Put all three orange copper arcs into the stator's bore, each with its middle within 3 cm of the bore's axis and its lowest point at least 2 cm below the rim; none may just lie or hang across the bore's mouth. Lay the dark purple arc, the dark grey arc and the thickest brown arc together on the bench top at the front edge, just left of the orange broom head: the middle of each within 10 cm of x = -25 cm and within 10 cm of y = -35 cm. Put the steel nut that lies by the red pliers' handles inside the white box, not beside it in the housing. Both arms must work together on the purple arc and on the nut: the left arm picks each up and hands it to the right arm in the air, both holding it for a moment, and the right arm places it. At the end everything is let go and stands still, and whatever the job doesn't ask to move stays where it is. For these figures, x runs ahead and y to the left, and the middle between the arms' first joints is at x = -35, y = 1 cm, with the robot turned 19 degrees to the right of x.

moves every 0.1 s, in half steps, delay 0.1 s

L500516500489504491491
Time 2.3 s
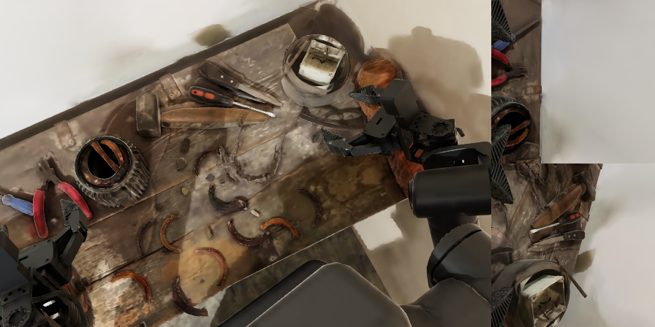C574 R545723341436557552564502577095e602714237 L414695288465553578591498542095e435702182

L500534500478508483491
L491554500466512474477e412408477
L491566500461514468481e407388489
L482584495451508470470
L488596498447504472477
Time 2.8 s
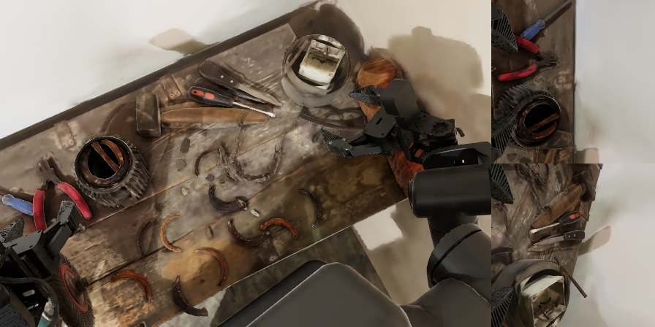C574 R545723341436557552564502577095e602714237 L415710287490579560593486534070e421687183

L489614499445494480469
L489624499442486488478e484454588
L497626501445484492472e498466593
L489616499449482496481
L496588500463484497482
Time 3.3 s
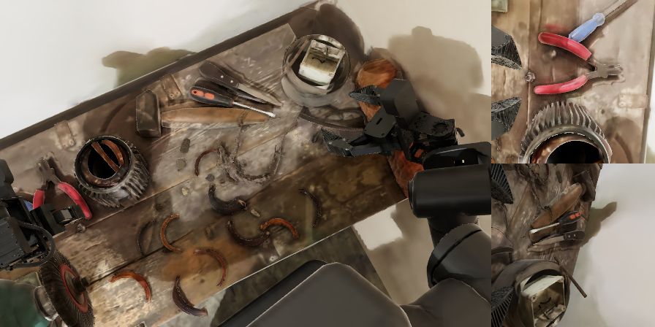C574 R545723341436557552564502577095e602714237 L413740286497599516587494549030e417676201

L497564501473488499490
L497530501487494499494e504484532
L497508501e497482510
L491496500
L496498500
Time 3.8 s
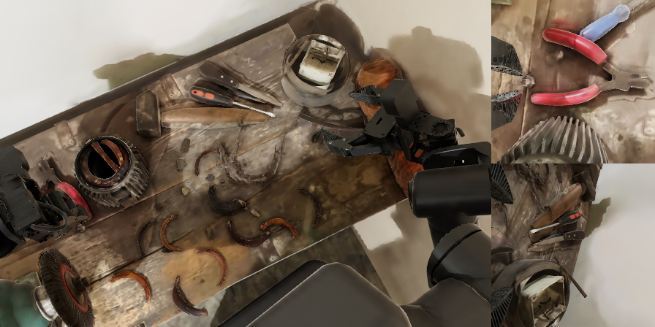C574 R545723341436557552564502577095e602714237 L413748286498600505584500554021e419674212

hold
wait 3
L498514499
L498530499
L501534498
L503528499e497492501
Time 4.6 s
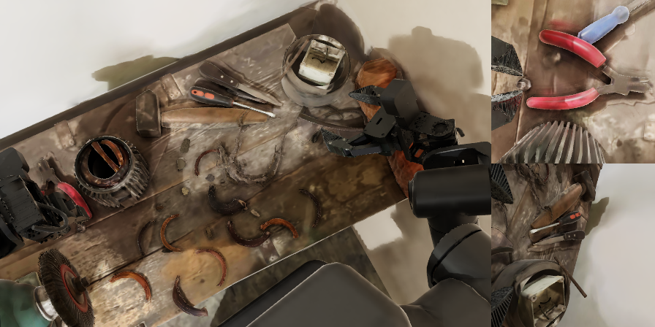C574 R545723341436557552564502577095e603714237 L412752286497600505584500554021e420674212

Re517494503 L503520499e496488500
Re521492503 L495516497
R506500501 L500510500499500502480
L502506501500500500480
L503502499500500500486
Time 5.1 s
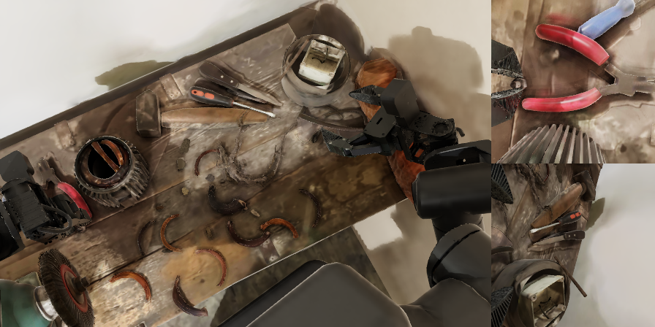C574 R545723341437558552564502577095e605713238 L412755286497600505584500554008e419673212

L503502499500500500492
L505472499500502500492
Re520492502 L509442500501502498492e483466490
R472492489501490505494e520492505 L541418512511504481492e475460479
R447482476501480510494 L571410517519506467492
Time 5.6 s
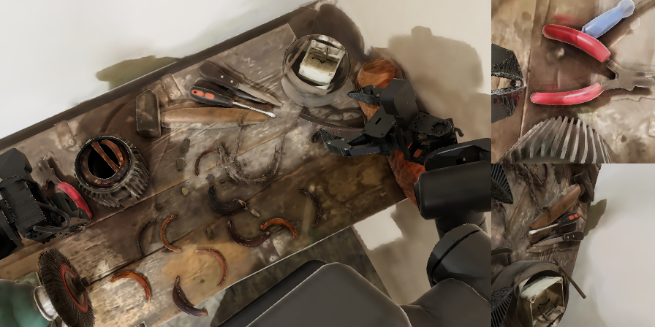C574 R543722340434556550562502578094e606713239 L417746287504600507584493554008e417671210

R411472463502468517485 L590412519524508458492
R386464458503460523488 L599414520526510455492
R375462452504456525481 L604416520525510452492
R374460451503454527486e500502548 L605420518525508452492
R381454442502452529480e505500551 L605420518525508452492
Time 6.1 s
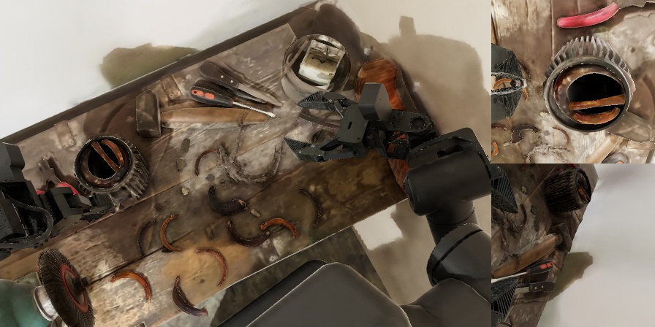C574 R516713329412540524530509595073e605713244 L443724293544586526575449541008e415669204

R394452440504450530486 L604418516523510451492
R409450430504450534480 L606418517523510451492e504514498
R422448428503450536486 L607418518523510451492e507518499
R439450429504454534482e495500541 L599426515520510456492
R448450434504458534488e496498544 L596430513518510457492
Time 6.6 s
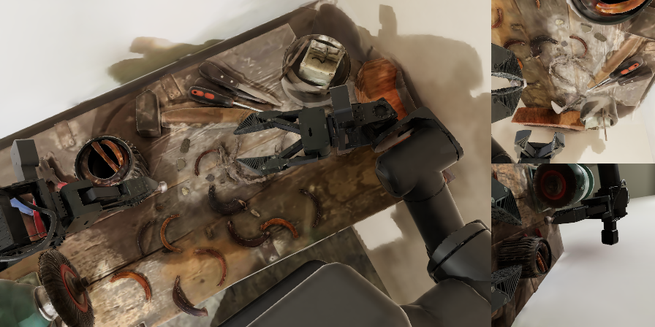C574 R494700310402512483484506598048e603714253 L469703297577552536548415522008e416673203

R465466448502468524488 L575444510515508465492
R472474464500476516493 L554460506512504475492
R484482484500488509500 L526480503506502490492e503504499
R492490498499496506500e505496512 L510492499e496494500
R499494502e510496506
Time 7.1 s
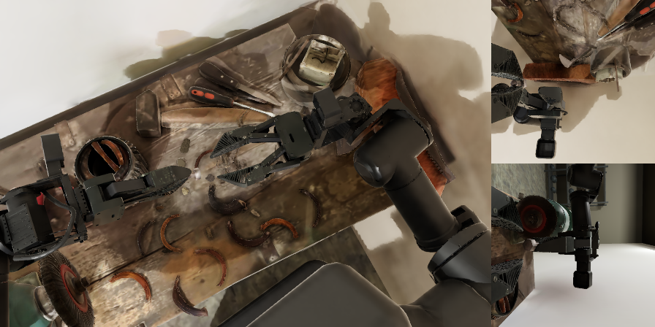C574 R489695302406501465465501594036e601714259 L480694299587534536532406513008e419678204

hold
R499494502
R497494501
hold
hold
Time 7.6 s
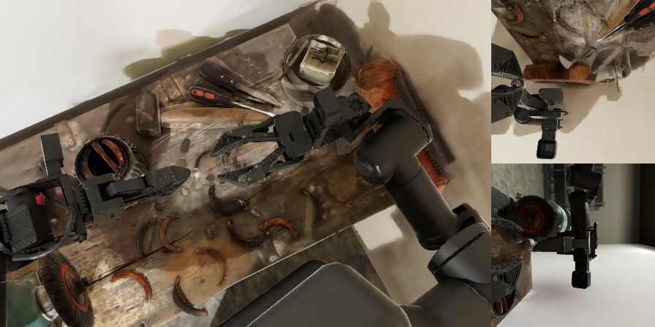C574 R489695302406500465465501594036e602714259 L480694299586535536532406513008e418678204

hold
hold
R489500496
R478502490
R473500487
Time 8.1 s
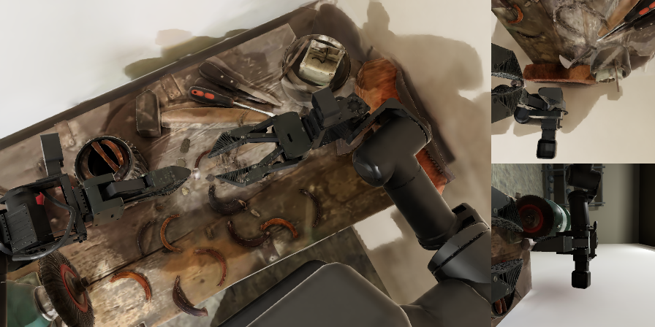C574 R487695302406500466466502594036e601714260 L480694299586535536532406513008e418677204

R473498487e503498511
R473498487e506496513
R477502487
R486500492500500500464
R494498499500500500464
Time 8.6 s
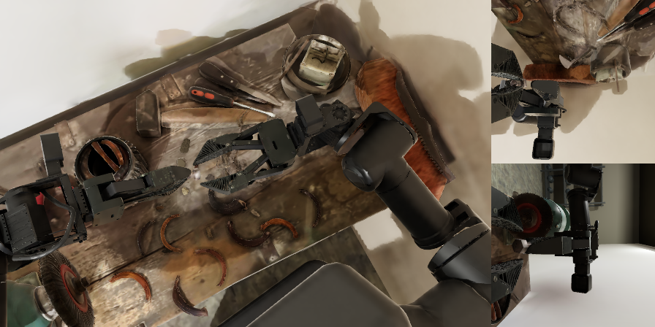C574 R481696299406500466466502594028e601714261 L480694299586535536532406513008e418677204

R497498501500500500473e508496507
R498498499500500500483e509496508
R499500497502500501483
R499500497502500501483
hold
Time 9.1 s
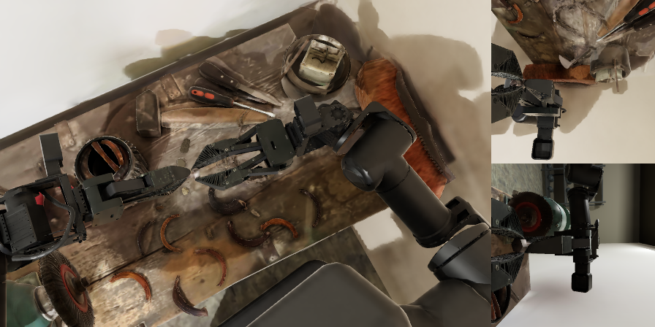C574 R481696299406500466466501594018e602714262 L480694299586535536532406513008e418677204

hold
hold
L500500500501500498514
L500500500501500498513
L475490488500500500511
L447482476499500502505
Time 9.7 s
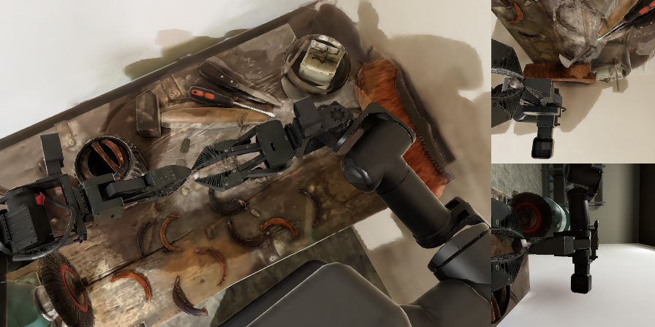C574 R481696298406500466466502594018e602713262 L480693298587534536531406512019e417675204

R519496511 L433498469498506524500e471434495
R536496521e527488509 L438516463496514544500e470414504
R529498519e525490509 L448522461496518555500
R511506509 L455528463494518559500
L463530460494520559505
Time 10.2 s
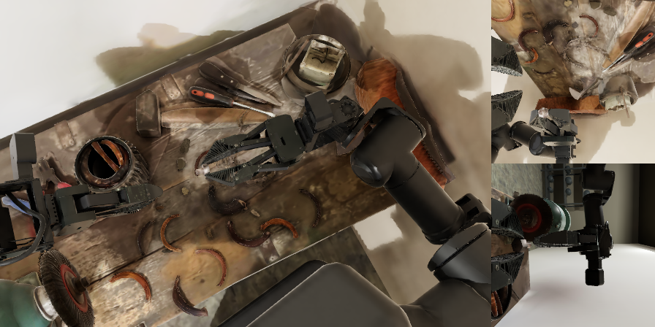C574 R485695301406499466466501594018e605712263 L466698288573564525563423511020e413660205

L464528459496522560505
L464528459497522558506e492418502
L463528460495520557500e496416502
L459532451492504558505
L464536438492492555500
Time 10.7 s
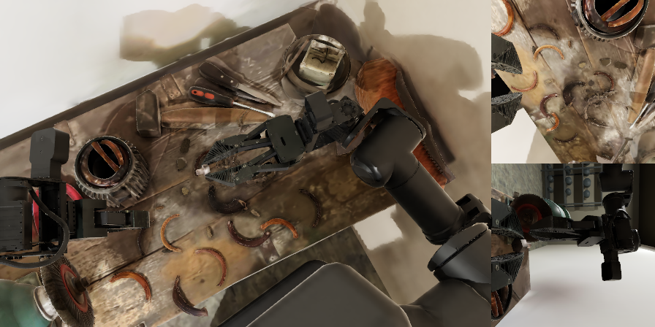C574 R485695301406499466466501594018e605712263 L456706279534593512594466503026e410645202

L482536430496470532500
L500530436500450512500
L514542432498440503500
L532554428496442500500
L551576423488444500506
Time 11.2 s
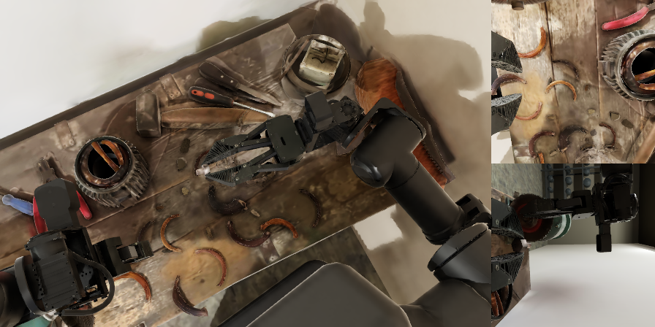C574 R485695301406500466466501594018e605712263 L456716263512598518587481544028e408645184

L563588421485446503506
L575596416480450502506
L580598417478452502500
L569600431478456502500
L556602442479458500500
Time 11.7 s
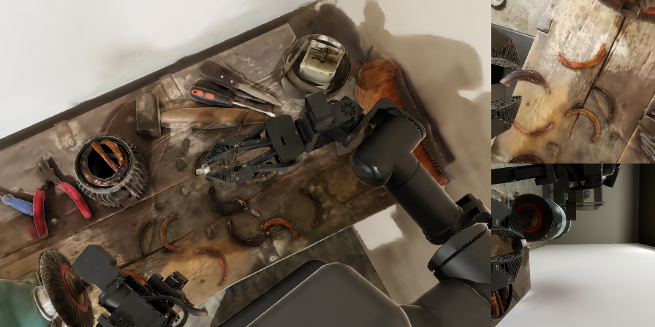C574 R485695301406500466466501594018e605712263 L470738247501600508557493582035e409656182

L531582465486468501500
L516564479488480500500
L503534495496490500500e503510523
L501512498e500496512
L496500502
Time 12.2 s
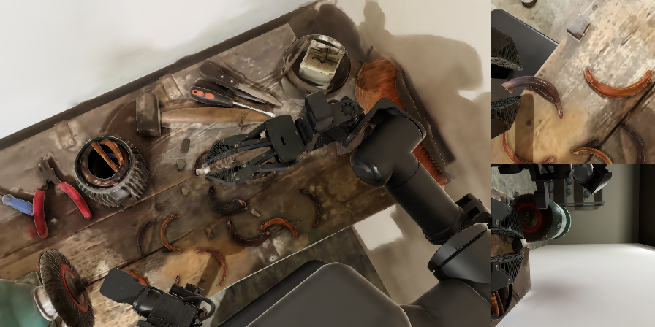C574 R485695301406500466466501594018e605712263 L474751242500600500542500591035e411665191

L498498503
hold
hold
R501500505501500498490e501500503
R502504517506504497490e498500503
R506510533515508495490e497500505
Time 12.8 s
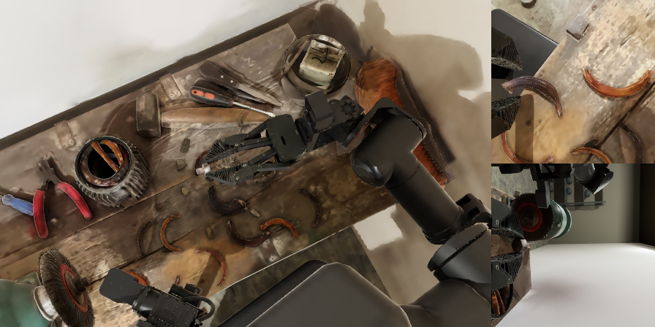C574 R485696302406501467467500594018e605712263 L474751243500600500542500591035e411665192

R512514548521512491490e494502506
R518518565528514488490e490502506
R523518580533518487490e486504508
R532518594537520484490e486504508
R541520602537522480490e486502508
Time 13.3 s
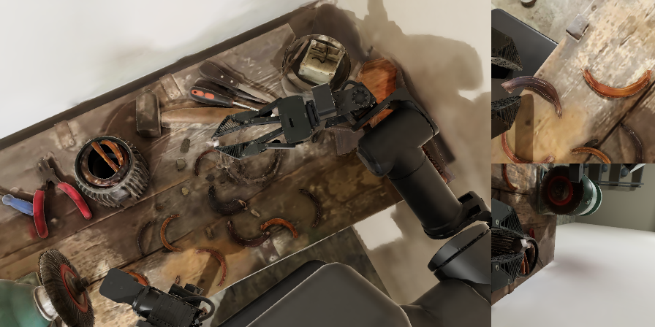C574 R491702320403520483479478595018e603712265 L474751243500600500542500591035e411665192

R551520612536526477490e485502510
R561518615537528475490e486504508
R572518617535528471490e483504509
R582516614533528470490e483502509
R592510610529530470490e483502509
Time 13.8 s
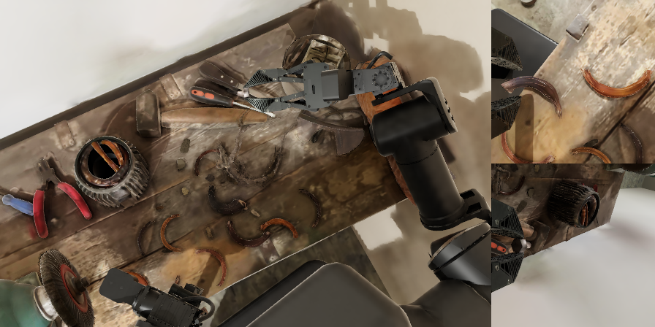C574 R508709349412545517492451587018e600713267 L474751243500600500542500591035e411665192

R598510602524530470490e484502507
R600506591521530471490e486502508
R598506579519528471490e487502506
R592504564515526474490e487502506
R583502552510522478490e488502505
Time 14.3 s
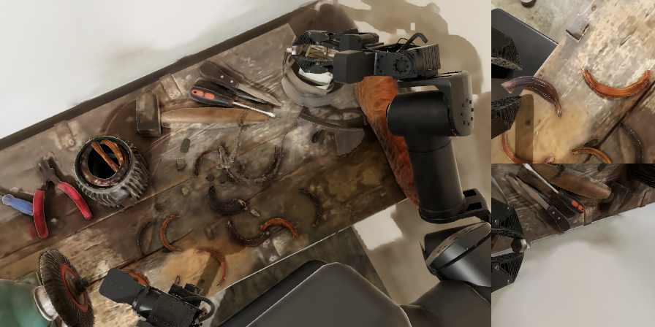C574 R534712372436560547498437578018e597714268 L474751243500600500542500591035e411665192

R570502538507518483490e490500506
R553500528505514487490e493500505
R529500514502508492490e495500504
R509498505e498500503
hold
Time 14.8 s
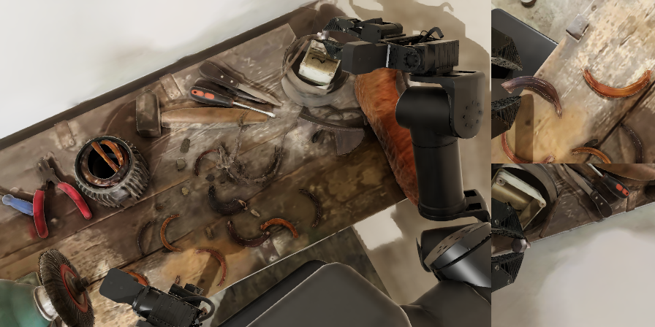C574 R545713378448564556500434575018e596713270 L474751243500600500542500591035e411665192

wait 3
R497524501485500494490
R497548501472500489490
R491562504465498485490e518472561
R491568504463498481490e520464569 Le497484514
R495562504465498480490 Le497480517
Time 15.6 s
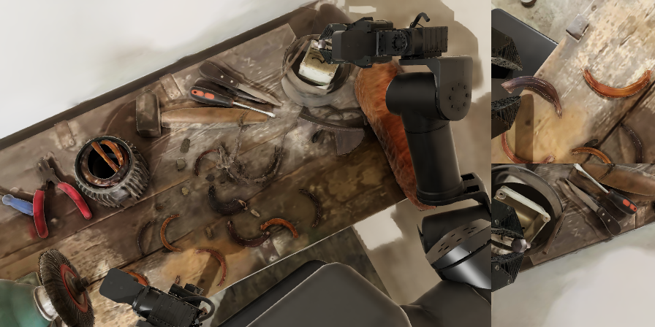C574 R545726377455581538494455589018e596710277 L474751243500600500542499591035e411664192

R497550505472500484490
R497534505484500491490 L496514500500502500500
R496526502493500496490e521484516 L493528501498504499500
R499516502e530486508 L491532500
R504512500 L492528498
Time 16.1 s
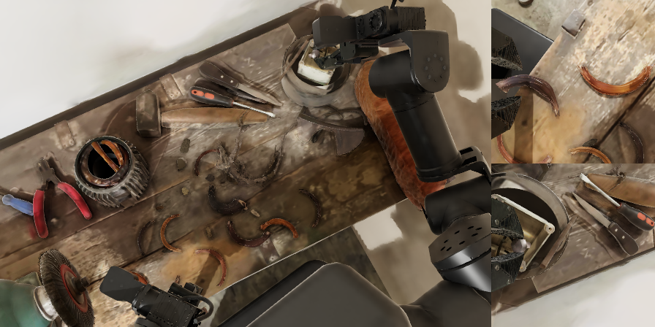C574 R544734378461588526491468594018e598706286 L472755244500600501544499590035e411663193

R503506499501500498514 L498524496
R501504498500500500506 L500520496e500492516
R501478498507500504505e527490497 L502514497500502500465e499488518
R503454499515500506500e537490491 L496506500499502502465
R508430498531498511500 L495502501499500502473
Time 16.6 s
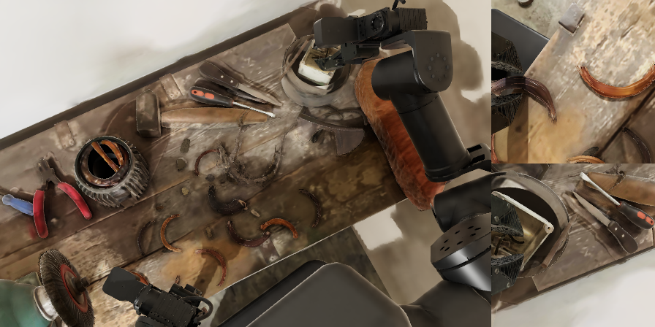C574 R544730378459586531492463592024e602705283 L473758243500600500545500589016e411663195

R506420497542500519500 L497500498500498500485
R495428465536496521506 L503472502502498501485
R481444436526490519506 L510442503502498501485
R461478407502482513505 L533440544512522502490
R452510387481478505500 L546454581522542506490
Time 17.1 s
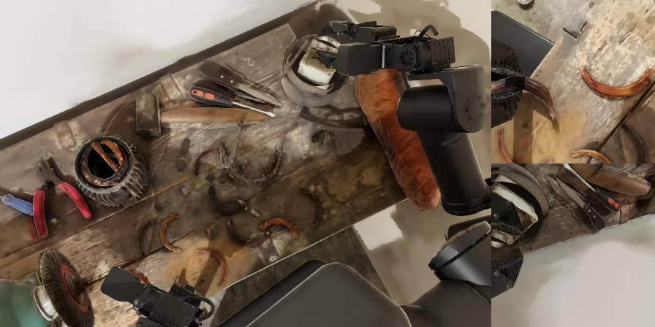C574 R540713368443568546494440580029e607709270 L475751246499600503548498587016e411660199

R443518382474476501500 L553466597523554508490
R438516382476476502500 L549470599525556509490
R444516380478478506500 L547470598525556509490
R449518376481480510500e523500456 L546472593524554511490
R460520372482484515500e534496428 L544470585520556514490
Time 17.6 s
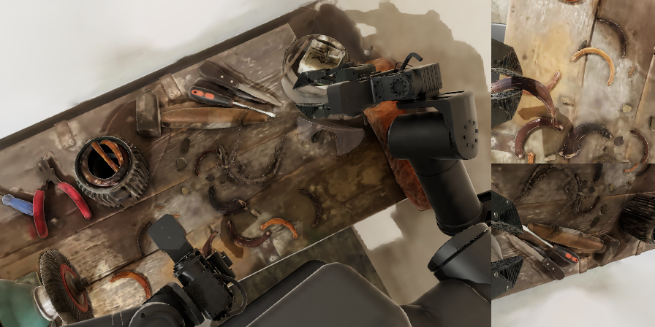C574 R526717339433572520480457588029e608711259 L489743269499597524585488552016e416653217

R471524369486484517500 L542470575516556516490
R480526366489488524500 L536468566514556520490
R488524367493494528500e537468339 L533470556515556522490
R496526373491498527500e548442343 L530468545511556525490
R502530379491496525500 L528470536507554527490
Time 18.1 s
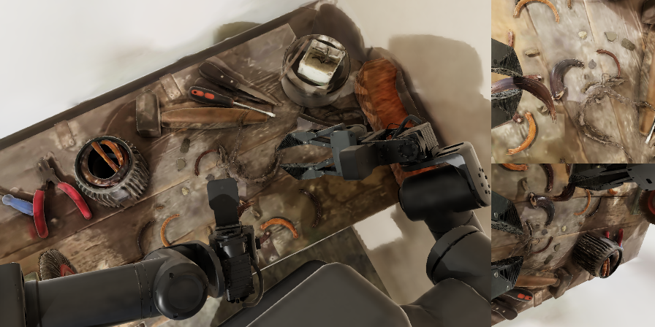C574 R520720308417555509481456588029e615707233 L499737282498593536600501503016e425643233

R503526410492498518500 L522470533507550527490e546458545
R506522437493500512500e541442445 L521472528507546525490e541470537
R503512467496500507500e553454491 L519480520503534518490
R505514480 L514484515504524514490
R500506491 L505492507502512508490
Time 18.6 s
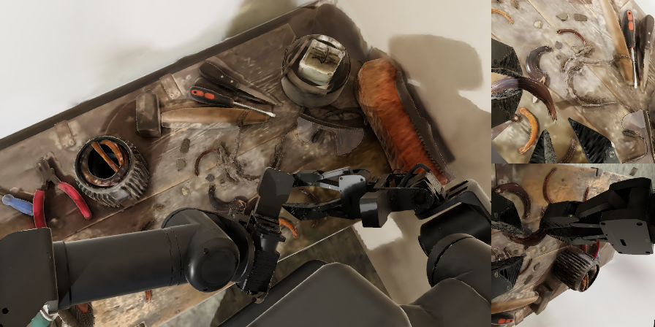C574 R520723295412546507484457589029e623695217 L504731288494591542593520468016e434635241

R499502495e514492508 Le500502500
Re514492508 Le495506497
hold
hold
hold
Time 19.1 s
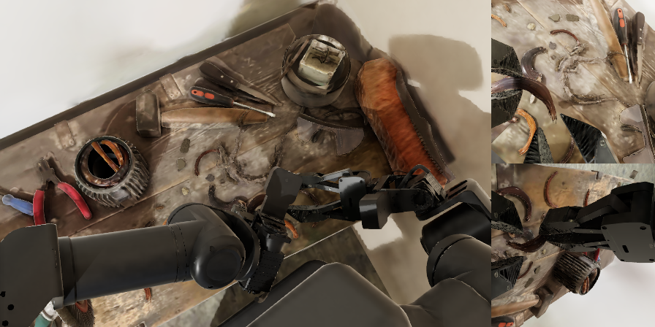C574 R520723294412547506484458589029e625694218 L505731289494590543592522467016e435635242

hold
hold
hold
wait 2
R489504503
R479510504
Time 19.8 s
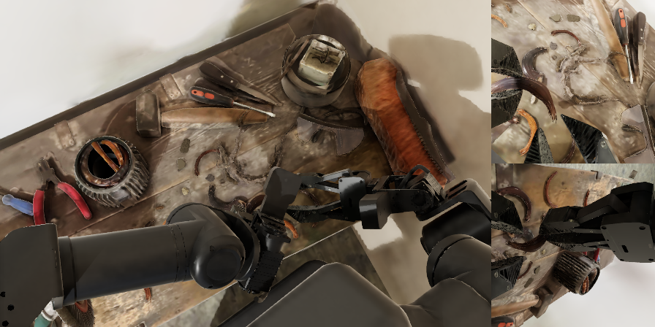C574 R519724294412547506484458589029e626694220 L504731289494590542592522467016e435634242

R474512506e519502536
R475512507e525498542
R478514502
R477512503
R486508504502500501470
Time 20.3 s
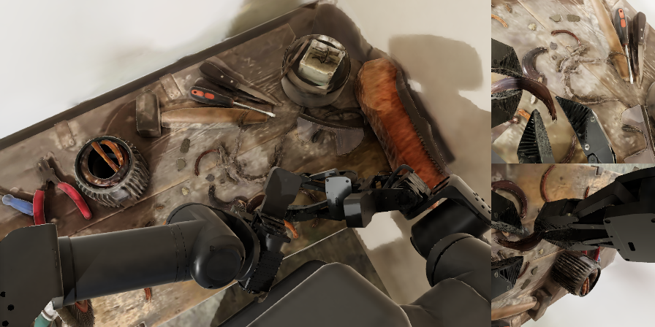C574 R513727295412546506484458589029e628695225 L504731289494590542592522467016e435634242

R494504503502500501470e510496515
R499502502500500500478e513494514
R500502500501500498488
R502502501501500498488
R502502501500500500488
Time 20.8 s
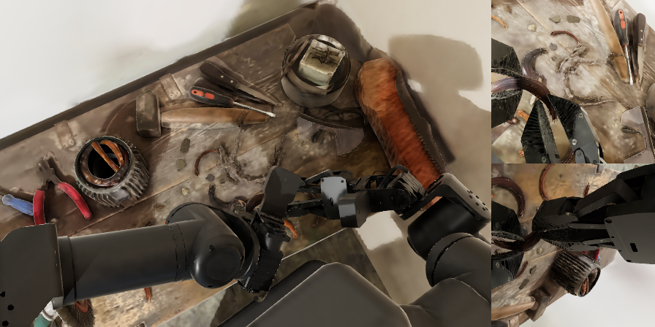C574 R512727296412546507484457589013e628695227 L504731289493590542592522467016e435634242

hold
hold
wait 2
L500498500498500499514
L501498498498500499513
L500470488501500498511
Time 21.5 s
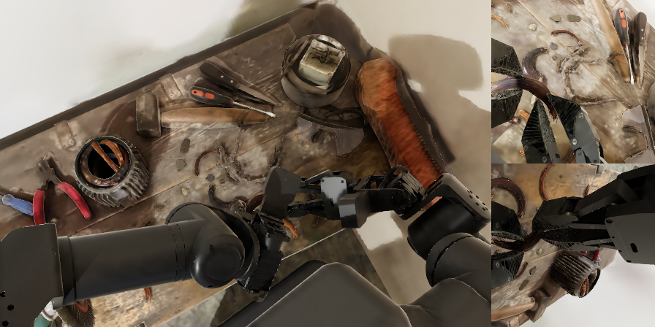C574 R513727296412546506484457589013e629695227 L505731288494591541592521467023e433635240

L496444479503498499505e480486479
R523492497499504502490 L450458499516486500500e449508452
R544486495497510505490 L406488520529476498500
R562498501492528514490e517440427 L377518522530468496500
R568514509487542523490e509432415 L373530522529466498500
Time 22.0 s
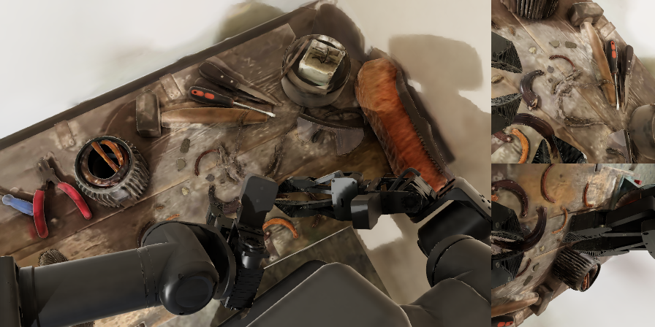C574 R519724297410540515495457590013e629689219 L489723291489582557596524484028e423638228

R577532507482546524490 L368540510532464497500
R578534508482548524490 L369546496532466496500
R578530512483552525490e486450437 L384554450528468491500
R578528512483552525490e492454454 L398554416528472488500
R576532504481548521490 L433556379521482487500e484572309
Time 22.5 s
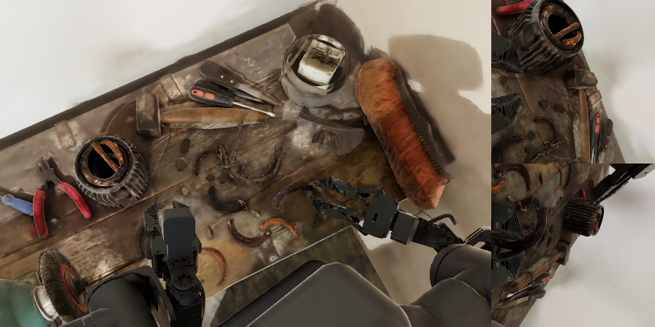C574 R538729301416523549543473586013e626677202 L459730289475560576597519517028e412652198

R575530506482552520490 L457554361514486487500e506552303
R575526510482554515490e475468458 L477552351511490485500
R576524511481556512490e486464469 L481548351511492485500
R575526506479552509490 L484564371508492486500
R572524507478552506490 L484580394507492488500
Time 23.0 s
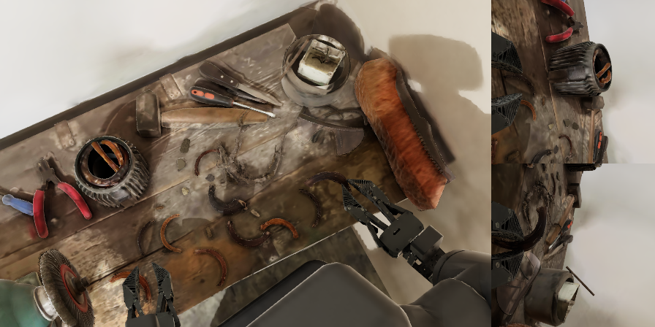C574 R558736305445524580581492558013e622670193 L452738259475549584596505526028e414661161

R573520509479552504490e508466491 L491580439506496494500
R570518510478552502490e513474498 L497576468502498497500
R565522507478550502490 L502540492
R563518511480550502490 L499518495
R546530508480548502490e498524508 L497504498
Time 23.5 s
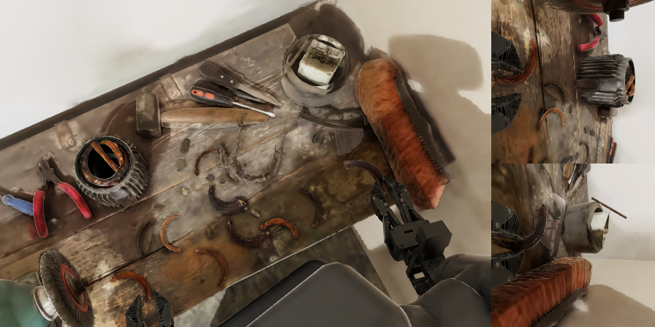C574 R579743308488541590599499513013e620666190 L452750251476546585596500528028e415666161

R521536507483544502490e498548520 L497504498
R495534504489530503490 L497504498
R485524505493520505490 L497502498
R491514504496512502490e503526515
R493502505e512512516
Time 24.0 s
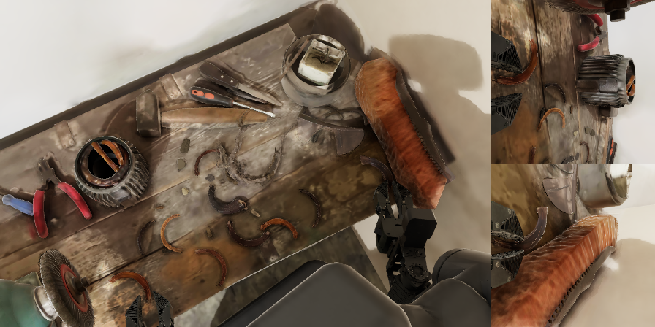C574 R583750309512550586599499486013e618673192 L452751251476546585596500528028e415666161

R492500502
R496500500
R496500500
R496500500
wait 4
L497514505
L493528512
Re538498531 L495530513
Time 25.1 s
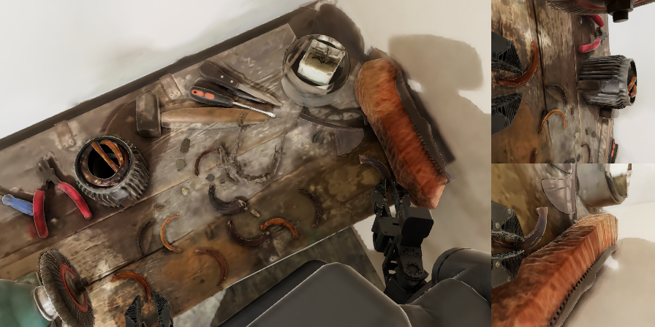C574 R582750309512550586599500487013e620675194 L451753252475547585596500528028e415668163

Re550498542 L499524511
R495514501 L500520504
R499528502 L501516503
R503530502e531518543 L500510500498500499472
R502524504e541516553 L502504501498500499472
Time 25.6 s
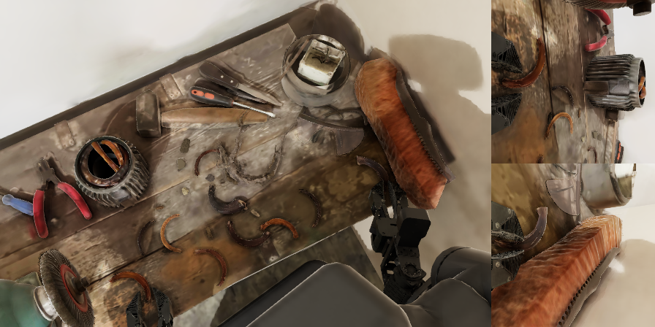C574 R582754309512550586599500486013e624677199 L450758254476546585596500528021e415671167

R498522503 L500504500498500499480
R502520501 L501504498500500500489
R505510499500500500514e532504541 L502472501498498499489
R506506497498500499513e539498548 L503442502499498497489
R498476496497498498514 L495408536508484482490
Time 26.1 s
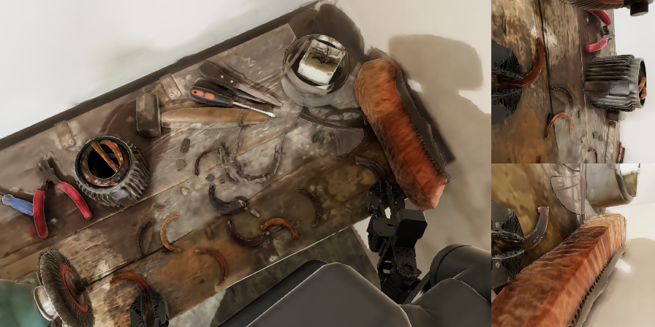C574 R581757310510550586599500488020e629679206 L451753253475548584596500529012e415669166

R489444499498498499507 L485400563514468467490
R440450491495486497505 L482390584520460461490
R398472485490476497500 L481396586521458459490e495514534
R368480485489472499500 L485396591522460457490e495518545
R364478489489472499500 L488398585520460454490
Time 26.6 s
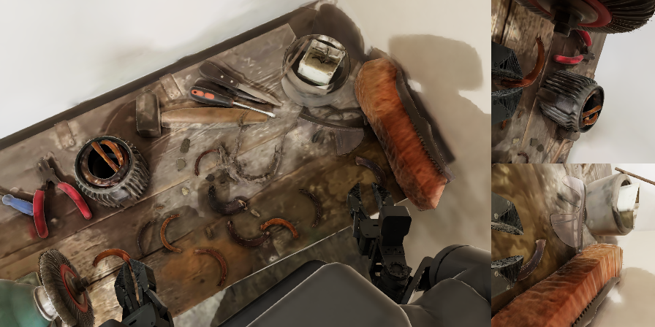C574 R563749307499556583600497503028e631682213 L444731270462549579575466557012e413667170

R363478491489470499500 L492396587518462453490
R362476492491470500500 L493390593520466454490
R362474492492470498506 L492394599519470451490
R361474494494470499506 L488404597516472447490
R360470496494472499506 L479420601513474445490e498484561
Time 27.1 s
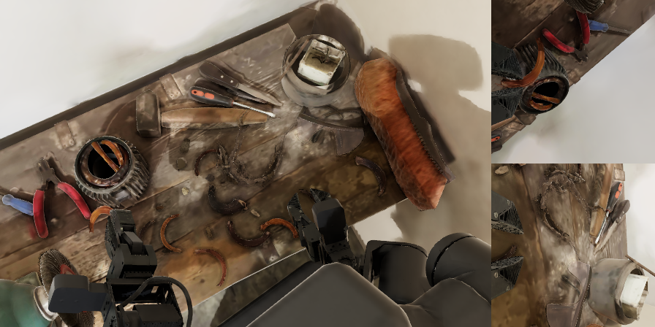C574 R528746302478565573595497531032e618701224 L441711291462560571530436571012e412668187

R362472495492472498500 L473438604511478444490e501490547
R360472499493472501500 L460452606508478445490
R364474501494472499500e370556575 L458464602505480443490
R383496500495472497500e401536584 L458474594504480445490
R402516506495472497500 L460482583505480447490
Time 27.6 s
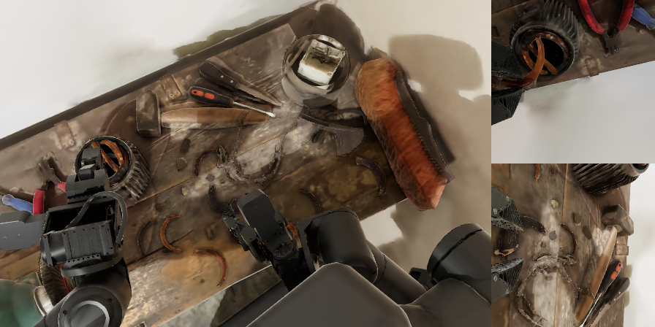C574 R493743298461572557583501556035e592716237 L434703315485573567482431570011e413668197

R455542506497478494500 L477506549502486460490
R493550512499488495500e532498569 L487524518501490473490e519550499
R518540513502496492500e540496551 L497524501501496487490e515540495
R522522510505498491500 L501514498499498493490
R517508507
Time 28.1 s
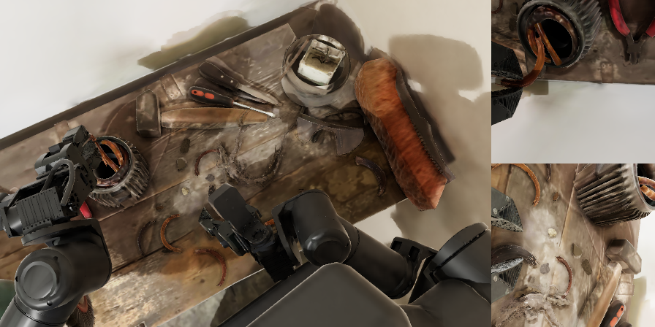C574 R485750298455574550575502566035e588718248 L432706321496574567463436568011e416675199

R517506507
R517506507
R517506507
R510504503
R505504503
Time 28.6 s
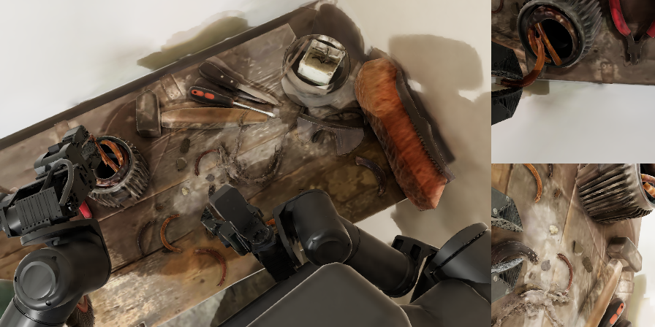C574 R487750299456574551576500565035e589718249 L431706321496574567463436568011e416675199

R503502502
hold
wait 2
R498516503 L501522494
R497530505 L503542486
R498534503 L505556482
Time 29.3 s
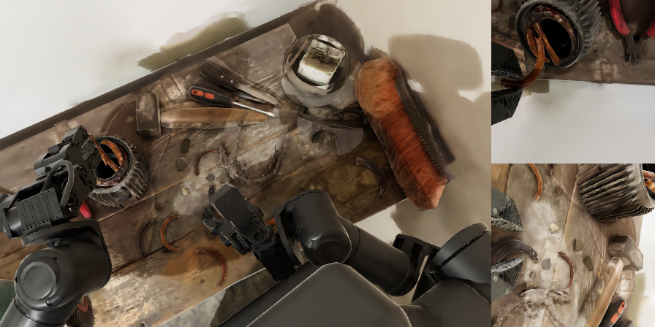C574 R486753300456574551576500565035e590718251 L431709320495574568462436567011e416676198

R498530503e520494534 L509556484e514534480
R499522502e520494537 L506554490e516536484
R501520505 L507554492
R500510500500498500464 L501550494
R500506500500498500464 L502548497
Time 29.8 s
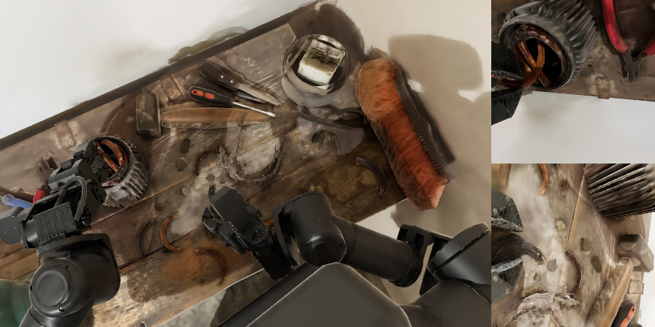C574 R486758300456574551576500565028e593717256 L432721318496574568462436567011e419682194

R501504498500498500473 L503546495
R502504497498498499483e506496517 L503544495
R504478498498500499483e497498517 L505530496
R503452502501502498483 L504518498
R537442519501516503490 L503506499499502502514
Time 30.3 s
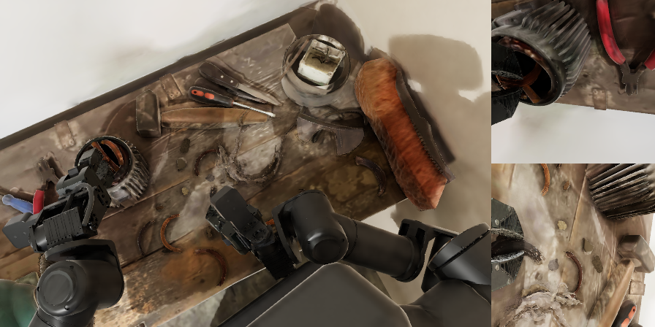C574 R487754300457575550576499565018e596716256 L432728318496574567462436567011e420685193

R575450529497530505490 L503504499499502502507
R610474533495538504490 L503476499500500500511e502502504
R620484532495540504490 L501448503500500500507e497494510
R627492531497538501490 L511422497500508509511
R628492529498536499490 L518414489499516518508
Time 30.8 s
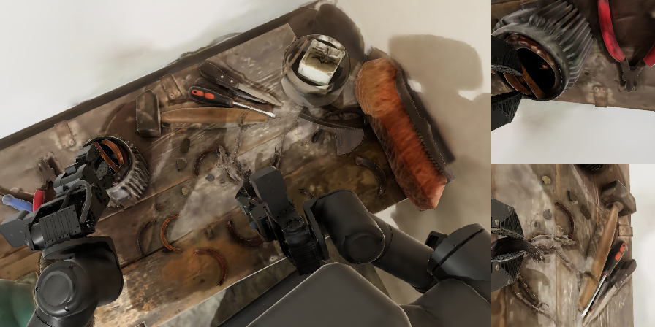C574 R511746308471574560592505539018e605713247 L432721317495575566465437569024e419683192

R628492529499534497490 L535442463497530530505
R628490529500534496490e548468440 L547478437491540541500
R614502526501532494490e532474440 L555508423487542543500
R600514522501532494490 L553514427490542542500e490480457
R556532511500522496490 L550530429490542542500e495488460
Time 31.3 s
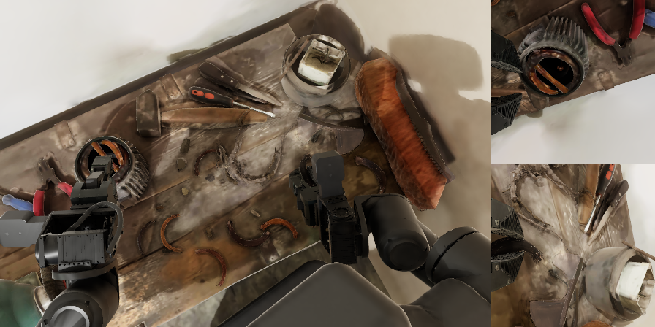C574 R539745316491574567599501511018e616707235 L442714304490576564510437577028e414674187

R521544503499516497490 L548544433488540541500
R501532494498506499490 L544562435485540542500
R497512494 L543568441487542543500
L540574442487542543500
L540578442486540540500
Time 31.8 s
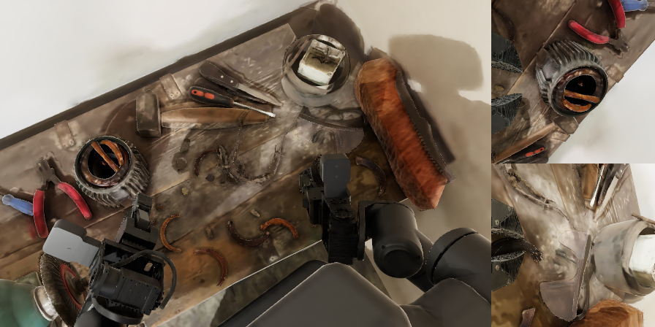C574 R542750316497574567600500505018e616706231 L452726290481576562559458569028e414673180

L538582441484540539500
L537582443484540539500
L526580459487538539500
L517582475488534537500
L508566486490526526500
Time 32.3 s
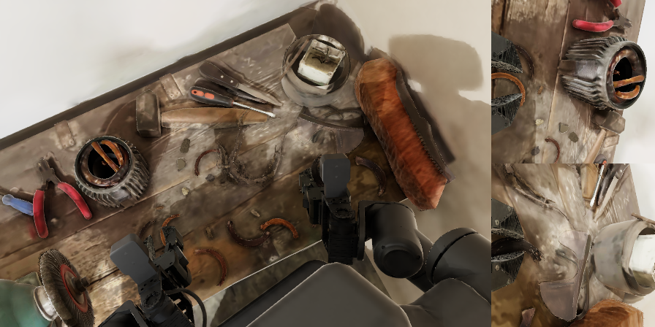C574 R542750316497574567600500505018e616706231 L458744280475574562588492546028e415676179

L506550490492518518500
L499522497497508510500e505512499
L502510497e505508496
hold
hold
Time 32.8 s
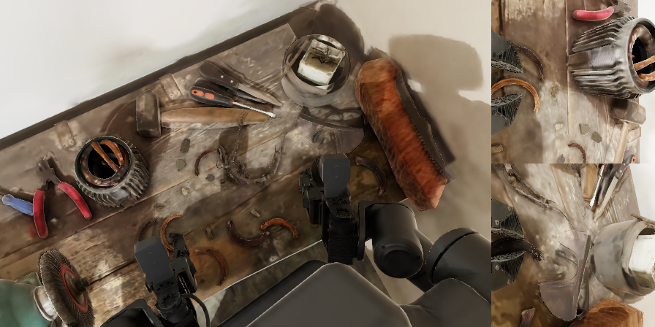C574 R542750316497574567600500505018e616706231 L459750279474574562592500539028e417679181

hold
R501514503 L497518501
R500530504 L494532506
R502536504 L494536503
R502530501 L496532502
R502522501 L500524500
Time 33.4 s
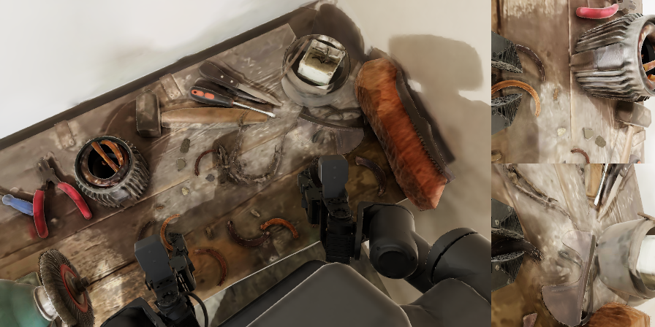C574 R542755317496574567600500505018e616706231 L457756281473574562592500539028e417681182

R502520501 L501520498
R502512501498500499514 L502512497500498500472
R503506499498500499512 L502508497500498500472
R497474498500500500513e507500516 L503508495498500499479
R495446497500498500507e503502518 L504508493497500498494
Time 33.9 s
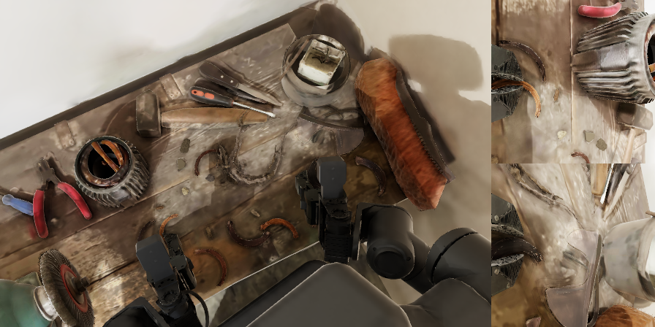C574 R542756317497575566600500505028e616706232 L457758281472573563591500540007e418682182

R449446480503476502500 L506478494497502498494
R415462463503460502500 L509448496497504501494
R395476442502450501500 L525430526500526509494
R391476440502450504500 L541430553501546514494
R398478428502450504500e480516528 L546434565502556517494
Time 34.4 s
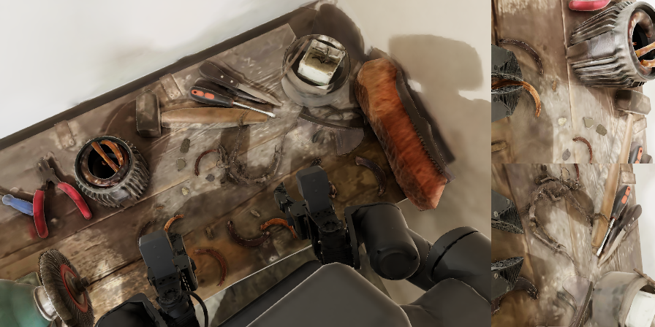C574 R522747306475574562593501536031e616708239 L463749283480575563597505524007e416677186

R405476420502452501500e472518521 L548440569501558519494
R416474409500456500500 L545444567500558521494e495472569
R424472404502458501500 L544444569500558521494e501470572
R440498415500458500500 L530442568497554521494
R455524430501458498500e498502531 L517440567495554525494
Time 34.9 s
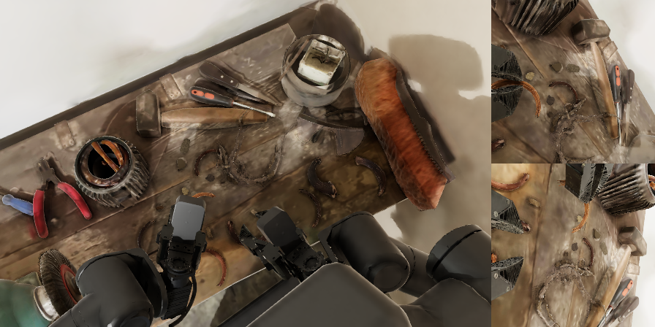C574 R502743283452574547571502570031e612711246 L476737298503576565594520472007e415667203

R481544469502470497500e516492537 L487436566491550532494
R497550489500480496500 L463432564488546537494
R504532505502492497500 L429430561485538542494
R502512504 L406432552482532547494
L384436542480524551494
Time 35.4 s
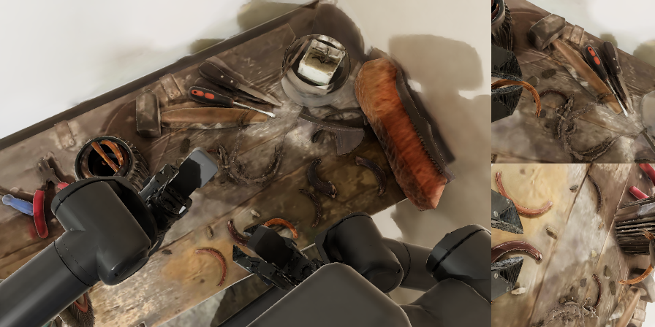C574 R500751278446574540560500580031e614710251 L465724311502586551565538434007e418647221

L375440534478518550494
L366444529478512550494
L362446525480512551494
L373452522482512547494
L379458518481510545494
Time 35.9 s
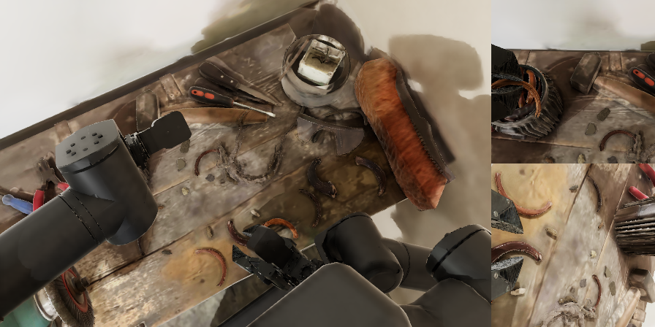C574 R500751279446574540560500580031e614710252 L435712318471589536537545418007e427624230

L425490510485508535494
L464520503490504526494
Re503498511 L492526498493502512494
Re503498511 L497512498
L496500500
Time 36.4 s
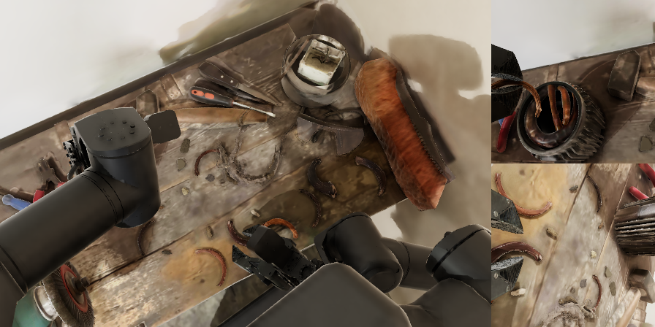C574 R500751279446574540560500580031e614709252 L426713319457585530525543414007e434618236

hold
hold
R498514503 L503518495
R493528505500502500500 L507538492
R494532503 L511550488
R493528501498502499500 L515550490
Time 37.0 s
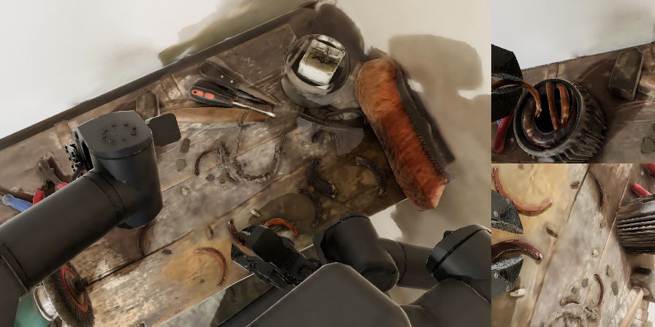C574 R499755280447574541560500580031e614709253 L426718318456585530525544414007e434621237

R496520500 L513544494
R497516501 L509542496
R498510499500500500469 L505540499
R500506500500500500469 L504540500
R502504497500500500477 L505538499
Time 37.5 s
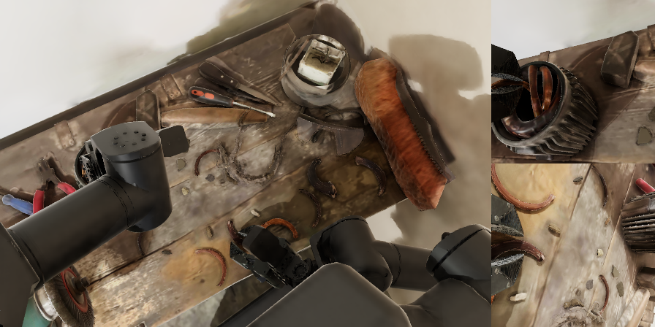C574 R498758280447574541562500579014e613710253 L428728318456585530525544414007e434628239

R503506495498500499487 L503534499e495534504
R505478496498498499487 L501522498e493526501
R506448497498496499487 L503514495
R500500500500500500490 L500500500
R500500500500500500490 L500500500
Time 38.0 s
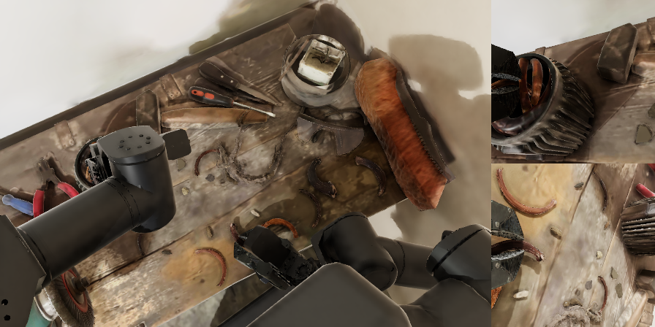C574 R498754280446574541561500579014e613710253 L428732317456585530525543413007e433631240

R510502487 L498494503
R499482502
R497496505
R498496503
R498496503
R498498503
R499498502
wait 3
R500480500
R500460500
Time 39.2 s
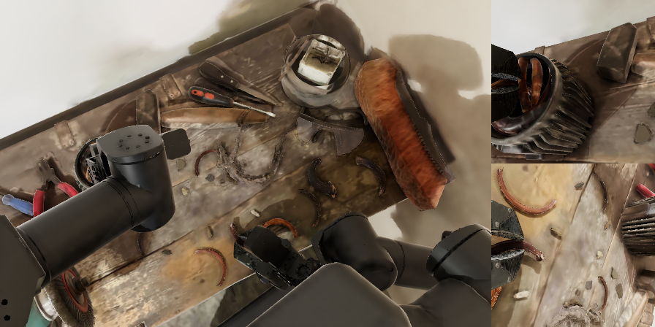C574 R500754278448576539560500580014e612710252 L428731318456585530525543413007e433631240

R496452502
R496456502
R498474503
R496490502
hold
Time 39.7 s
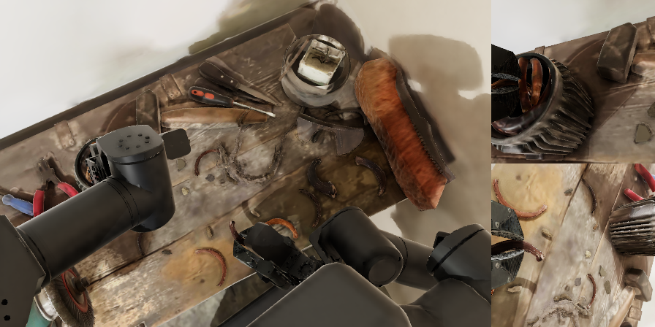C574 R500746279447576539560500580014e609712251 L428731318456585530525543413007e433631240

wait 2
Re501500498
R499502502499502502490e503498495
R499504506495504504490e506498490
R497504510493506508490e510496483
R496504519494508510490e511494476
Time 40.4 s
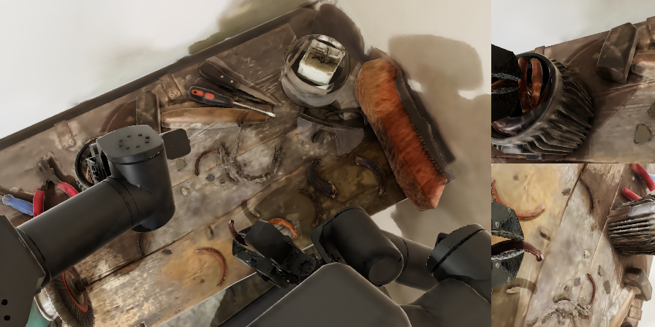C574 R499746280446575539561504579014e610712249 L428731318456585530525543413007e433631240

R498504520493508512490e514494471
R501504526493510512490e514492467
R504502532493512512490e515490465
R508502539494510515490e518488460
R514502545497510517490e521484455
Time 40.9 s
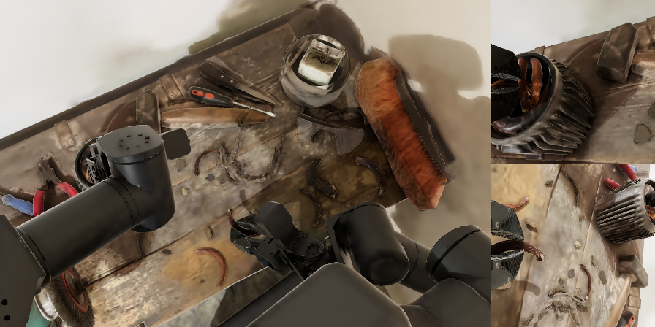C574 R498746287440570539565516574014e613709241 L428731318456585530525543413007e433631240

R523500548498510515490e523480451
R530500545501508514490e522478453
R538498551505506512490e523474451
R547500543507502508490e524472449
R553496544509500508490e524468449
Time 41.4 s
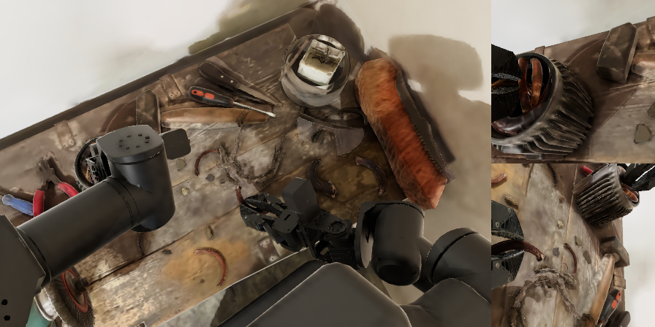C574 R504745300433560543566522572014e619704230 L428731318456585530525543413007e433631240

R561498535509498505490e524464449
R569502528511494501490e524462449
R572502518511490497490e522458450
R576508509511488493490e520458454
R576508500510486490490e519456455
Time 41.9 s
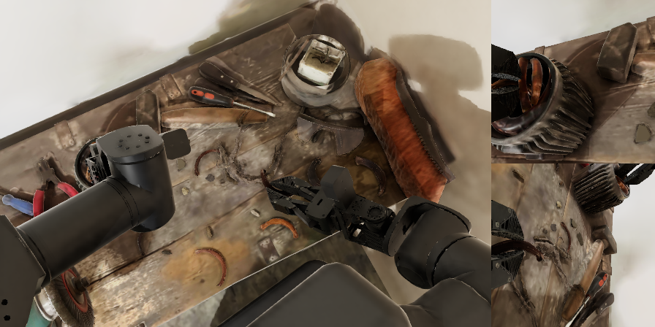C574 R519744306428555544560515579014e624695219 L428731318456585530525543413007e433631240

R579512487508482486490e519454458
R580514481505480482490e517454462
R579514474504480481490e515456465
R575514469504480481490e513456466
R574516464502480480490e511458469
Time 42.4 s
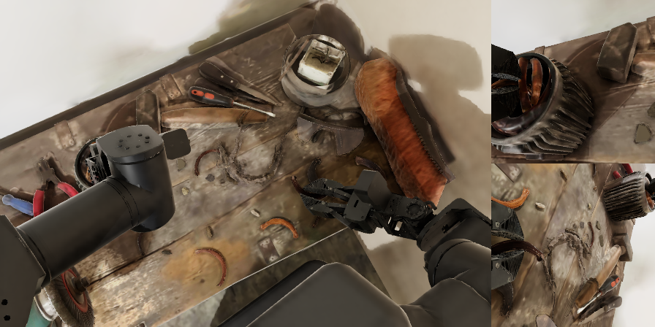C574 R538746301429562534545504589014e628685210 L428731318456585530525543413007e433631240

R570518462498480480490e509462475
R565516463497482482490e509466480
R555512469497484485490e507470483
R546510471496488486490e505476487
R535508479497492489490e503482490
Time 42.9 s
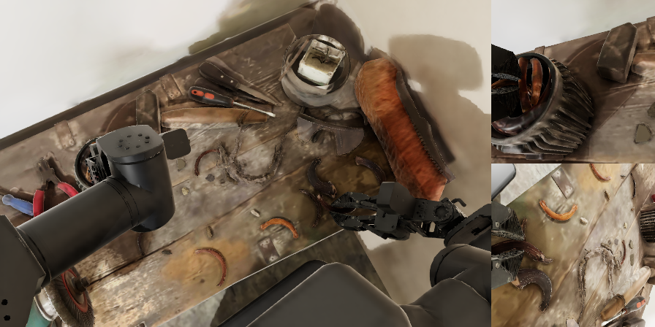C574 R552750293434572522532500595014e629678205 L428731318456585530525543413007e433631240

R521504487499494493490e501488494
R508500493e501494498
R504500498
hold
hold
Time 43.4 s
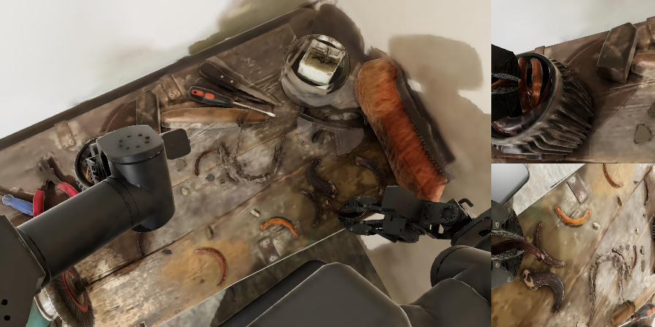C574 R554750291436574520530500595014e631675205 L428731318456585530525543413007e433630240

hold
L500498500502500501514
L499494502502500501506
Re528480520 L500468500500500500511
Re535476527 L499444502500502500507
R503502495 L522430498502504492512
L545434489501504482509
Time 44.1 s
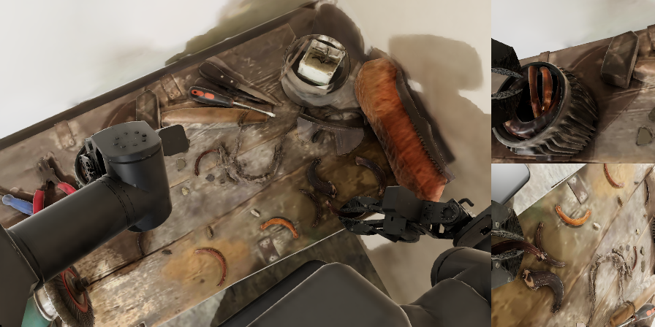C574 R555750291436575520529499596014e634673207 L428723317458586530525543413019e432627237

Re524482523 L586472478502506469507
Re530478529 L612506469504508461500
R499514502 L628532458501508454500
R498528508 L631534455501508454500
R497530510 L630532457501508454500
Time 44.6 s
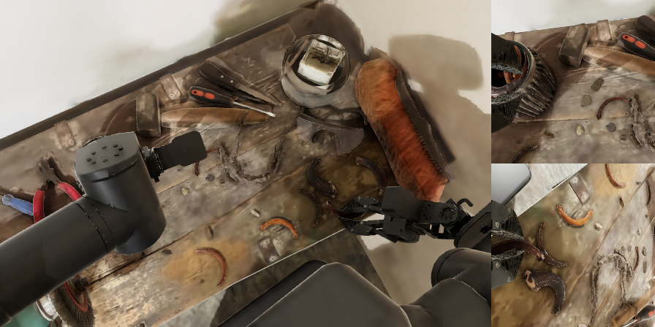C574 R555753291437575520529500596014e637672210 L454723309490594533534534412025e424628228

R495524509e515502530 L630532454501508454500
R497520505e518498529 L625534454502504455500
R497518501 L625538450503502454500
R497510501499502502514 L624542444504498452500e474598457
R496502502499502502512 L621544442504492452500e478608450
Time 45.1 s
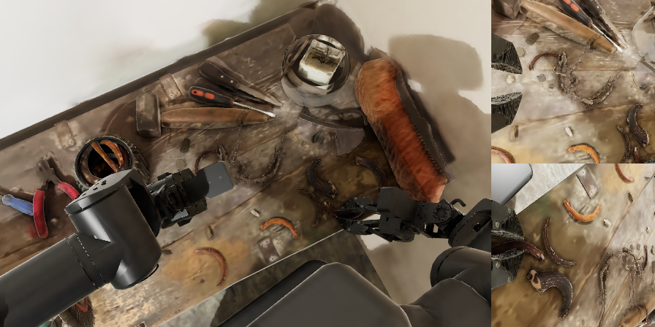C574 R554758292436575520529500596014e638673213 L485731299528589537543523413025e417645219

R499472502499502502513 L623548437503488451505
R502444501500502500507 L622550436504486449505
R506436501502500501512 L597564443504486452505
R513444498500500500510e516454496 L574580450503488454500
R512470500500502500507e518462505 L539580464499490465500
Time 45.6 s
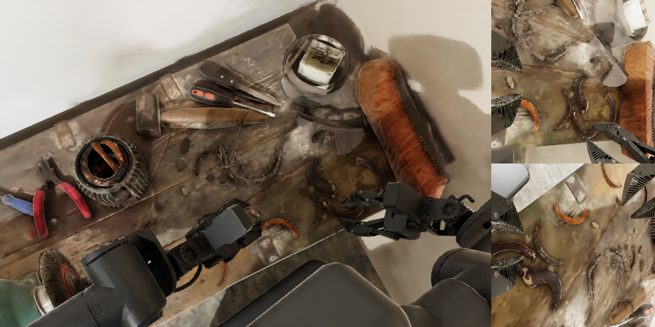C574 R555747292436574519529501596033e638669212 L511742289557567548558508419030e415667206

R505492499 L511570476497492477500
R501502498 L499536493499494490500
L499518493
L504502498
hold
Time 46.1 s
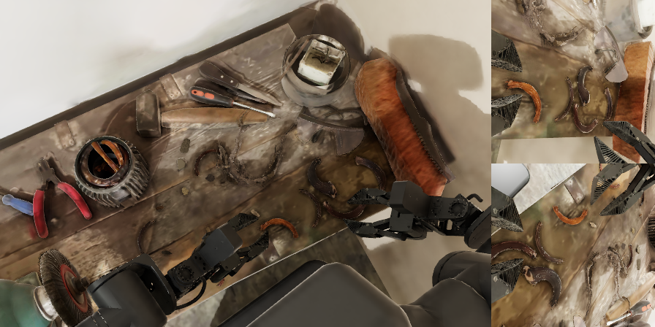C574 R556746292436574520530500596036e640666211 L512751286561562549562502421031e416675199

hold
hold
hold
hold
hold
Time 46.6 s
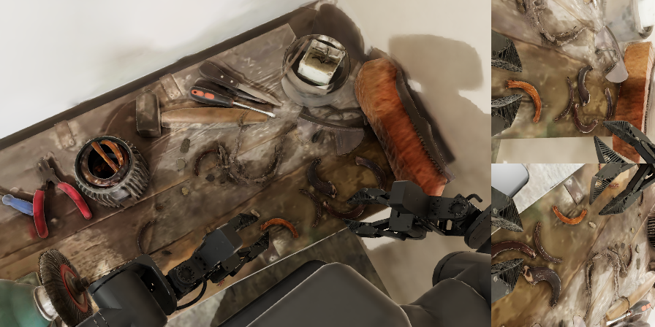C574 R556746292436574520530500595036e640665212 L512751286561562549562501422031e416676200

L505514503
L510526506
L510532503
L507530499
L503524499
L500520500
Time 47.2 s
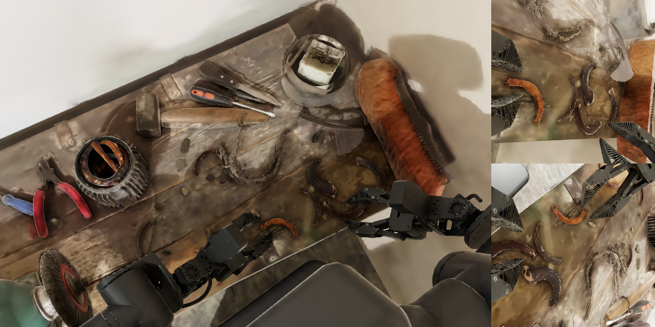C574 R556746292436574520530500595036e640665212 L514757287561561550562501422031e418679201

L500512500500502500469
L501508498498502499469
L497506498499500502477
L494506499499500502493
L494478499498500503493
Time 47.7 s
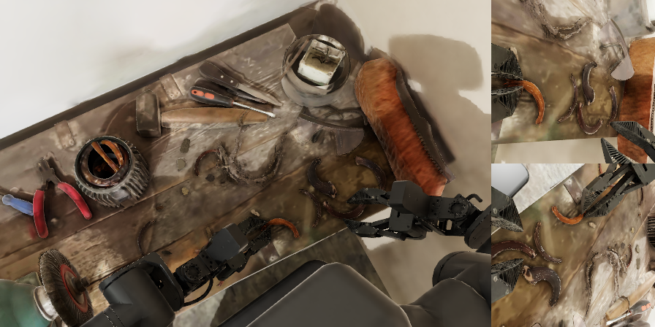C574 R556746292436574520530500595036e640665212 L515758287562561549561501421008e418678202

L493450501498500503493
L459424520503502515493
L422418536506504529493
L396418549508506539493
L392424549508506542493
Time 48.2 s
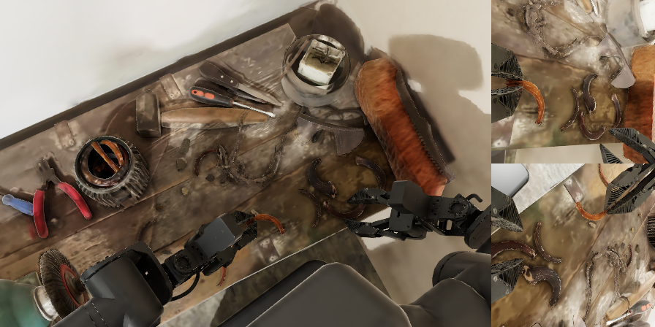C574 R556746292436574520530500595036e640665212 L502745290551572546558510419008e414667204

L387426553507506543493e488434516
L387426548506506542493e493438517
L390424552508504542493
L392426549507502543493
L391428546507502543493
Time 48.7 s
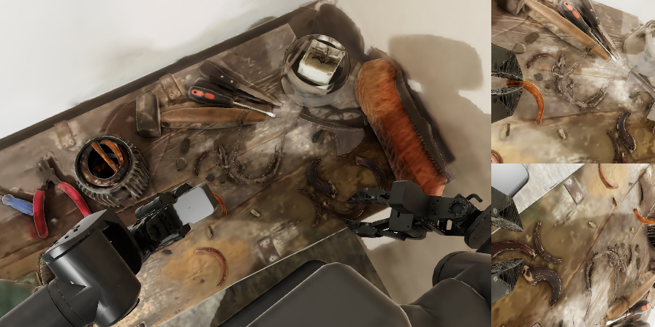C574 R556746292436574520530500595036e640665212 L473729300523585548547533418008e412650208

L391430546507500543493
L385432545507498543493
L389432545509498544493
L386432543508496546493
L389434541506496545493
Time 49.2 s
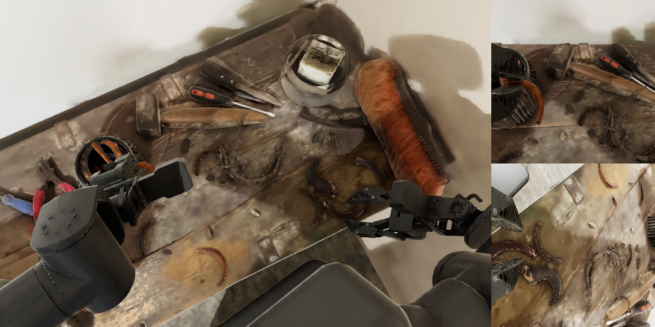C574 R556746292436574520530500595036e640665212 L445713311489584553531553421008e414635212

L395440539507496541493
L401446533506496538493
L439486518504496530493
L473520507503498523493
L498530499500500512493
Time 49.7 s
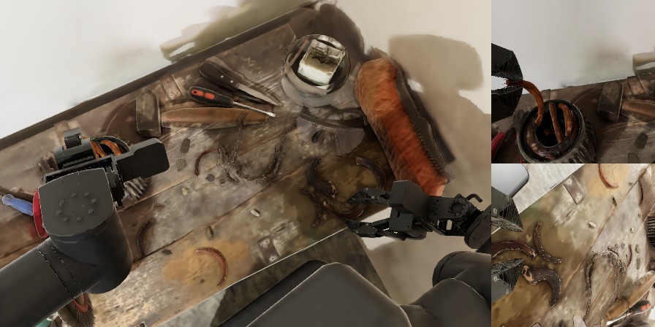C574 R556746292436574520530500595036e640665212 L426705318464574557516565425008e418626217

L503518495
L504502500
L503498502
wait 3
L505518499
L507538495
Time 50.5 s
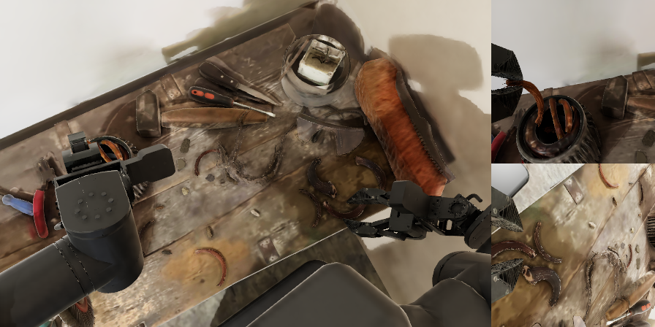C574 R556746292436574520530500595036e640665212 L426708318462573557514565425008e418629220

L509552489
L508550491
L506546494
L505542496
L501540498e505514512
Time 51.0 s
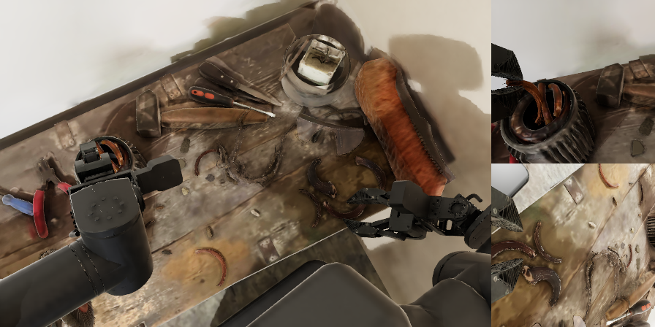C574 R556746292436574520530500595036e640665212 L428719316463574557514565425008e418636222

L501542498e506512513
L501540498
L502538497
L502526497
L499514497
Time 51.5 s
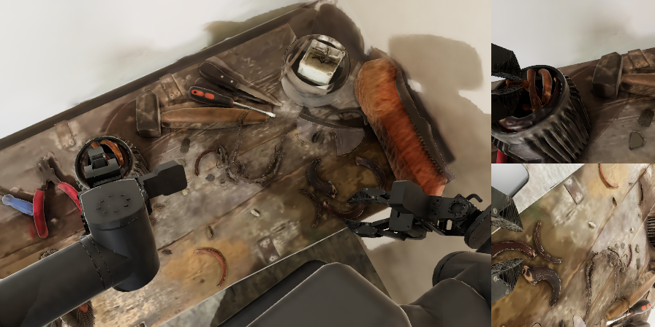C574 R556746292436574520530500595036e640665212 L429727316463574556515564425008e419639224

L497504501500500500514
L497502501500500500507
L496478500500500500511
L494454499500500500506
L491424504500500500511e502432488
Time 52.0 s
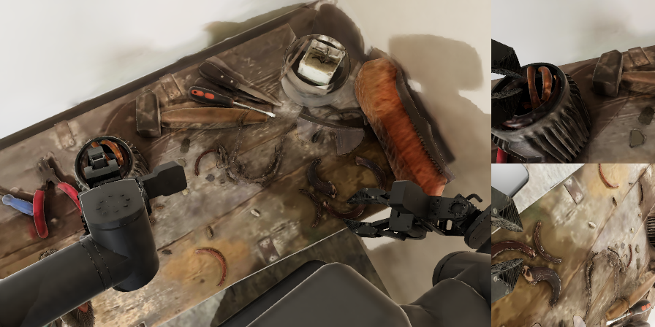C574 R556746292436574520530500595036e640665212 L428724316463574556515564425018e419636223

L489412507502500501508e507422483
L492416507502500504514
L501438494502500501511
L504468493500500500508
L500484500
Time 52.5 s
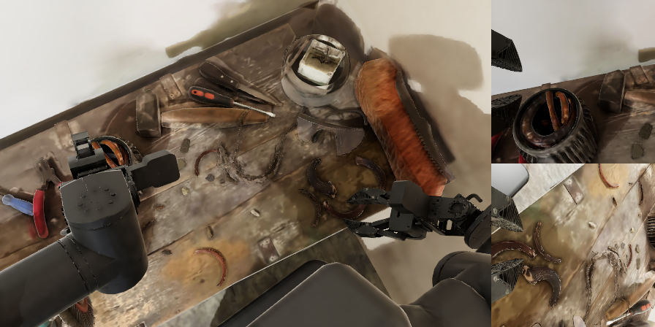C574 R556746292436574520530500595036e640665212 L428709316462574556515564425033e420625221

hold
hold
hold
hold
hold
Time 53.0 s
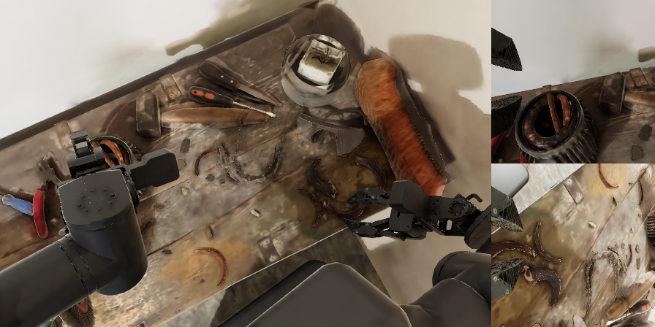C574 R556746292436574520530500595036e640665212 L428708316462574556515564425034e420624220

hold
hold
hold
hold
hold
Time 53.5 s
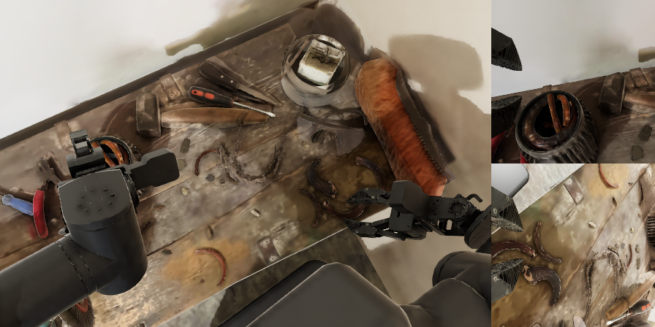C574 R556746292436574520530500595036e640665212 L428708316462574556515564425034e420624220

hold
hold
hold
hold
hold
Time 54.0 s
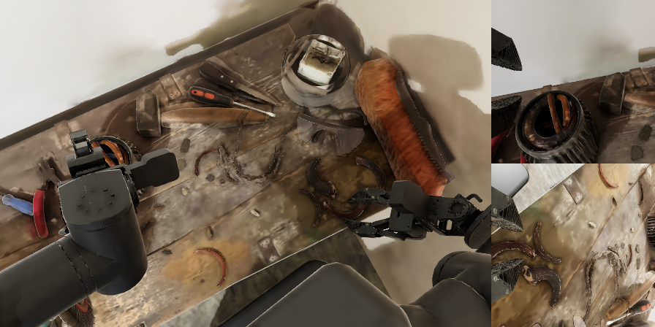C574 R556746292436574520530500595036e640665212 L428708316462574556515564425034e420624220

done
